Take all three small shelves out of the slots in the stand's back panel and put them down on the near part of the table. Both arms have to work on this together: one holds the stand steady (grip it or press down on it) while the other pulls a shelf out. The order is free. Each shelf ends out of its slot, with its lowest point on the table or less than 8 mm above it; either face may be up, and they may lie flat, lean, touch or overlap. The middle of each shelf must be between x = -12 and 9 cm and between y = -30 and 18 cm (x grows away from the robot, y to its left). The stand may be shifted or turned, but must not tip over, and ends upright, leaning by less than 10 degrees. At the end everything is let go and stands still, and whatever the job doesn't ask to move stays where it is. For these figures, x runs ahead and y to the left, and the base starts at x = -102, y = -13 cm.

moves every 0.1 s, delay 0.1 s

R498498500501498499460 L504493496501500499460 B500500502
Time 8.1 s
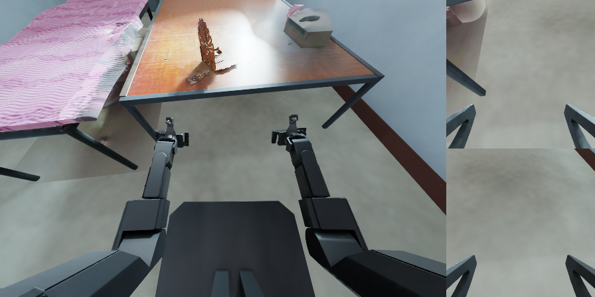C560 R575635349508554584599487499099e581611232 L436636348489554583599517503099e433611230

R495495501503496497460 L509488493502501498460
R493493501504493495460 L514477487505501498460
R493492500505492493468 L518471483505501497474
R495492498505492493484 L522471483505501496490
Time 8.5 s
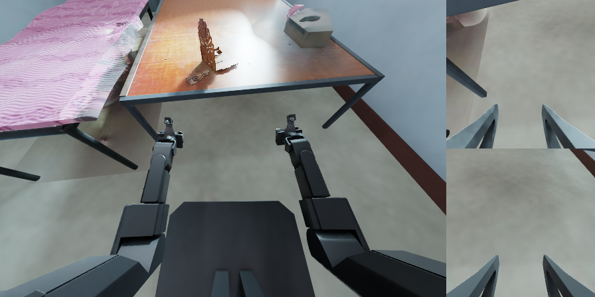C560 R572633350504549587599484505042e582610232 L438631345489551585599516503044e434611227

R492492498505491494500 L523469485507501495500
R493491499505491494500 L523468483507501495500
R492490499505492493500 L524468481506501495500
R496493498504495495500 L518478488504502497500
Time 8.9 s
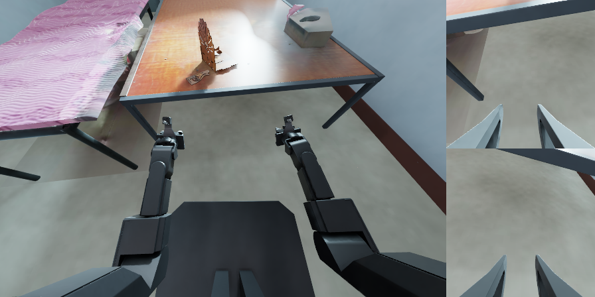C560 R568630351497542591596475515031e586609231 L444620338491545589599512504038e437612220

R493494498503494496500 L519477489505502497500
R493493498504492494500 L520473486505501496500
R492490499506491493500 L526469481506502495500
R496493499504494495500 L520477488504502497500
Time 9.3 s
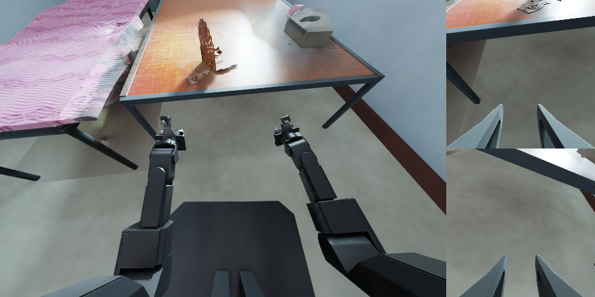C560 R565627351490536593592468522031e589608231 L449611333494540591600508504038e441613215

R495495498503494495500 L517477488504501497500
R492492499505492494500 L518473485505501497500
R491490500506491493500 L524469480506502496500
R496492500504495495500 L517478487505501497500
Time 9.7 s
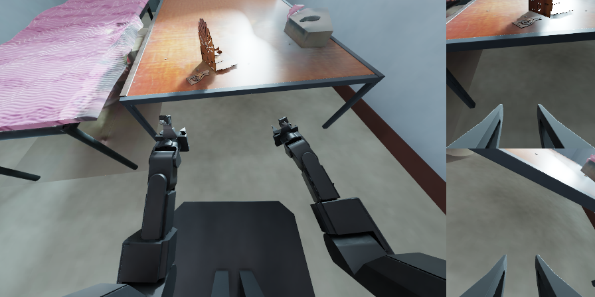C560 R562625351483531594587461528031e593607232 L455602328496535594600504503038e444613211

R495491501504494496500 L516477488504501497500e503499494
R491488501506492495500 L519473485505501497500e502499494
R492488501506491493500 L523466480507503497500
R495490502504494495500 L515479486504502498500
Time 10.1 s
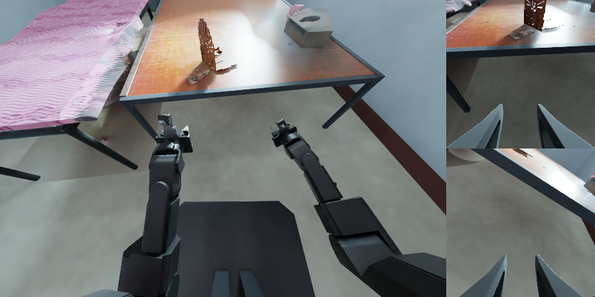C560 R559623350476526593582454534031e596605232 L461593323498529596600500502038e447613208

R494487504505494494500 L515478487504501497500
R490482505508491493500 L519474485505501496500
R491483505507491494500 L519473484505501496500e504499497
R491483505508490493500 L514480488503501497500e497499501
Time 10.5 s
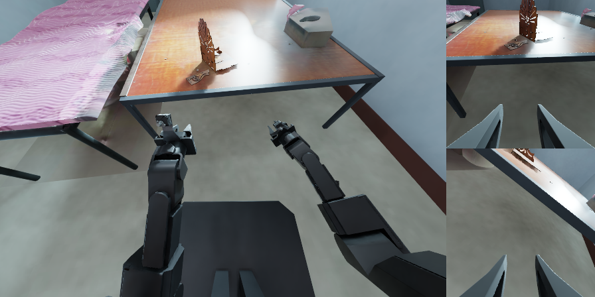C560 R555621350468522592574446539031e599603234 L466585318499523597600497502038e449613206

R487481504510488491500 L512483491503502500500
R486482504510487490500 L505489495
R487482505510487490500 L504495497
R487482505509487490500 L503499498e488499503
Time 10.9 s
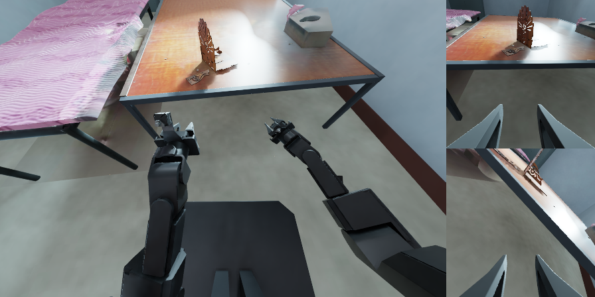C560 R549615350454514587560433543031e603600238 L469580315499520598600495502038e449613206

R487483505509487490500 L502499498e486499504
R488484505510487490500 L504498499500503502500
R488484505509487490500 L502497500
R489487505508488490500 L503496500
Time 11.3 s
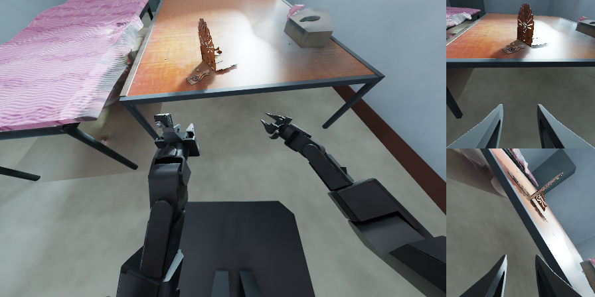C560 R542609350438509578542420543031e608596245 L469581314499522598600495502038e447612206

R490487505509488490500 L503496500
R490488505509488490500 L503496500
R490488506509488490500 L502496500e490499506
R490487506509488490500 L503496500e490499506
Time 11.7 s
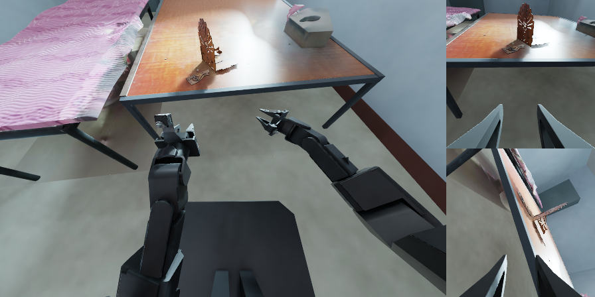C560 R535604350425508566524411538031e611591252 L469581314499522598600495502038e446612206

R490487506509488490500 L502495501
R491487506509488490500 L502495501
R491487507509489490500 L501496501
R491487507509489490500 L502496501
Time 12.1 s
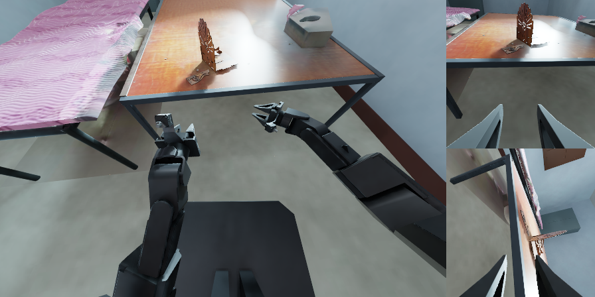C560 R529599350414510551506404528031e612586260 L469581314500522598600495501038e444612207

R490487506509488490500 L501496501
R491488507509489490500 L501496501
R494489507508491491500 L501496501
R497492507506494494500 L501496500
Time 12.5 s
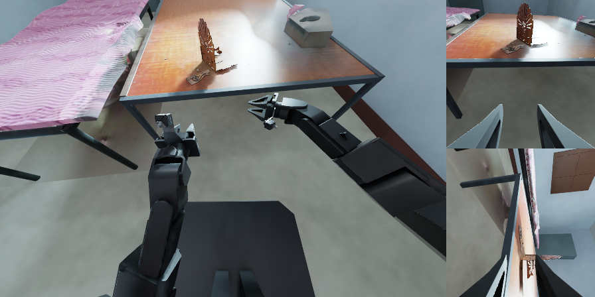C560 R523594350408515536490402515031e611581269 L469581314500522598600495501038e444612207

R498494506505495495500 L501496500e494499505
R497496506504496495500 L501496500e493499505
R496494506504496495500 L502497501
R496492505504496496500 L501497501
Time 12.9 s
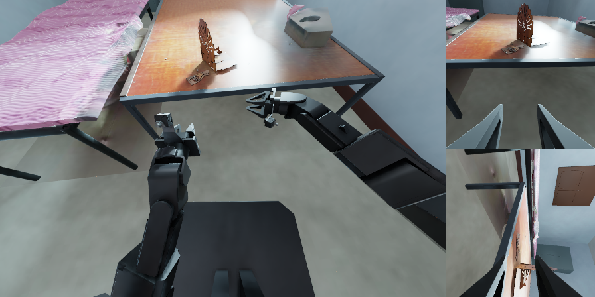C560 R521592350406519529482402507031e611577273 L469581314500521598600495501038e443612208

R497494505503497497500 L501498500
R497495505503497497500 L501498500
R496495505503497497500 L501498500
R496494506503498498500 L501498500
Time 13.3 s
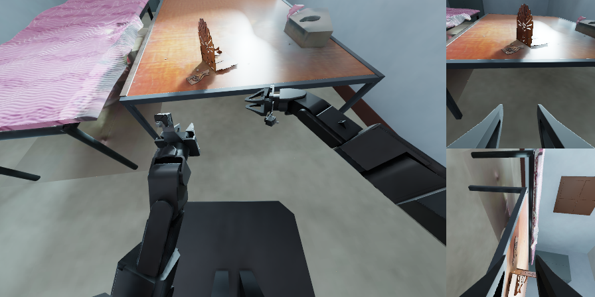C560 R520591350405522524478403502031e611575275 L469581314500521598600495501038e443612208

R497495505 L501498500
R497498504 L501498500
R498498504 L501498500
R498498504
R498498504
R498498504
R498498503
R497498504
R497498503
R497498503
R498497503
R498497503
R498497503
R498497503
R498497503
R497497503
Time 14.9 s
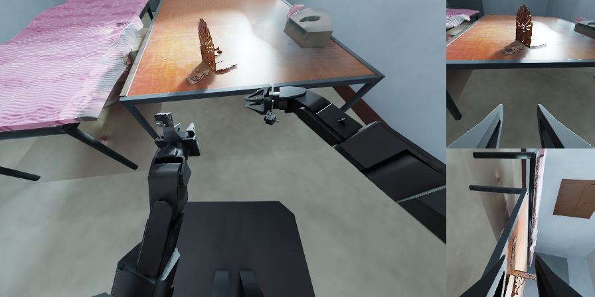C560 R520590351405523523477403500031e611574277 L470580314500521598600495501038e443612209

R498498502
hold
hold
hold
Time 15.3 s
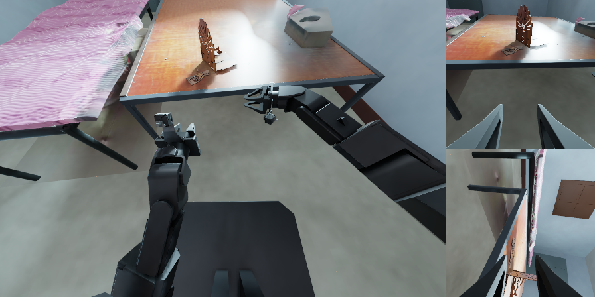C560 R519589351405522523477403500031e610574277 L470580314500521598600495501038e443612209

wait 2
B504496502
B507493504
B511489506
B514487507
B515485508
B515485507
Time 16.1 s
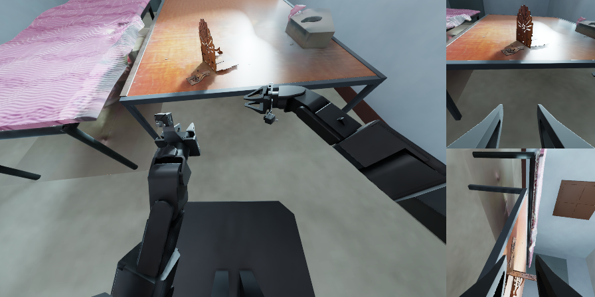C560 R520583353405523522477403500031e612568279 L471574315500521598600495502038e445606209

B515485507
B515485507
B515486508
B515486508
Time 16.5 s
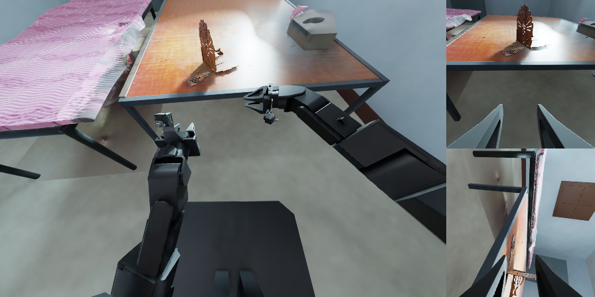C560 R520583353405523523477403500031e611567279 L471573316500521598600495501038e444605210

B515486508
B515486508
B515485507
B515485507
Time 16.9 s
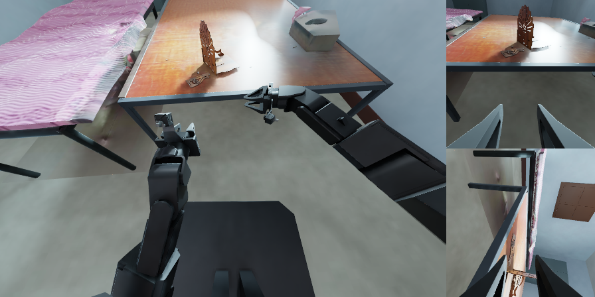C560 R518584354405523522477403499031e609569281 L469575317499521598600495502038e443607211

B515485507
B515485507
B515485507
B515485508
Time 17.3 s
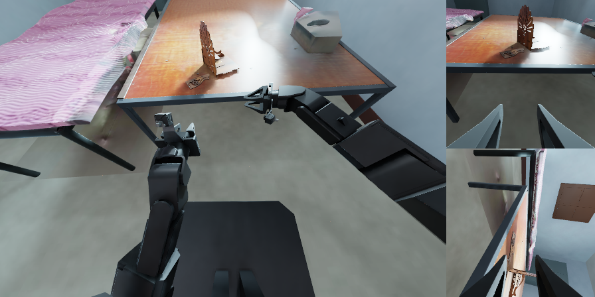C560 R520584352405523523477403500031e611568278 L471574315501521598600495500038e443607210

B515486508
B515486508
B515486508
B515485507
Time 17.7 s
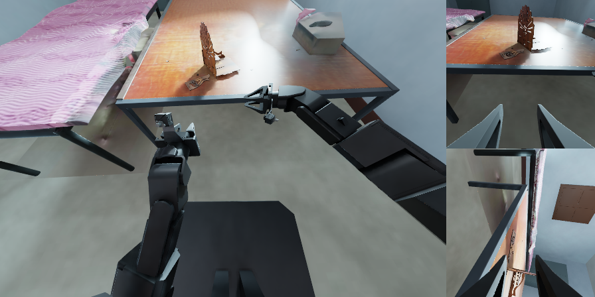C560 R517585348405523523477403500031e608570274 L468576311500521598600495501038e441608205

B515485507
B515485507
B515485507
B515485507
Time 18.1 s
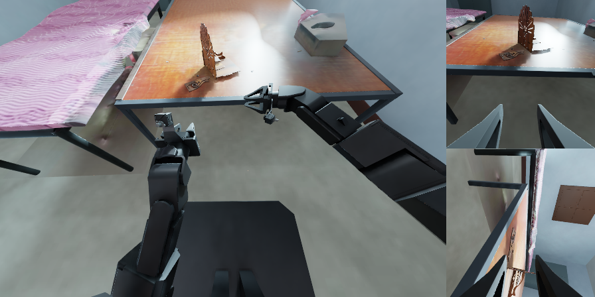C560 R518583353405523522477403499031e610567280 L469573315499521598600495502038e444606209

B515485507
B515485508
B515486508
B515486508
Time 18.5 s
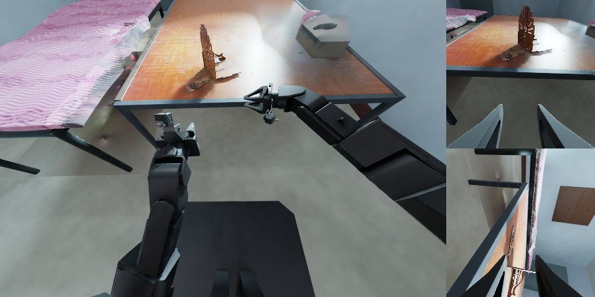C559 R517583359405523523477403500031e608567284 L468573322501521598600495500038e440605216

B515486508
B515485507
B515485507
B515485507
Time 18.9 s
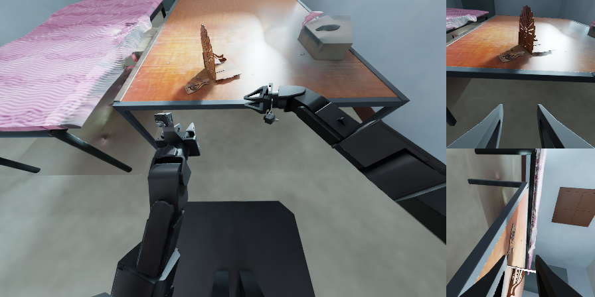C560 R519585358405523523477403500031e610569283 L469575320500521598600495501038e442607215

B515485507
B515485507
B515485508
B515485508
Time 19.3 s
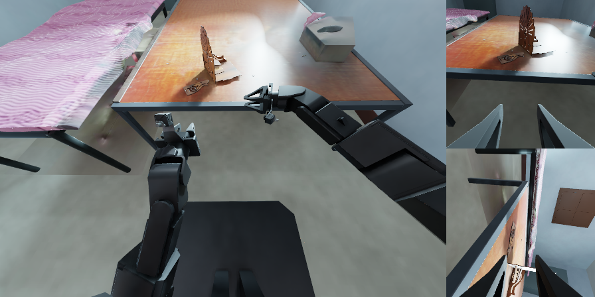C560 R519586352405523523477403500031e610570278 L470576315500521598600495501038e443608209

B515486508
B515486508
B515486507
B515485507
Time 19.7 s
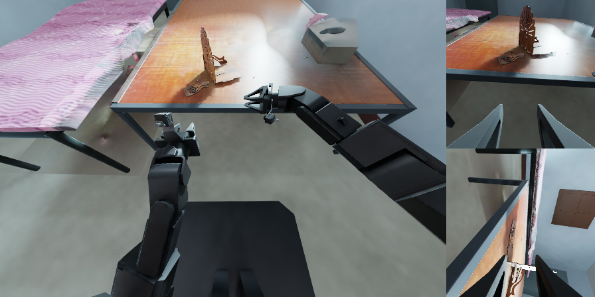C561 R521587351406523524477403500031e611572276 L471578315501521598600495500038e443610209

B515485507
B515485507
B515485508
B515485508
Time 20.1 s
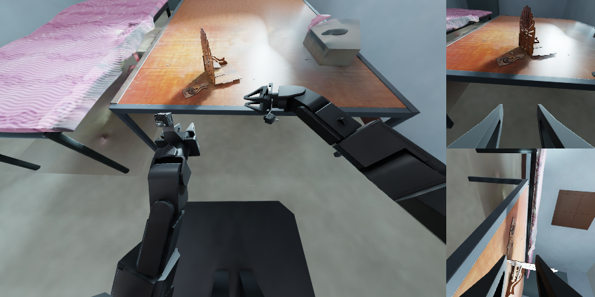C560 R519585352405523523477403500031e610570277 L470576315500521598600495501038e443608209

B515485508
B515485507
B515485507
B515485507
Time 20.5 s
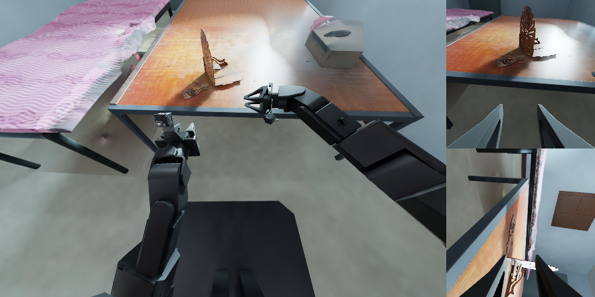C561 R519585351405523523477403500031e610569276 L470575314500521598600495501038e443607208

B515486507
B515486508
B515486508
B515485508
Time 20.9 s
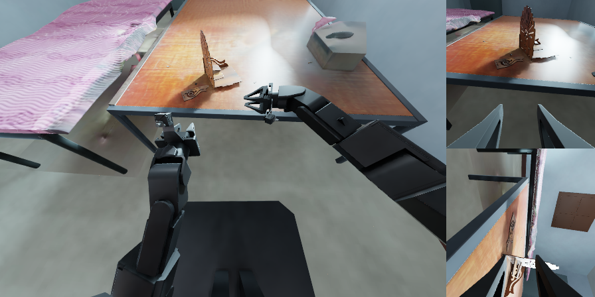C560 R517586352405523524477403500031e608570277 L468576315501521598600495500038e440609210

B514485507
B514485507
B515485507
B515485507
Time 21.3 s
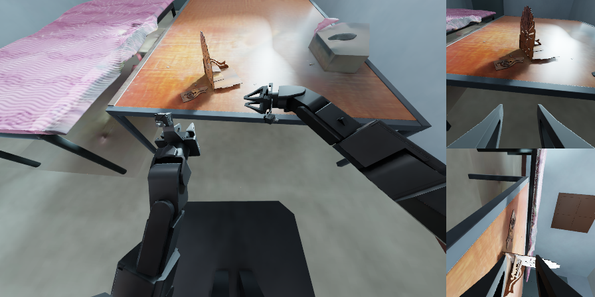C560 R520585353406523524477403500031e610570278 L470576316501521598600495500038e442608211

B515485508
B515485508
B515485508
B515485507
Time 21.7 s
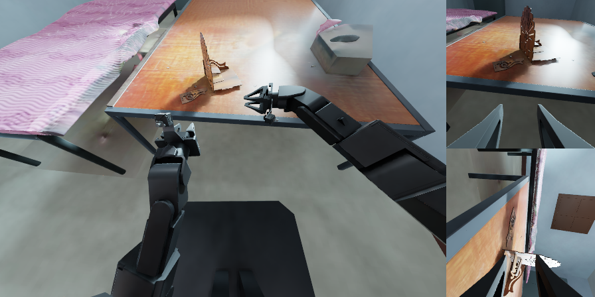C560 R523586353405523523477403500031e613571278 L473577316501521598600495500038e445609210

B515485507
B515485507
B515485507
B515486508
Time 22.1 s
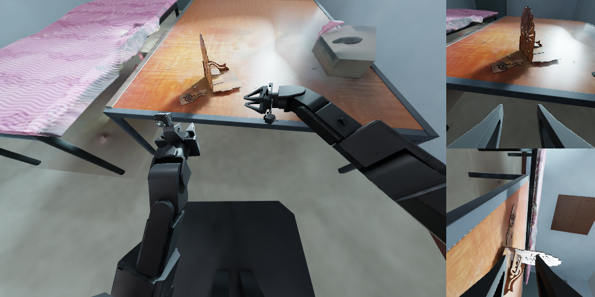C561 R517585353405523523477403500031e608569279 L468575316500521598600495501038e441607210

B515486508
B514486508
B514485507
B514485507
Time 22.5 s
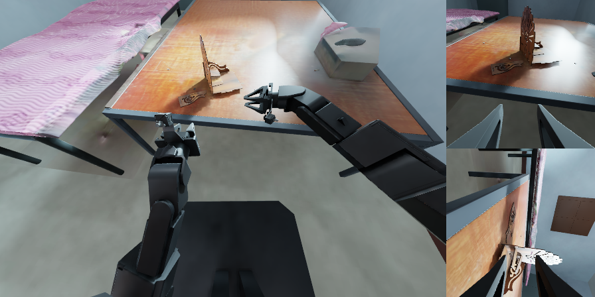C561 R519583351405523522477403499031e611568278 L471574313499521598600495502038e445606207

B515485507
B515485507
B515485508
B515485508
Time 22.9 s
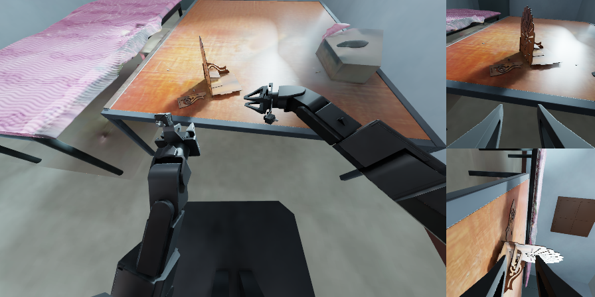C560 R520588352405523523477403500031e611572277 L471578314500521598600495501038e444610209

B515485508
B515485507
B515485507
B515485507
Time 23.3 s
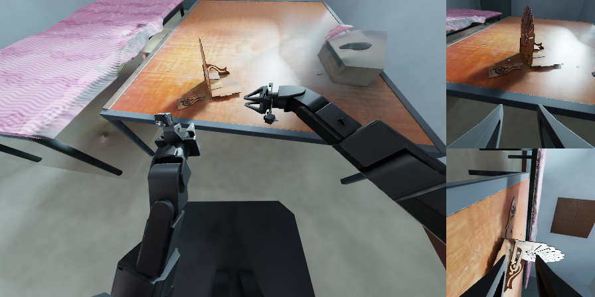C561 R519584353405523523477403500031e610569279 L469575316500521598600495501038e442607210

B515485507
B514485508
B514485508
B514485507
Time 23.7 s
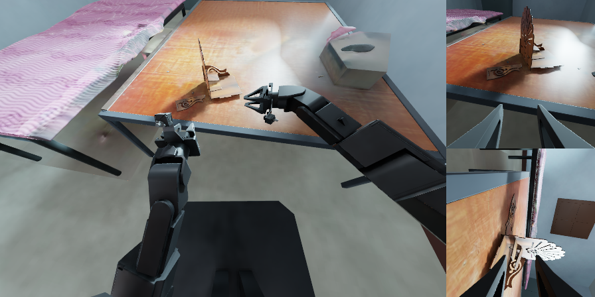C560 R519587351405523523477403500031e610571276 L470577314500521598600495501038e443609208

B515485507
B515485507
B515485507
B515485508
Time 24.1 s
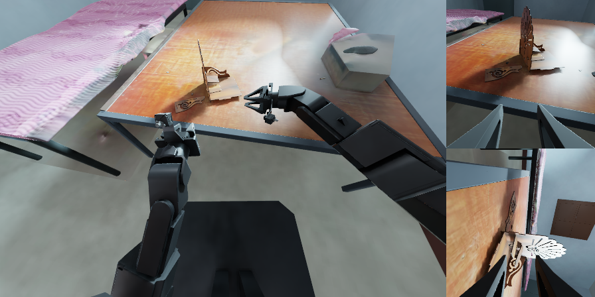C560 R520584351405523523477403500031e610569276 L470575314501521598600495500038e443607208

B515485508
B515485508
B515485508
B514485507
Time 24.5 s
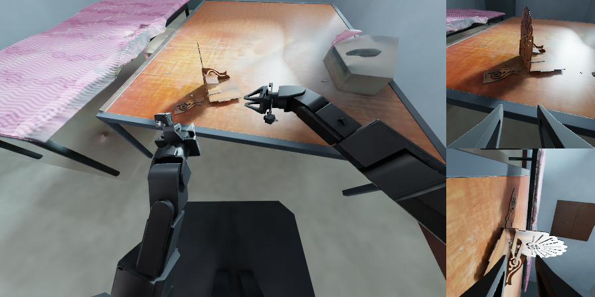C559 R521581358406523524477403500031e611566283 L471572321501521598600495500038e443604215

B514485507
B514486507
B515486507
B515486507
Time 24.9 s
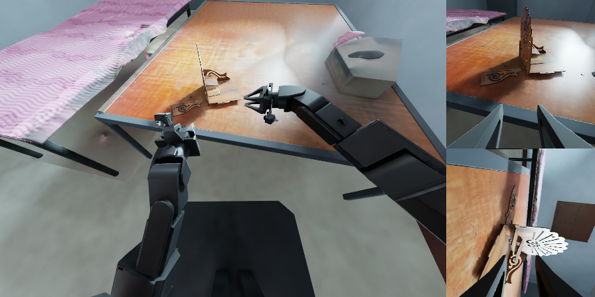C560 R520584353405523523477403500031e611569279 L471575316500521598600495501038e444607210

B515485508
B515485508
B515485508
B514485507
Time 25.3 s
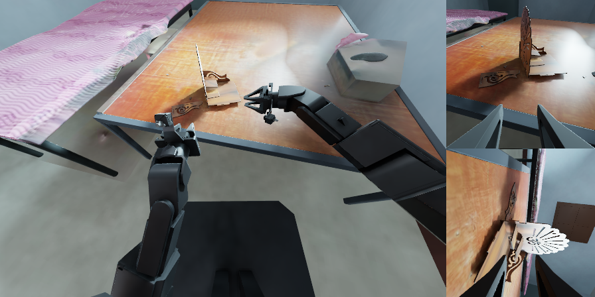C560 R518585352405523523477403500031e608570277 L468576315501521598600495500038e441608209

B514485507
B514485507
B515485507
B515485508
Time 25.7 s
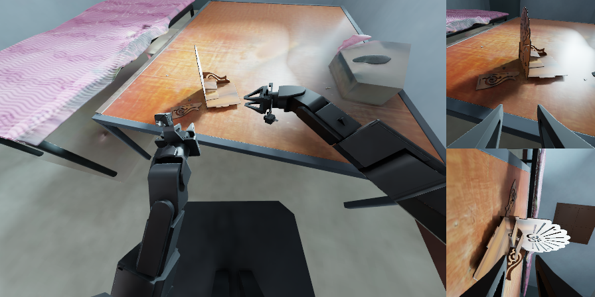C560 R514582352406523524477403500031e605566277 L465572315501521598600495500038e437604209

B515485508
B515485508
B514485507
B514485507
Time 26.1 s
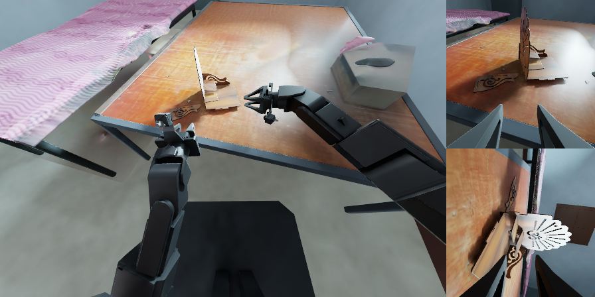C560 R520585351405523523477403500031e611570277 L470576314500521598600495501038e443608208

B514485507
B515485507
B515485508
B515485508
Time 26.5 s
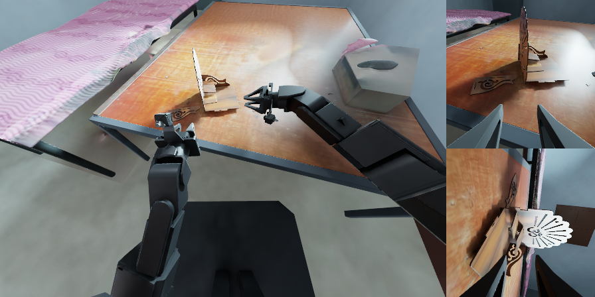C561 R524588351405523522477403500031e616573277 L475579313500521598600495501038e449611207

B515485508
B514485507
B514485507
B514485507
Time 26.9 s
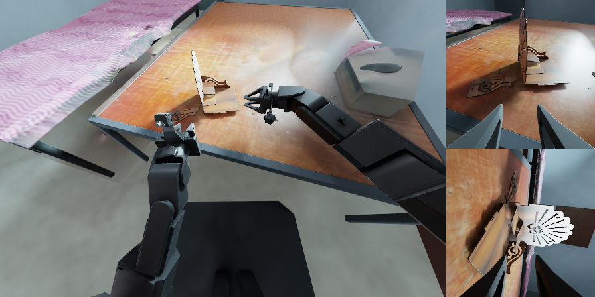C561 R519585351405523523477403500031e609569277 L469575314500521598600495501038e442607208

B514485507
B515485508
B515485508
B515485508
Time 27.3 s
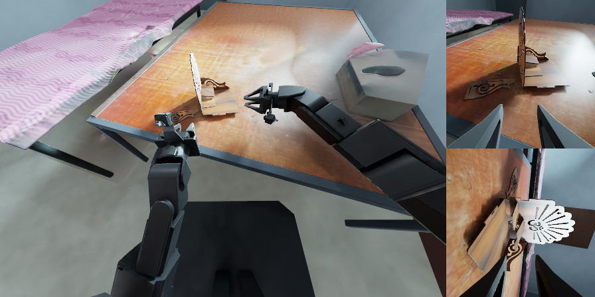C560 R518585354405523523477403500031e609570279 L469576317501521598600495500038e442608211

B515485507
B514485507
B514485507
B514485507
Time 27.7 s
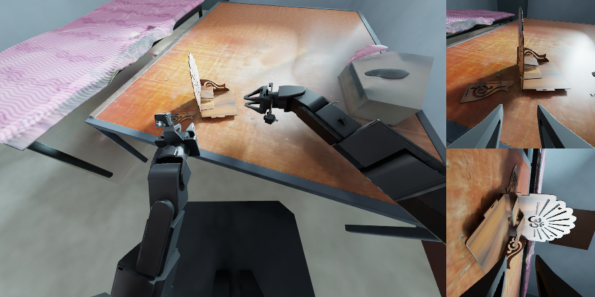C560 R520585353405523523477403500031e611569278 L471575316500521598600495501038e444607210

B514485508
B515485507
B515485508
B515485508
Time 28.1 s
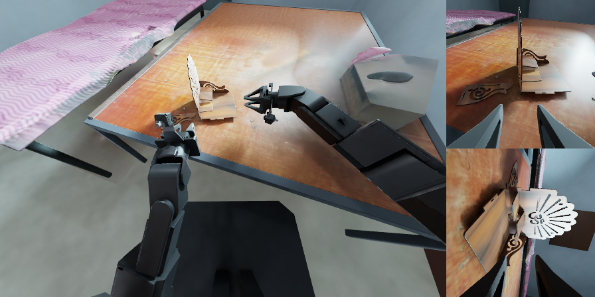C560 R519584352405523521477403499031e612569280 L471575314498521598600495503038e446607207

B515485507
B514485507
B514485507
B514485508
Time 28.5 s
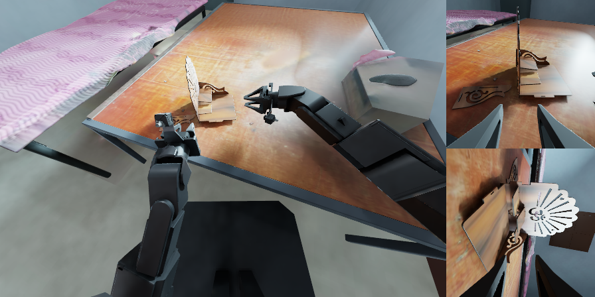C560 R518586349405523523477403500031e609571275 L469577312500521598600495501038e441609207

B514485508
B515485508
B515485507
B515485507
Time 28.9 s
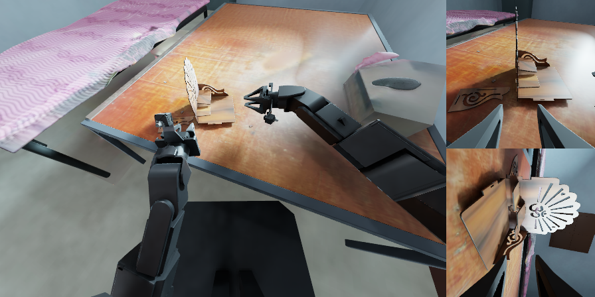C560 R521586353406523524477403500031e611570278 L471576317501521598600495500038e442608211

B515485507
B514485508
B514485508
B514485508
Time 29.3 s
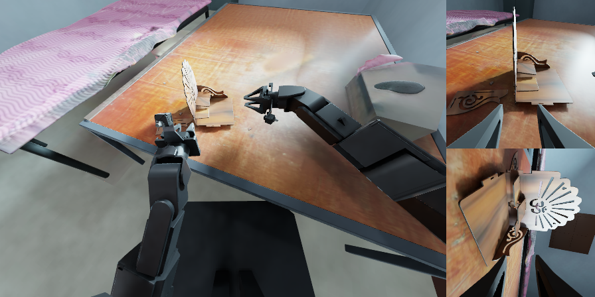C560 R517584356406523524477403500031e607568281 L467574320501521598600495500038e439606214

B514485507
B514485507
B511489505
B507492503
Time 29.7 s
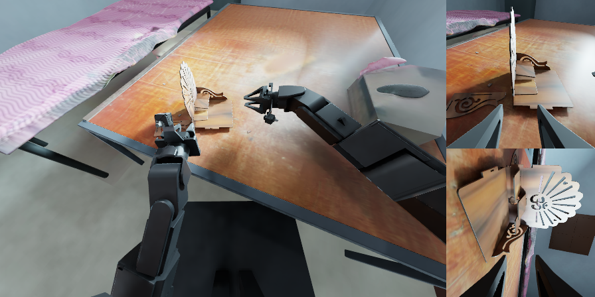C561 R517584353406523524477403500031e607569278 L467575316501521598600495500038e439607210

B504495502
hold
hold
hold
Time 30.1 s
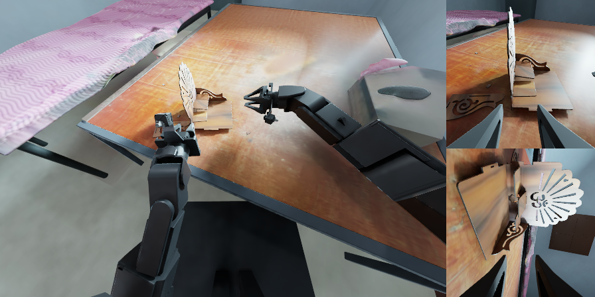C561 R518584352405523523477403500031e609569278 L469575315500521598600495501038e442607209

hold
R496501501 L497500505
R491503502 L495501510
R479507504 L490504521
R472510506 L485509529500500500500
R467509508 L484511529
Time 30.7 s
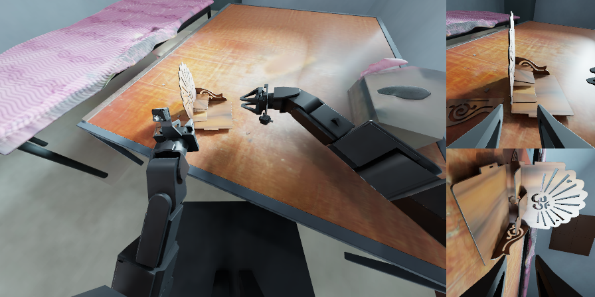C561 R513586352405523523477403500031e606570279 L467574319501519598600492500038e441607213

R468508510 L486511525498499502500
R470508510500501500500 L492509516
R474509508 L494507509
R481507507 L496507504
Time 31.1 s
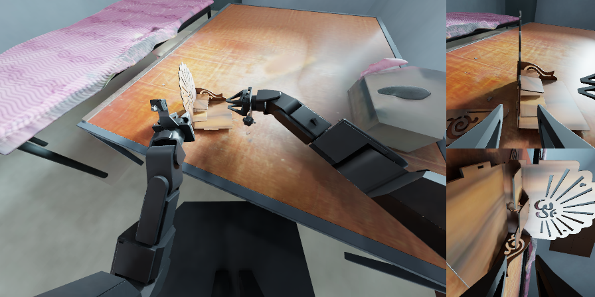C561 R500590354405522523477403500031e596573284 L464575327501519598600493501038e437607220

R485505507 L497507503
R488503508 L497505502
R488503506 L497505502
R490503505 L497505502
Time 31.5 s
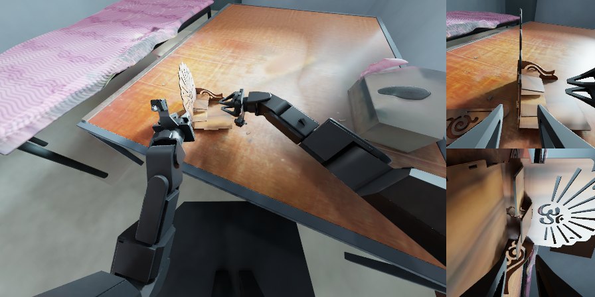C561 R493592356405522523477403500031e590574286 L464575327501519598600493501038e437607220

R493502505 L497505502
R496501505 L497505502
R495500505 L497505502
R494500504 L498504501
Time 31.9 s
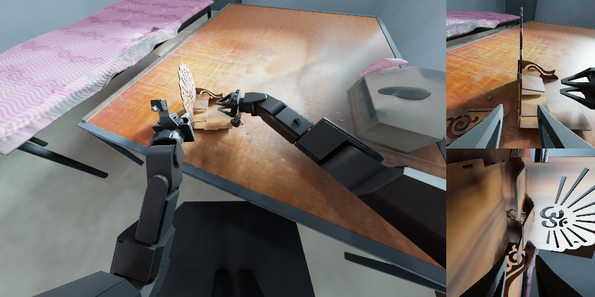C561 R490593356405522523477403501031e588575288 L463576327501520598600493501038e437607220

R492501504 L500502501
R495501504
R498500504
R501499504
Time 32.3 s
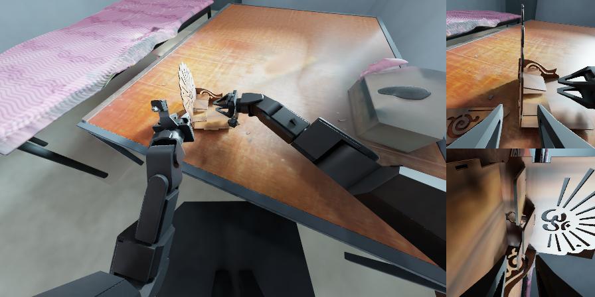C561 R488594356405522522478403501031e586575288 L463576328500520598600494501038e437607220

R501498504
R501498504
R501499504
R501499503
R501499503
R500499503
R500499503
R500499503
R500498502
R500499502
R500498502
R500499502
R500499502
R500499502
R500498502
R500498502
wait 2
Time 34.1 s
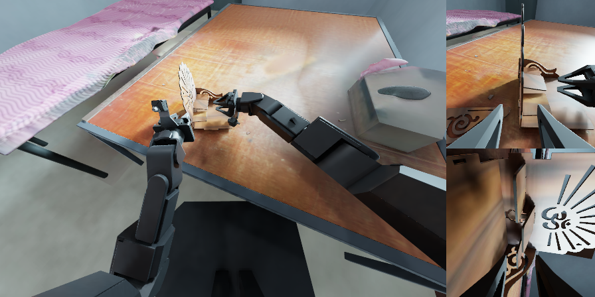C561 R488594357405522523477403500031e585575289 L463577328500520598600494501038e437607220

hold
R498500501 L500500503
R495500502 L501500505
R489500503499501501500 L502501511
R485500503 L503502515
R483500503500500502500 L503503519
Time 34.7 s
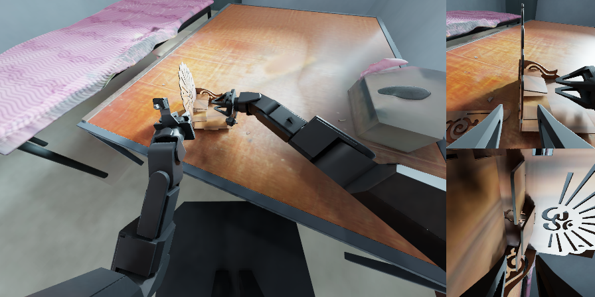C561 R485594358405522524477403501031e583575290 L463577331500520598600495501038e437607222

R483500505 L502504519
R487502505499500502500 L502505519
R489501504500500503500 L501505517
R494502504 L501504512
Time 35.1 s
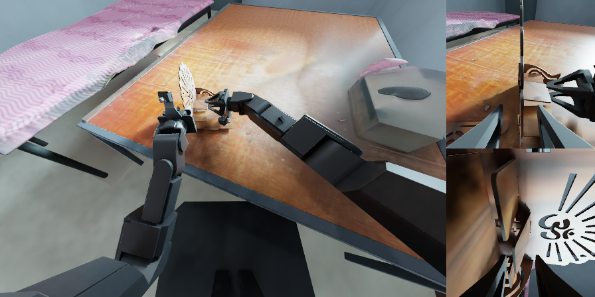C561 R478593359405519523481402500031e577575291 L463578338500520598600495501038e437606229

R497502503499501502500 L502503509
R499500502 L503502508
R498501502499500503500 L503501508
R498500501499500504500 L502501508
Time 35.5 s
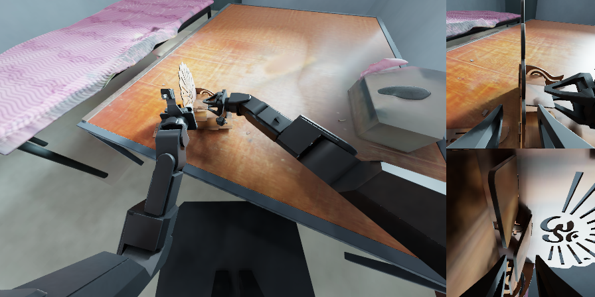C561 R476594360404517523482402500031e575575292 L463579342500520598600496501038e437606232

R500502502 L502501506
R501501501 L502501505
R500502501499501503500 L503501506
R500500500499501503500 L502500504
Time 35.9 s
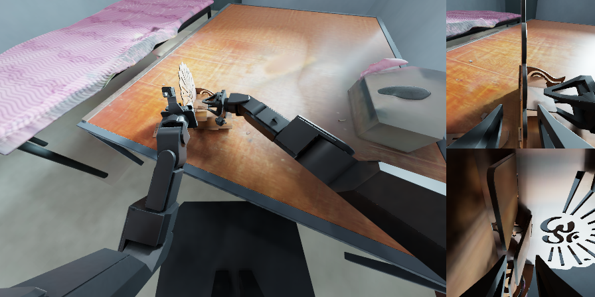C561 R475594361404515523484401499031e573575292 L463580344500520598600496501038e437606234

L502500502
L502500500
L503500500
L502500500
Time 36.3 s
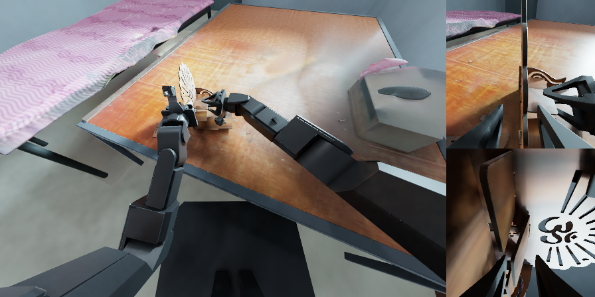C561 R475594361404514523486401499031e573576292 L463580345500520598600496501038e437606235

L502499500
R501502499 L503499500
R501502499 L502499500
L503499500
L503499500
L503499500
L503499500
L502499500
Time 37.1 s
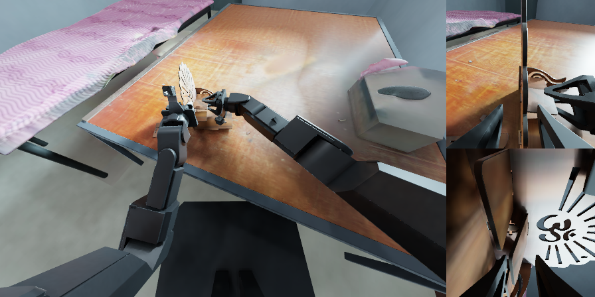C561 R475593361404513524486401500031e573576292 L463580345500520598600495501038e437606235

hold
hold
hold
hold
R500501500500500500468 L501499500500500500463
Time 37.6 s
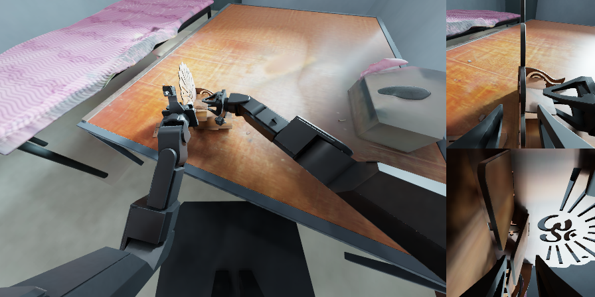C561 R475594361404513524487401500031e573576292 L463580345500520598600495501038e438606235

R500501500500500500468 L501499500500500500462
R500502500500500500483 L501499500500500500478
R500504500
R500507499
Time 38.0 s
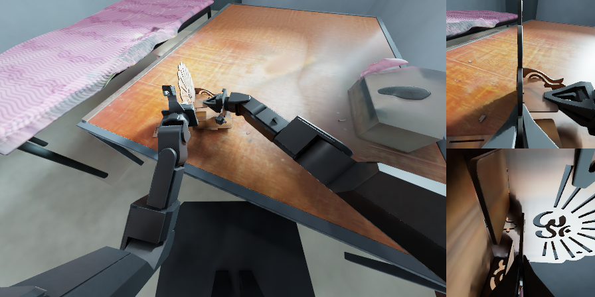C561 R476592361404511524489401499003e573576292 L463579345500520598600494501003e438606235

R500507499
R500507499
R500507499
R502507499
R504507499
R508507499
R513506499
R520507499
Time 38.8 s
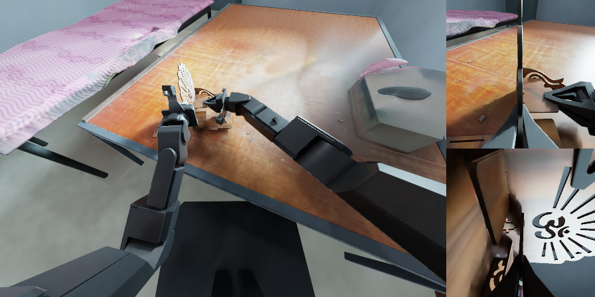C561 R476592361403511523489401499002e573576291 L463579345500520598600494501003e438606235

R524506500
R530499498
R530487496
R529482489502499498498
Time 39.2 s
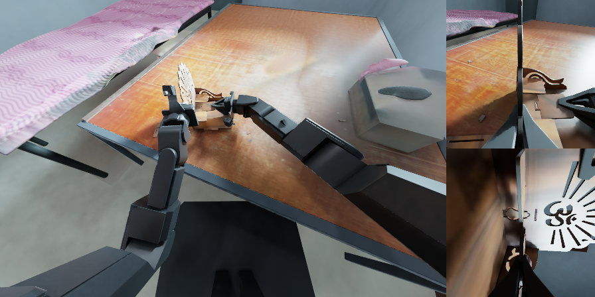C561 R485596361404514524486401502002e580576289 L463579345500520598600494501003e438606235

R525485481501498495498
R509488469500496493498
R496492462500495490498
R488493462500493492498
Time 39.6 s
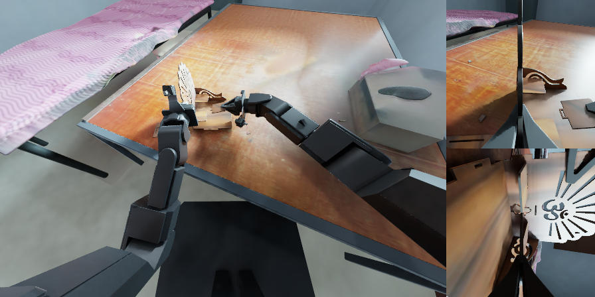C561 R495594354406525523476403506002e591575286 L463579345500520598600494501003e438606235

R487493463500494492498
R490497464500496489498
R490495462501494490498
R489494462501493491498
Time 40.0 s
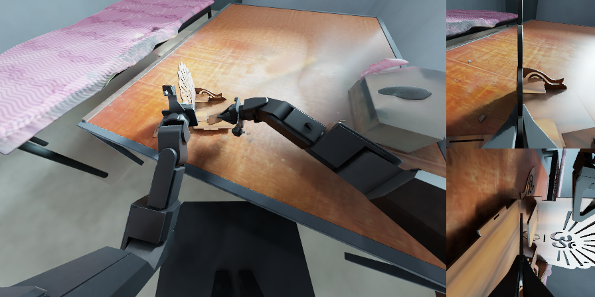C561 R491595340409539517462408508002e595573285 L463579345500520598600494501003e438606235

R489495464500494490498
R490495466500495490498
R491493474502495493498
R491493480502495495498
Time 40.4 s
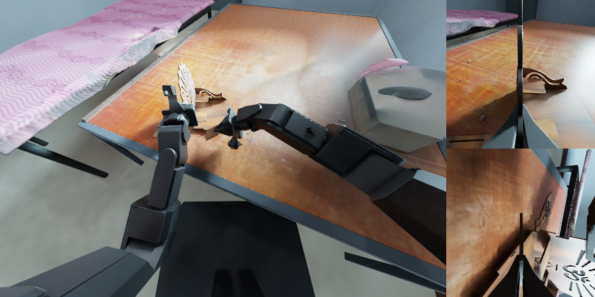C561 R488599326416553510448415510002e595573285 L463579345500520598600494501003e438606235

R493497484501497496498
R493494490502497498498
R493496494502497500498
R494499497502498501498
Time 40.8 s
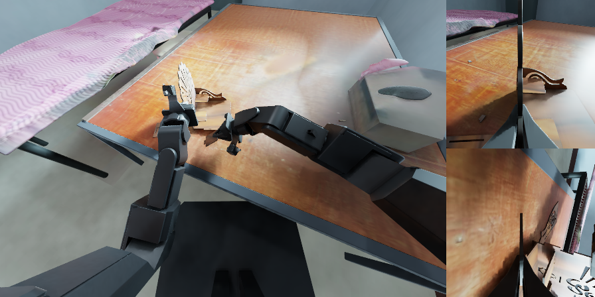C561 R487600321419558508443419509002e595572286 L463579345500520598600494501003e438606235

R495501499
R496503499
R497505499
R498507500
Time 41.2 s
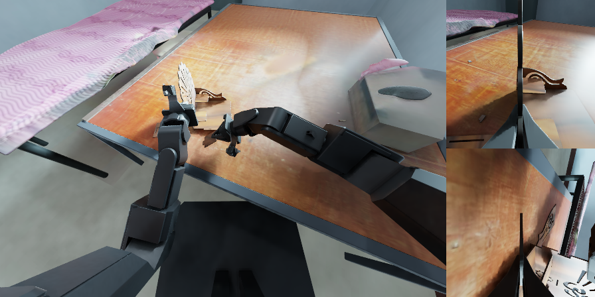C561 R486600321418557507444418507002e595572286 L463579345500520598600494501003e438606235

R498509500
R498507500
R498504499
R497501499
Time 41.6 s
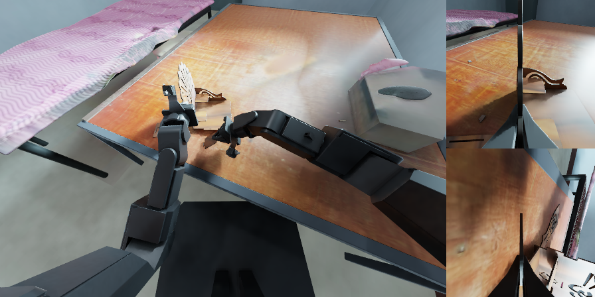C561 R486603321418557507444418507002e594573285 L463579345500520598600494501003e438606235

R497500500
R497500499
R497500500
R497500500
R497500500
R497500500
R497500499
R498499499
hold
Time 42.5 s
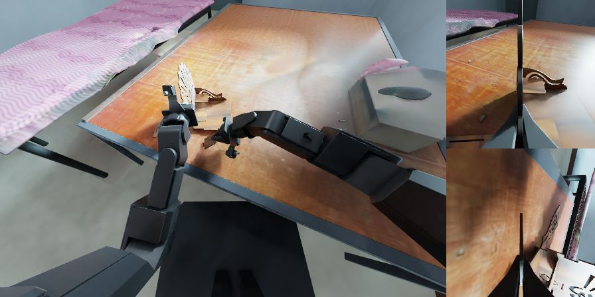C561 R486603320418557507444418507002e594573286 L463579345500520598600494501003e438606235

hold
R499499500501500499530
R499499500501500499530
R499497500500499500522
R499496500
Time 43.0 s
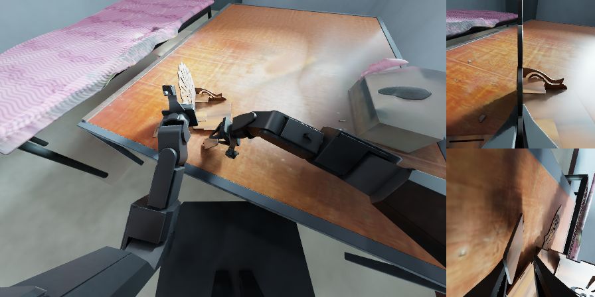C561 R486604320419558508443418507029e594573286 L463579345500520598600494501003e438606235

R499497501
R499497501
R499497501
R500497501
R500497501
R504498500
R509499499
R517496500
R526495501
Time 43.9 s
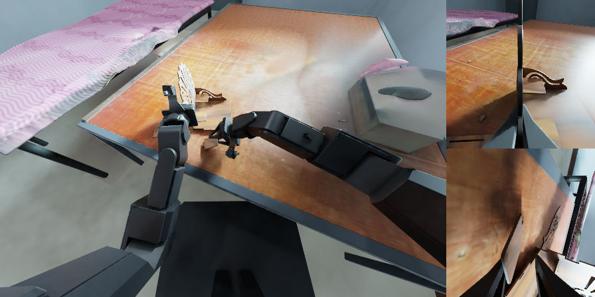C561 R487604320418557507443418507031e595573285 L463579345500520598600494501003e438606235

R525484506501501501500
R519473512
R511471523504500506500
R509471536506500509500
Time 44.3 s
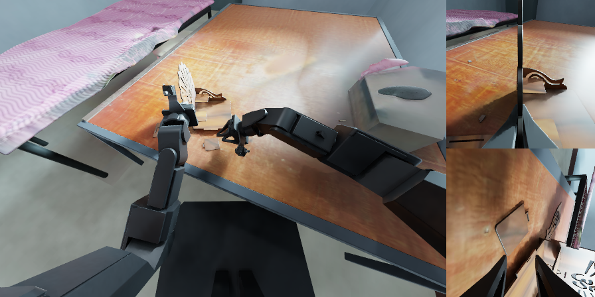C561 R493600321417556506445417507031e600570284 L463579345500520598600494501003e438606235

R512484535503502505500
R511496539502503505500
R505495541504502510500
R506499537502504507500
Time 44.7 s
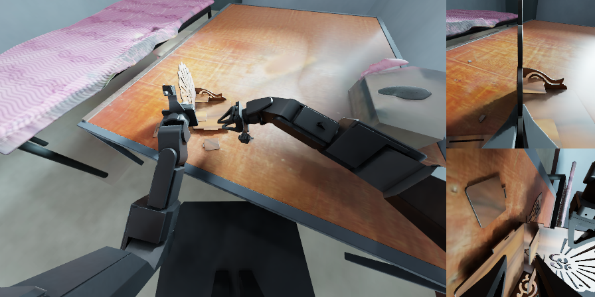C561 R494593332410544506456410501031e600568286 L463579345500520598600494501003e438606235

R493503527501503504500
R481503520501501505500
R472503514500500505500
R476503510
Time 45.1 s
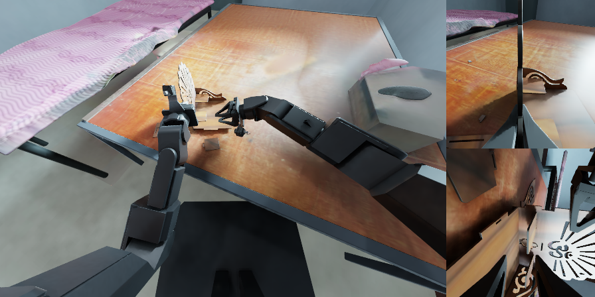C561 R489595341407536509464407501031e594570288 L463579345500520598600494501003e438606235

R488502508
R490501507501501501500
R490500507
R489500505
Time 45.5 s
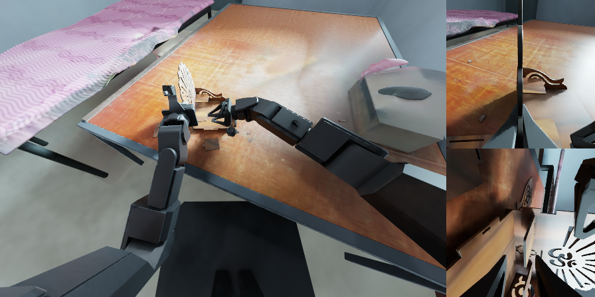C561 R483597343406534509466406501031e588572289 L463579345500520598600494501003e438606235

R490499504501500502500
R493499505501501503500
R494501504500501503500
R495500504
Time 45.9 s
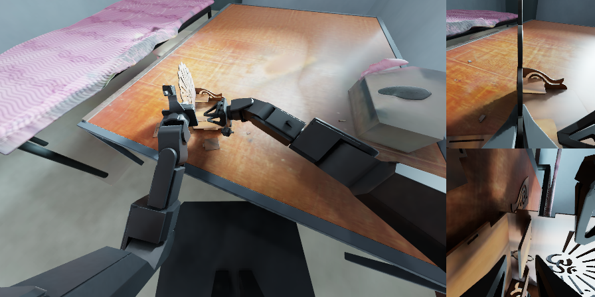C561 R478597343405531509469405500031e584573290 L463579345500520598600494501003e438606235

R495501503500501505500
R495501503500501508500
R497505502498501506500
R500506502498501504500
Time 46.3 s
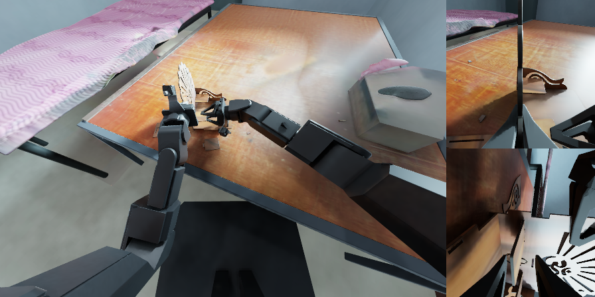C561 R475596344403523509476403499031e581575290 L463579345500520598600494501003e438606235

R502500503499501503500
R502500503
R501499502
R501499502
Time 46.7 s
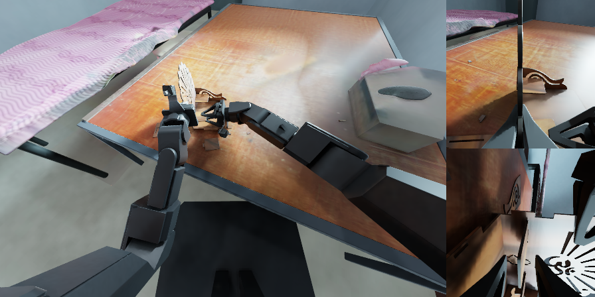C561 R475597344403521509479402499031e581576289 L463579345500520598600494501003e438606235

hold
R501498501
R501498501
R501498501
R501498501
R501498501
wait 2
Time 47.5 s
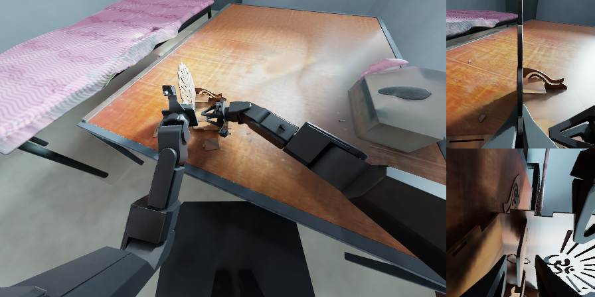C561 R475597344403521510479402500031e581576289 L463579345500520598600494501003e438606235

hold
R500499500500500500469
R500500500500500500469
R500500500500500500483
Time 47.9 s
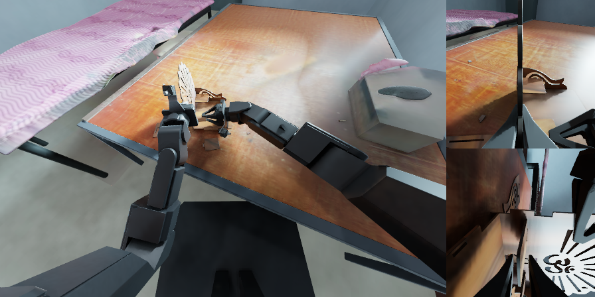C561 R476597344403520510480402500010e581577289 L463579345500520598600494501003e438606235

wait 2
R501500500
R504500500
R508500500
R514500500
R519501500
R529499500
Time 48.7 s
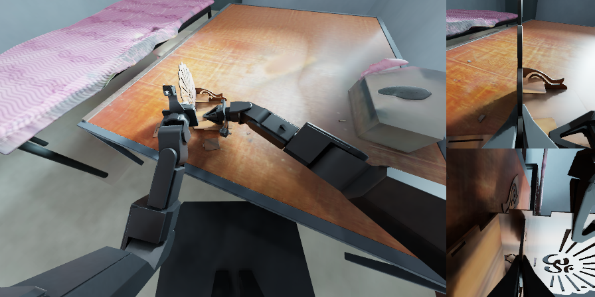C561 R476597344402520509480402500003e582576288 L464579345501520598600494500003e438606235

R535497500 L497500500
R542493496 L494500501
R544493492501501496498 L491500501
R526491490 L495500500
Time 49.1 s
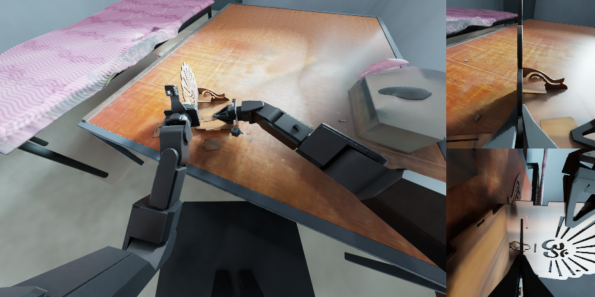C561 R489596344403522510478402502002e590575285 L466579345502520598600493499003e439606235

R511489479501499496498 L495500500
R506491467500499493498 L495500500
R507490465501497494498 L495500500
R505494465501497493498 L495500500
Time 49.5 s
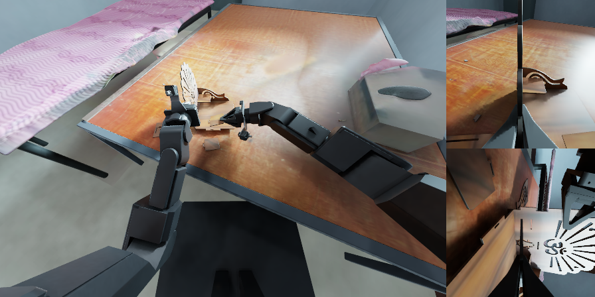C561 R495595337405529511471404504002e599573282 L465579345502520598600493500003e439606235

R500496462500498491498 L495500500
R498496454500497491498 L496500500
R499495468501497495498 L498500500
R500495469500497495498
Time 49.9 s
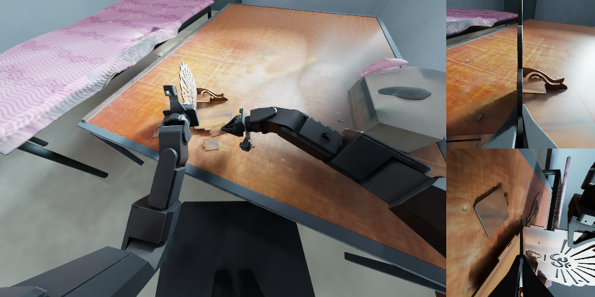C561 R495595324409541510459409505002e604572279 L465579345501520598600494500003e439606235

R502499466499499491498
R501496458500497491498
R499494470501496496498
R499498475501497497498
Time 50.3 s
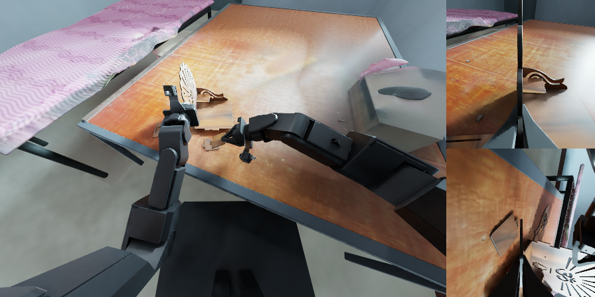C561 R495595313414551509450414507002e606571278 L464579345501520598600494500003e439606235

R503506478500499494498
R502505474499498495498
R502501481500498497498
R502503489
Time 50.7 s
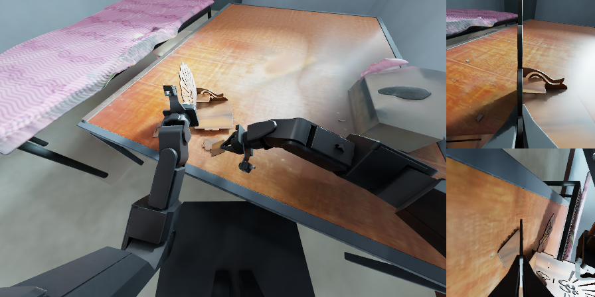C561 R495597306418556508444417507002e606572278 L464579345501520598600494500003e439606235

R503508494
R504511495
R505511497500500497498
R506510499
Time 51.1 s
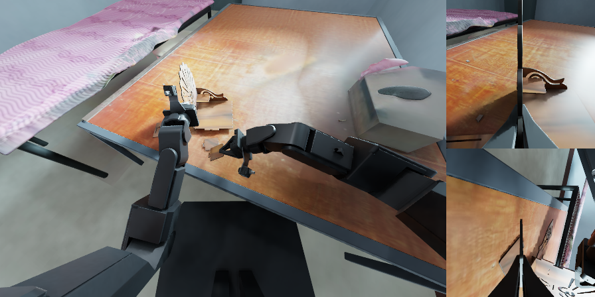C561 R494599303417556506445417506002e606573277 L464579345501520598600494500003e438606235

R506510501
R506511502
R506511501
R506508502
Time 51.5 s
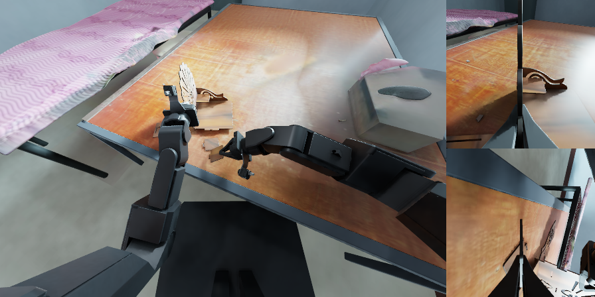C561 R494601303417556506444417505002e606573277 L464579345501520598600494500003e438606235

R506505501
R506504501
R506504501
R506504501
R506504501
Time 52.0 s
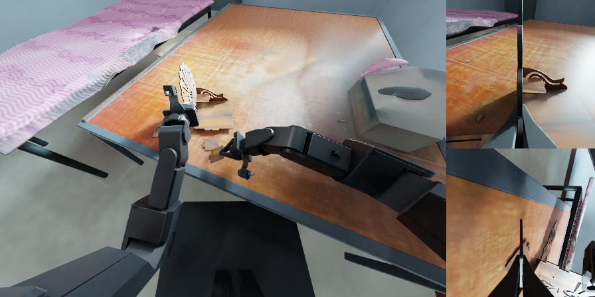C561 R494602303418556506444417506002e606573277 L464579345501520598600494500003e438606235

R504503501
R502501501
hold
hold
R501500501500500500530
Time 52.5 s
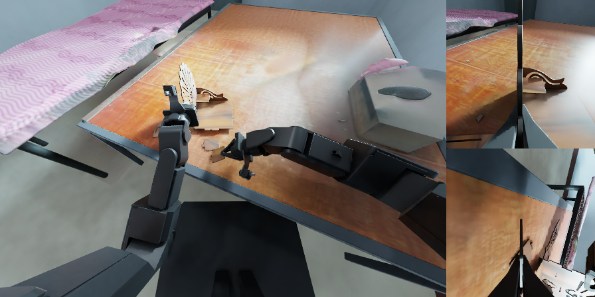C561 R496602303418557507443418506002e606573276 L464579345501520598600494500003e438606235

R501500501500500500530
R501501500500501500522
hold
hold
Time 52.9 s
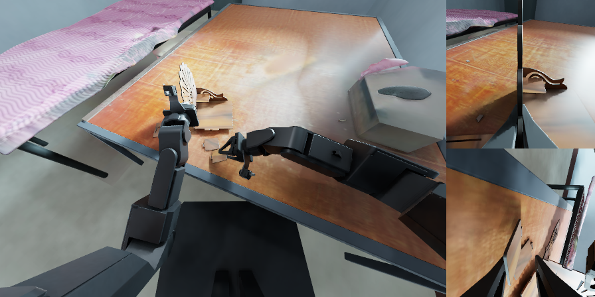C561 R496603303418557507443418506031e607573276 L464579345501520598600494500003e438606235

hold
R500498501
R501498501
hold
R505499500
R508500499
R515499499
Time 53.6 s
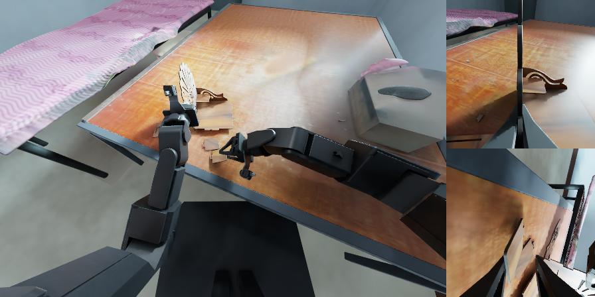C561 R497603303418557507443418506031e608572275 L464579345501520598600494500003e438606235

R519497498
R516487508
R510477516
R499472527503500502500
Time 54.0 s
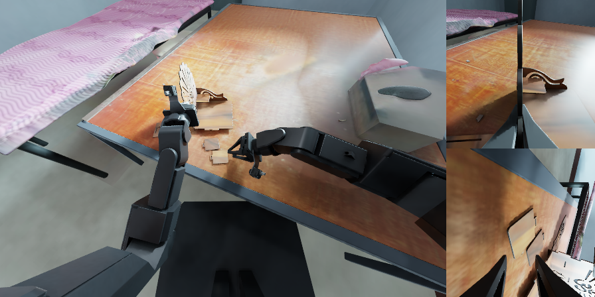C561 R504604304419559506442419508031e613569273 L464579345501520598600494500003e438606235

R497472539505502502500
R495479536503503502500
R491486535504504504500
R489489537505504505500
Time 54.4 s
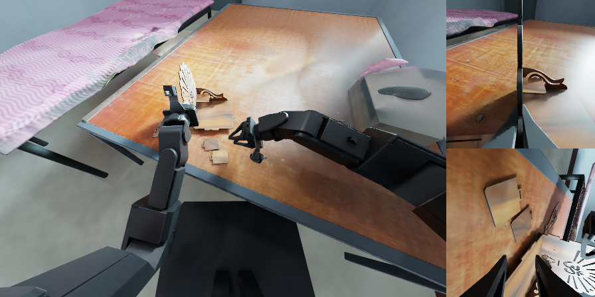C561 R504596316418556511444417506031e612566278 L464579345501520598600494500003e438606235

R492493539504505504500
R492492542505506504500
R492491543506506504500
R492492541505506504500
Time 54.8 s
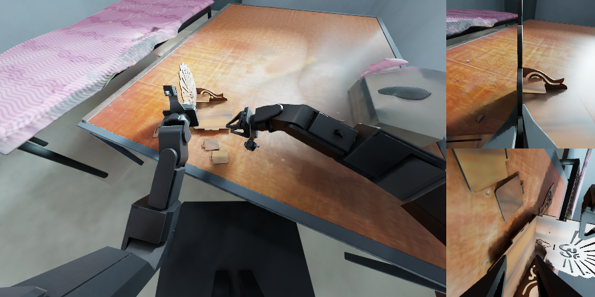C561 R502596329416551519449414505031e608567281 L464579345501520598600494500003e438606235

R492492542505506504500
R492492543505506505500
R492492542505506505500
R492492542505506504500
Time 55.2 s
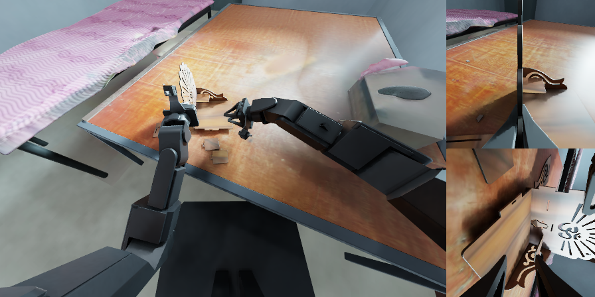C561 R500595343415545529454411504031e602568284 L464579345501520598600494500003e438606235

R492492542505506504500
R491491540505506504500
R486494538504505504500
R480496537503504504500
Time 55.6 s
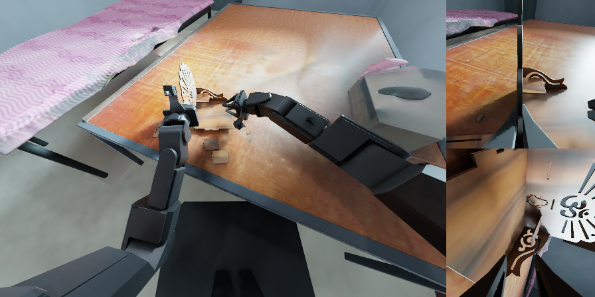C561 R498595358416538538459409501031e595569288 L464579345501520598600494500003e438606235

R483495526502503503500
R479496520501502503500
R474498519501501503500
R478497515
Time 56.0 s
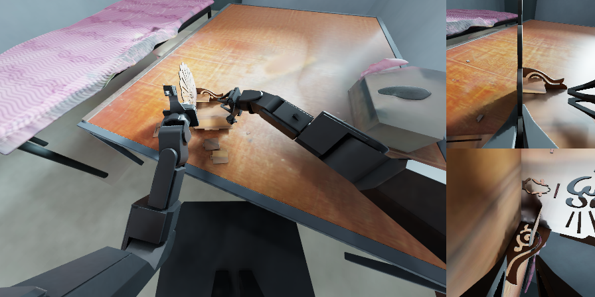C561 R492597366416534542463407501031e587570292 L464579345501520598600494500003e438606235

R477493511
R480494512502499502500
R483495511
R481495507500499502500
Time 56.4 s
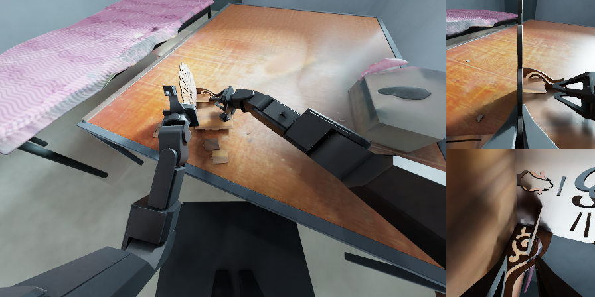C561 R485598371415532542465406501031e579570295 L464579345501520598600494500003e438606235

R482494507
R484494508
R484492507501499503500
R486492506502499504500
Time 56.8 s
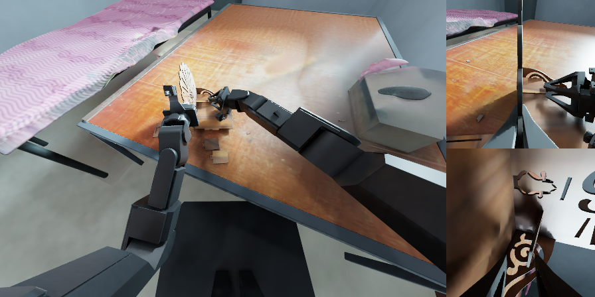C561 R481599372415531542467406501031e574570296 L464579345501520598600494500003e438606235

R487494506501500504500
R488493504
R488493504500500505500
R488491505500500509500
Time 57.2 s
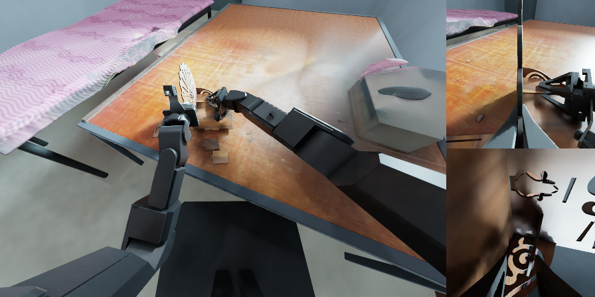C561 R478600374413527542470405500031e570570297 L464579345501520598600494500003e438606235

R489495504499500508500
R491496503499500505500
R493497501499500503500
R494496500
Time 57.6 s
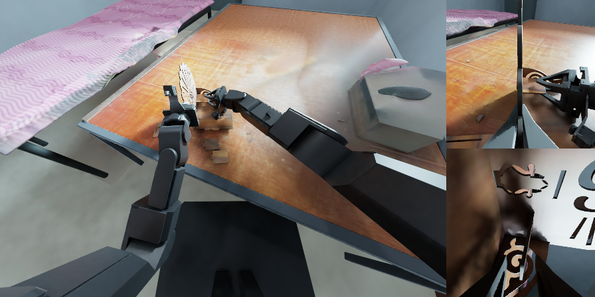C561 R477598375412521543477403500031e568571297 L464579345501520598600494500003e438606235

R493495499
R493495499
R493495499
R493495499
R494496499
R496497499
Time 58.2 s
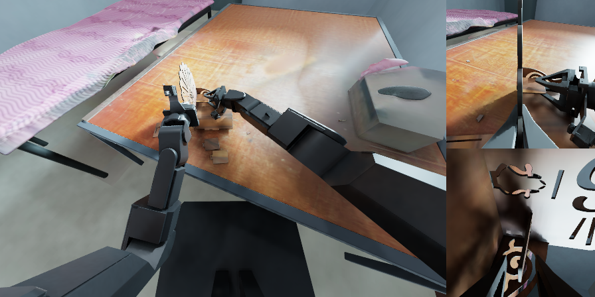C561 R476598375412520542478402500031e567571297 L464579345501520598600494500003e438606235

R499498500
hold
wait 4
R499499500500500500468
R499499500500500500468
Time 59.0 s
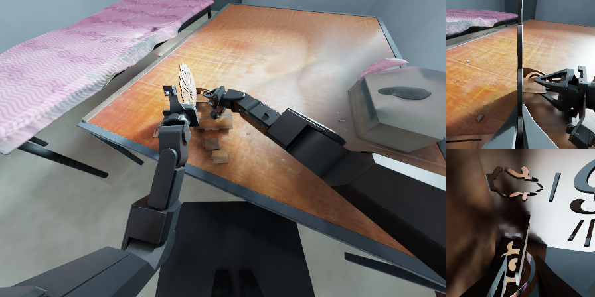C561 R475598375411519542479402500024e566571297 L464579345501520598600494500003e438606235

R499499500501500501483
R499499500501500500495
R500501499
R501500499
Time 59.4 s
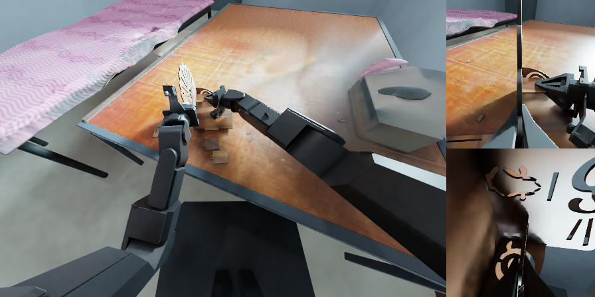C561 R475597375411518542480402500005e566571297 L464579345501520598600494501003e438606235

R505500499
R509501499
R514501499
R520502500
R529499499
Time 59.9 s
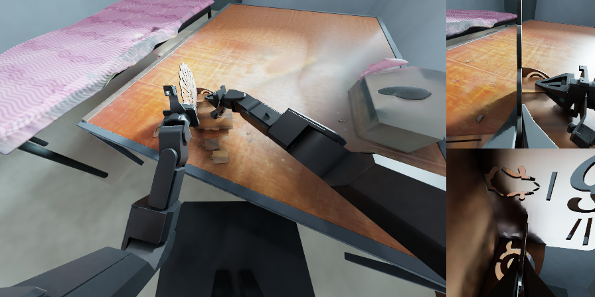C561 R476597375411518542480402500004e568571296 L465579345501520598600494500003e439606235

R536497498 L498499501
R543493494501499498496 L495499501
R546491490500499497497 L490499502
R537491492 L484499502501495500496
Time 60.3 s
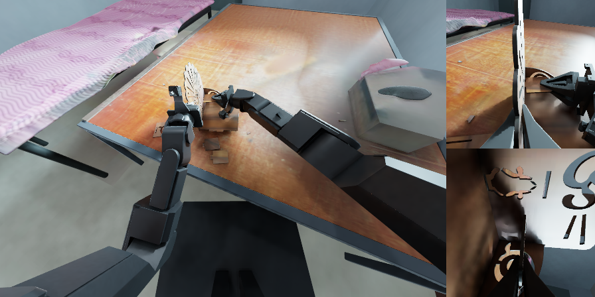C561 R486596373411520541479402503004e577572294 L469580345506520598600494495005e439606235

R528492481501497496497 L479499503501494501495
R517497469498495494500 L493500501
R507494463499493495500
R506496462499493494500
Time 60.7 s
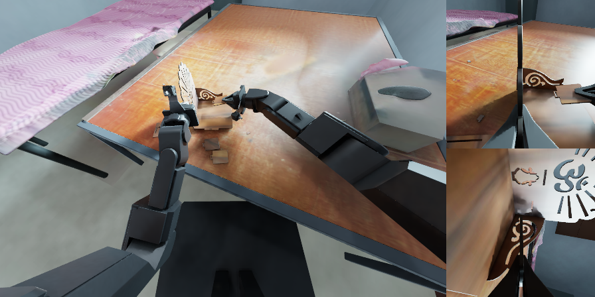C561 R497595366411527538473404504002e589571290 L464579345500520598600493501003e439606235

R506498460498492493498
R506499457498492493498
R505499471499495495498
R504499470499494495498
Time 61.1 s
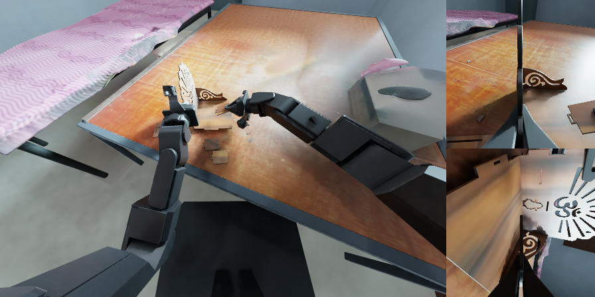C561 R499595354412536530464407506002e598569286 L464579345500519598600494501003e439606235

R505501464497493493498
R508500458497492493498
R505498472499495496498
R504499470499495495498
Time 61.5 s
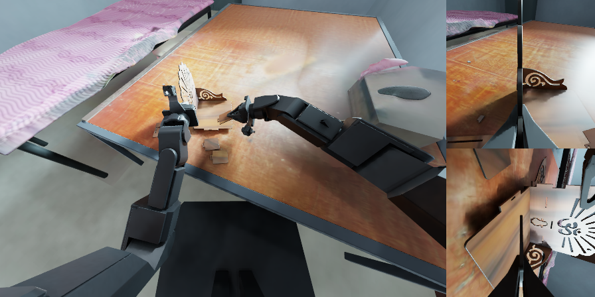C561 R502595342413544522456410507002e604567284 L464579345500519598600494501003e438606235

R506503463497494493498
R508501458497492493498
R506500472499495495498
R504502476499495496498
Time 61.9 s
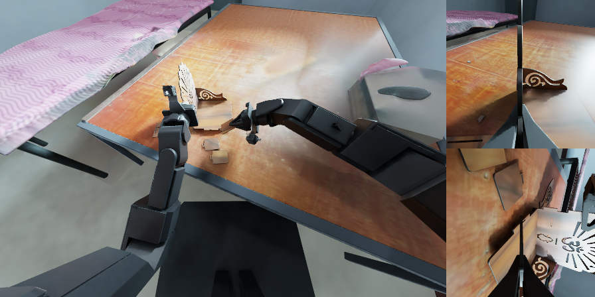C561 R504596331416552515449415508002e608565282 L464579345500519598600494501003e438606235

R505505476498495496498
R507507477499496496498
R506505482499497497498
R504509486499498497498
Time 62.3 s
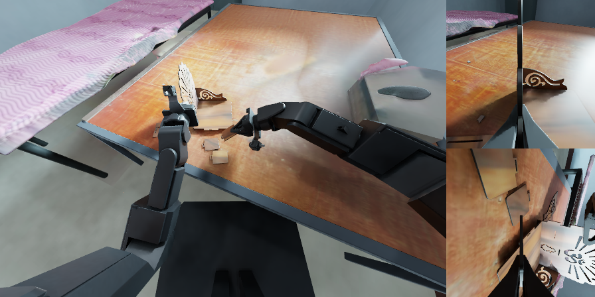C561 R505597324417556510445417507002e610564281 L464579345500519598600494501003e438606235

R503510491
R503512493
R504512494
R505511496
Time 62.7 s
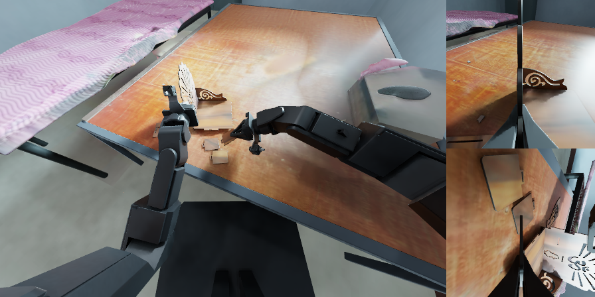C561 R504599321418556508444417506002e610564280 L464579345500519598600494501003e438606235

R505512497
R506513499
R506513499
R506510499
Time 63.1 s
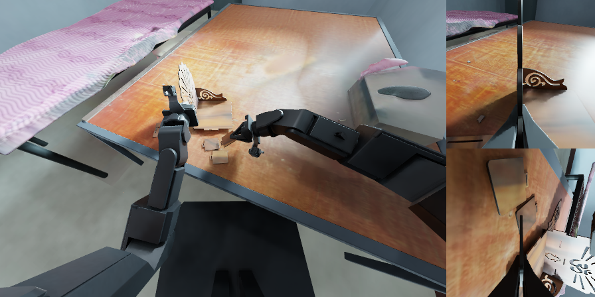C561 R504601321417556507445417506002e610565280 L464579345500519598600494501003e438606235

R505506499
R505506499
R505505500
R505506499
R505506500
R505506499
R505505500
R505505499
R505505499
R504505499
R504505499
R504505499
R504505499
R504505499
R504504500
R504503500
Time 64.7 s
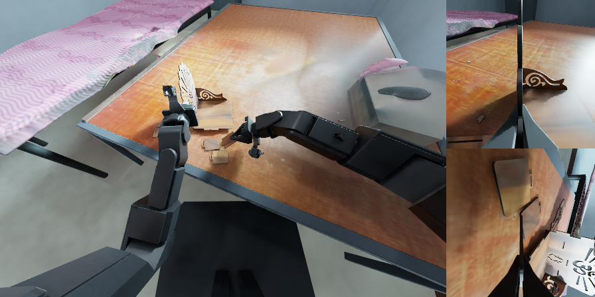C561 R504603320418557507444417506002e610566280 L464579345500519598600494501003e438606235

R503502500
R503502500
R503501500
R503502500
R502501500
R502501500
R502501500
R502501500
R502501500500500500530 L500499500500500499536
R502501500500500499530 L500499500500500499536
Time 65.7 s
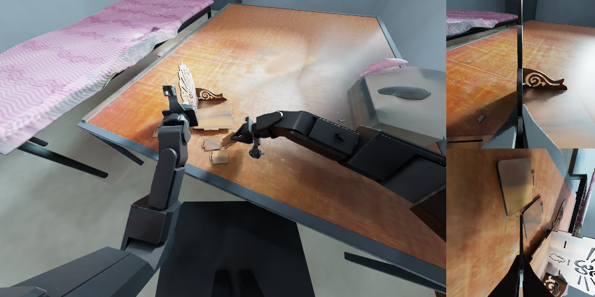C561 R505603320418557508444418506006e611565279 L464579345500519598600494501007e438606235

R501501500500500499521 L500499500500500500526
L501499500500500500507
hold
hold
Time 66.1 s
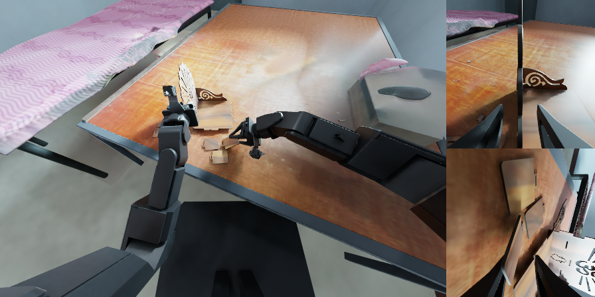C561 R505604320418557508443418506030e611565279 L464580345500520598600494501037e438606235

hold
R501499501
R501499501
R507498500 L500499499
R512498500 L500498498
R520494498 L500497492
R523489495 L500496485
R520476493 L500492478
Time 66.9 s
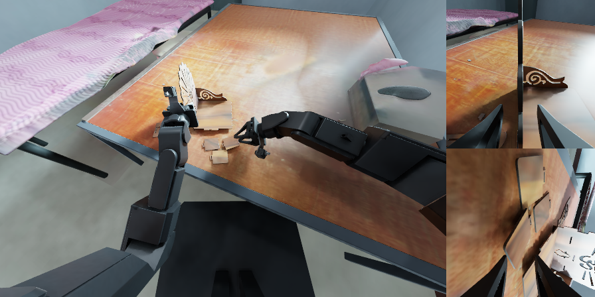C561 R512604321420559508441419507030e615563277 L464580344500521598600495501038e438606233

R515465491 L500488476
R507464492502498503500 L499487481
R505462495503498502500 L499489482
R505464496 L498489482
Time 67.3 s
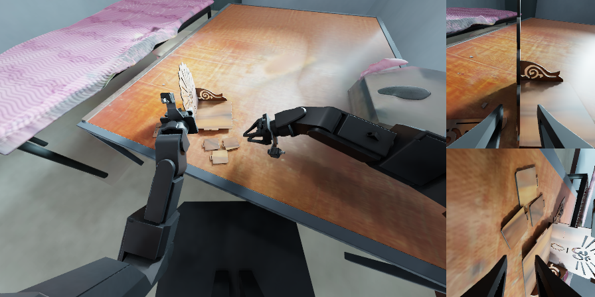C561 R519597317420559507442419509030e621558273 L464579337500521598600494501038e438607227

R503464497503499502500 L499490482
R502472497502499502500 L499490487
R500479497502498502500 L499490487
R499483498 L498491486
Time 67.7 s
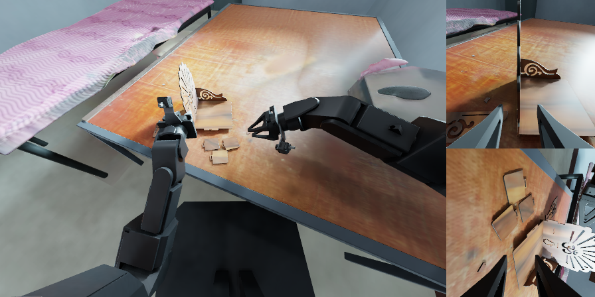C561 R521588316419559507442419509030e624554273 L464578332500521598600494501038e438607223

R499485499 L498492486
R499485499 L498492489
R499486499 L499491490
R498487499 L499492493
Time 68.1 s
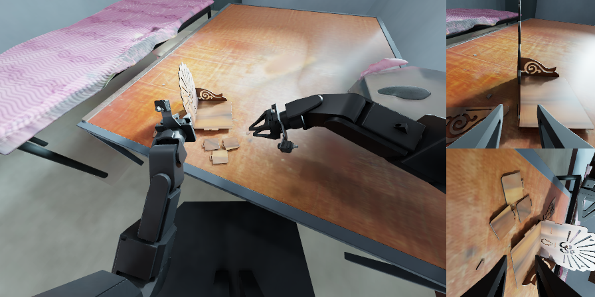C561 R522587316419559507442419509030e625553272 L464577328500521598600494501038e438607220

R498489500 L499492492
R498489500 L498492491
R498490500 L498492491
R498490500 L498493494
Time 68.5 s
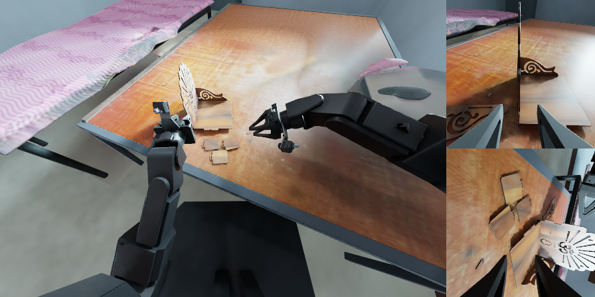C561 R522586316419558507442419509030e625553272 L464577326500521598600494501038e438607218

R498490500 L499493496
R498490500 L499494497
R498490500 L499494497
R498492500 L499494497
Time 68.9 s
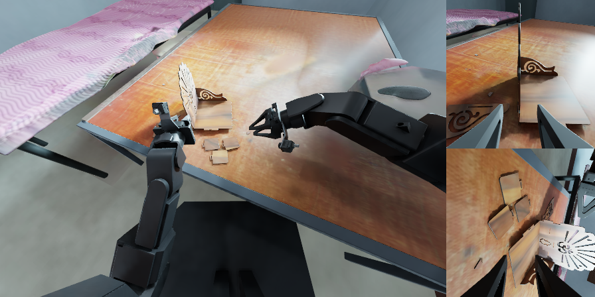C561 R521585316419558507442419508030e625553273 L464577325500521598600494501038e437607218

R499496499 L499494497
R500498499 L499494497
R500498500 L499494497
L499496498
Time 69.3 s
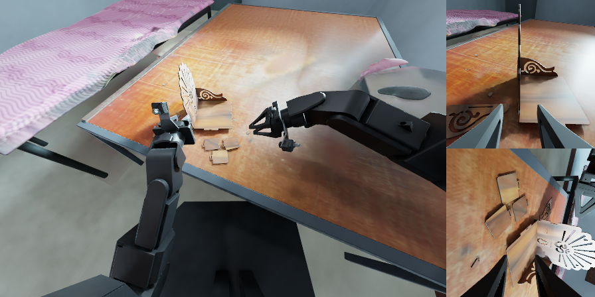C561 R521584316419558507443418507030e625552273 L464576325501520598600494501038e437607217

L499497499
hold
hold
R499498500
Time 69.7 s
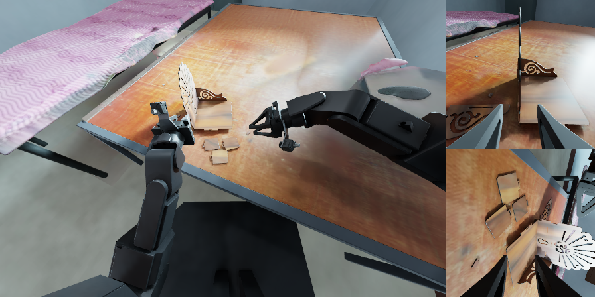C561 R521584316419558507443418507030e625552273 L464575325501520598600494501038e437607217

hold
hold
hold
hold
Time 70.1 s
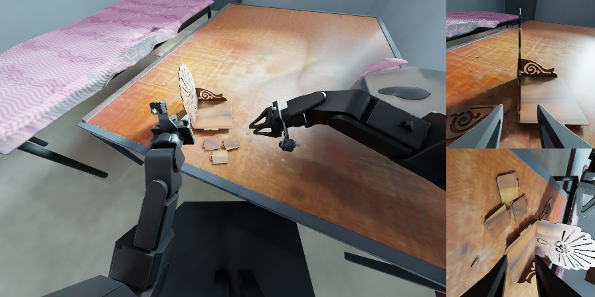C561 R521584316419558507443418507030e625552273 L464575324501520598600494501038e437607217

hold
hold
hold
hold
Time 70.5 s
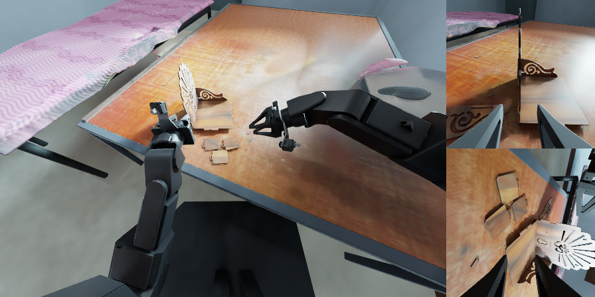C561 R521584316419558507443418507030e625552273 L464575324501520598600494501038e437607217

done
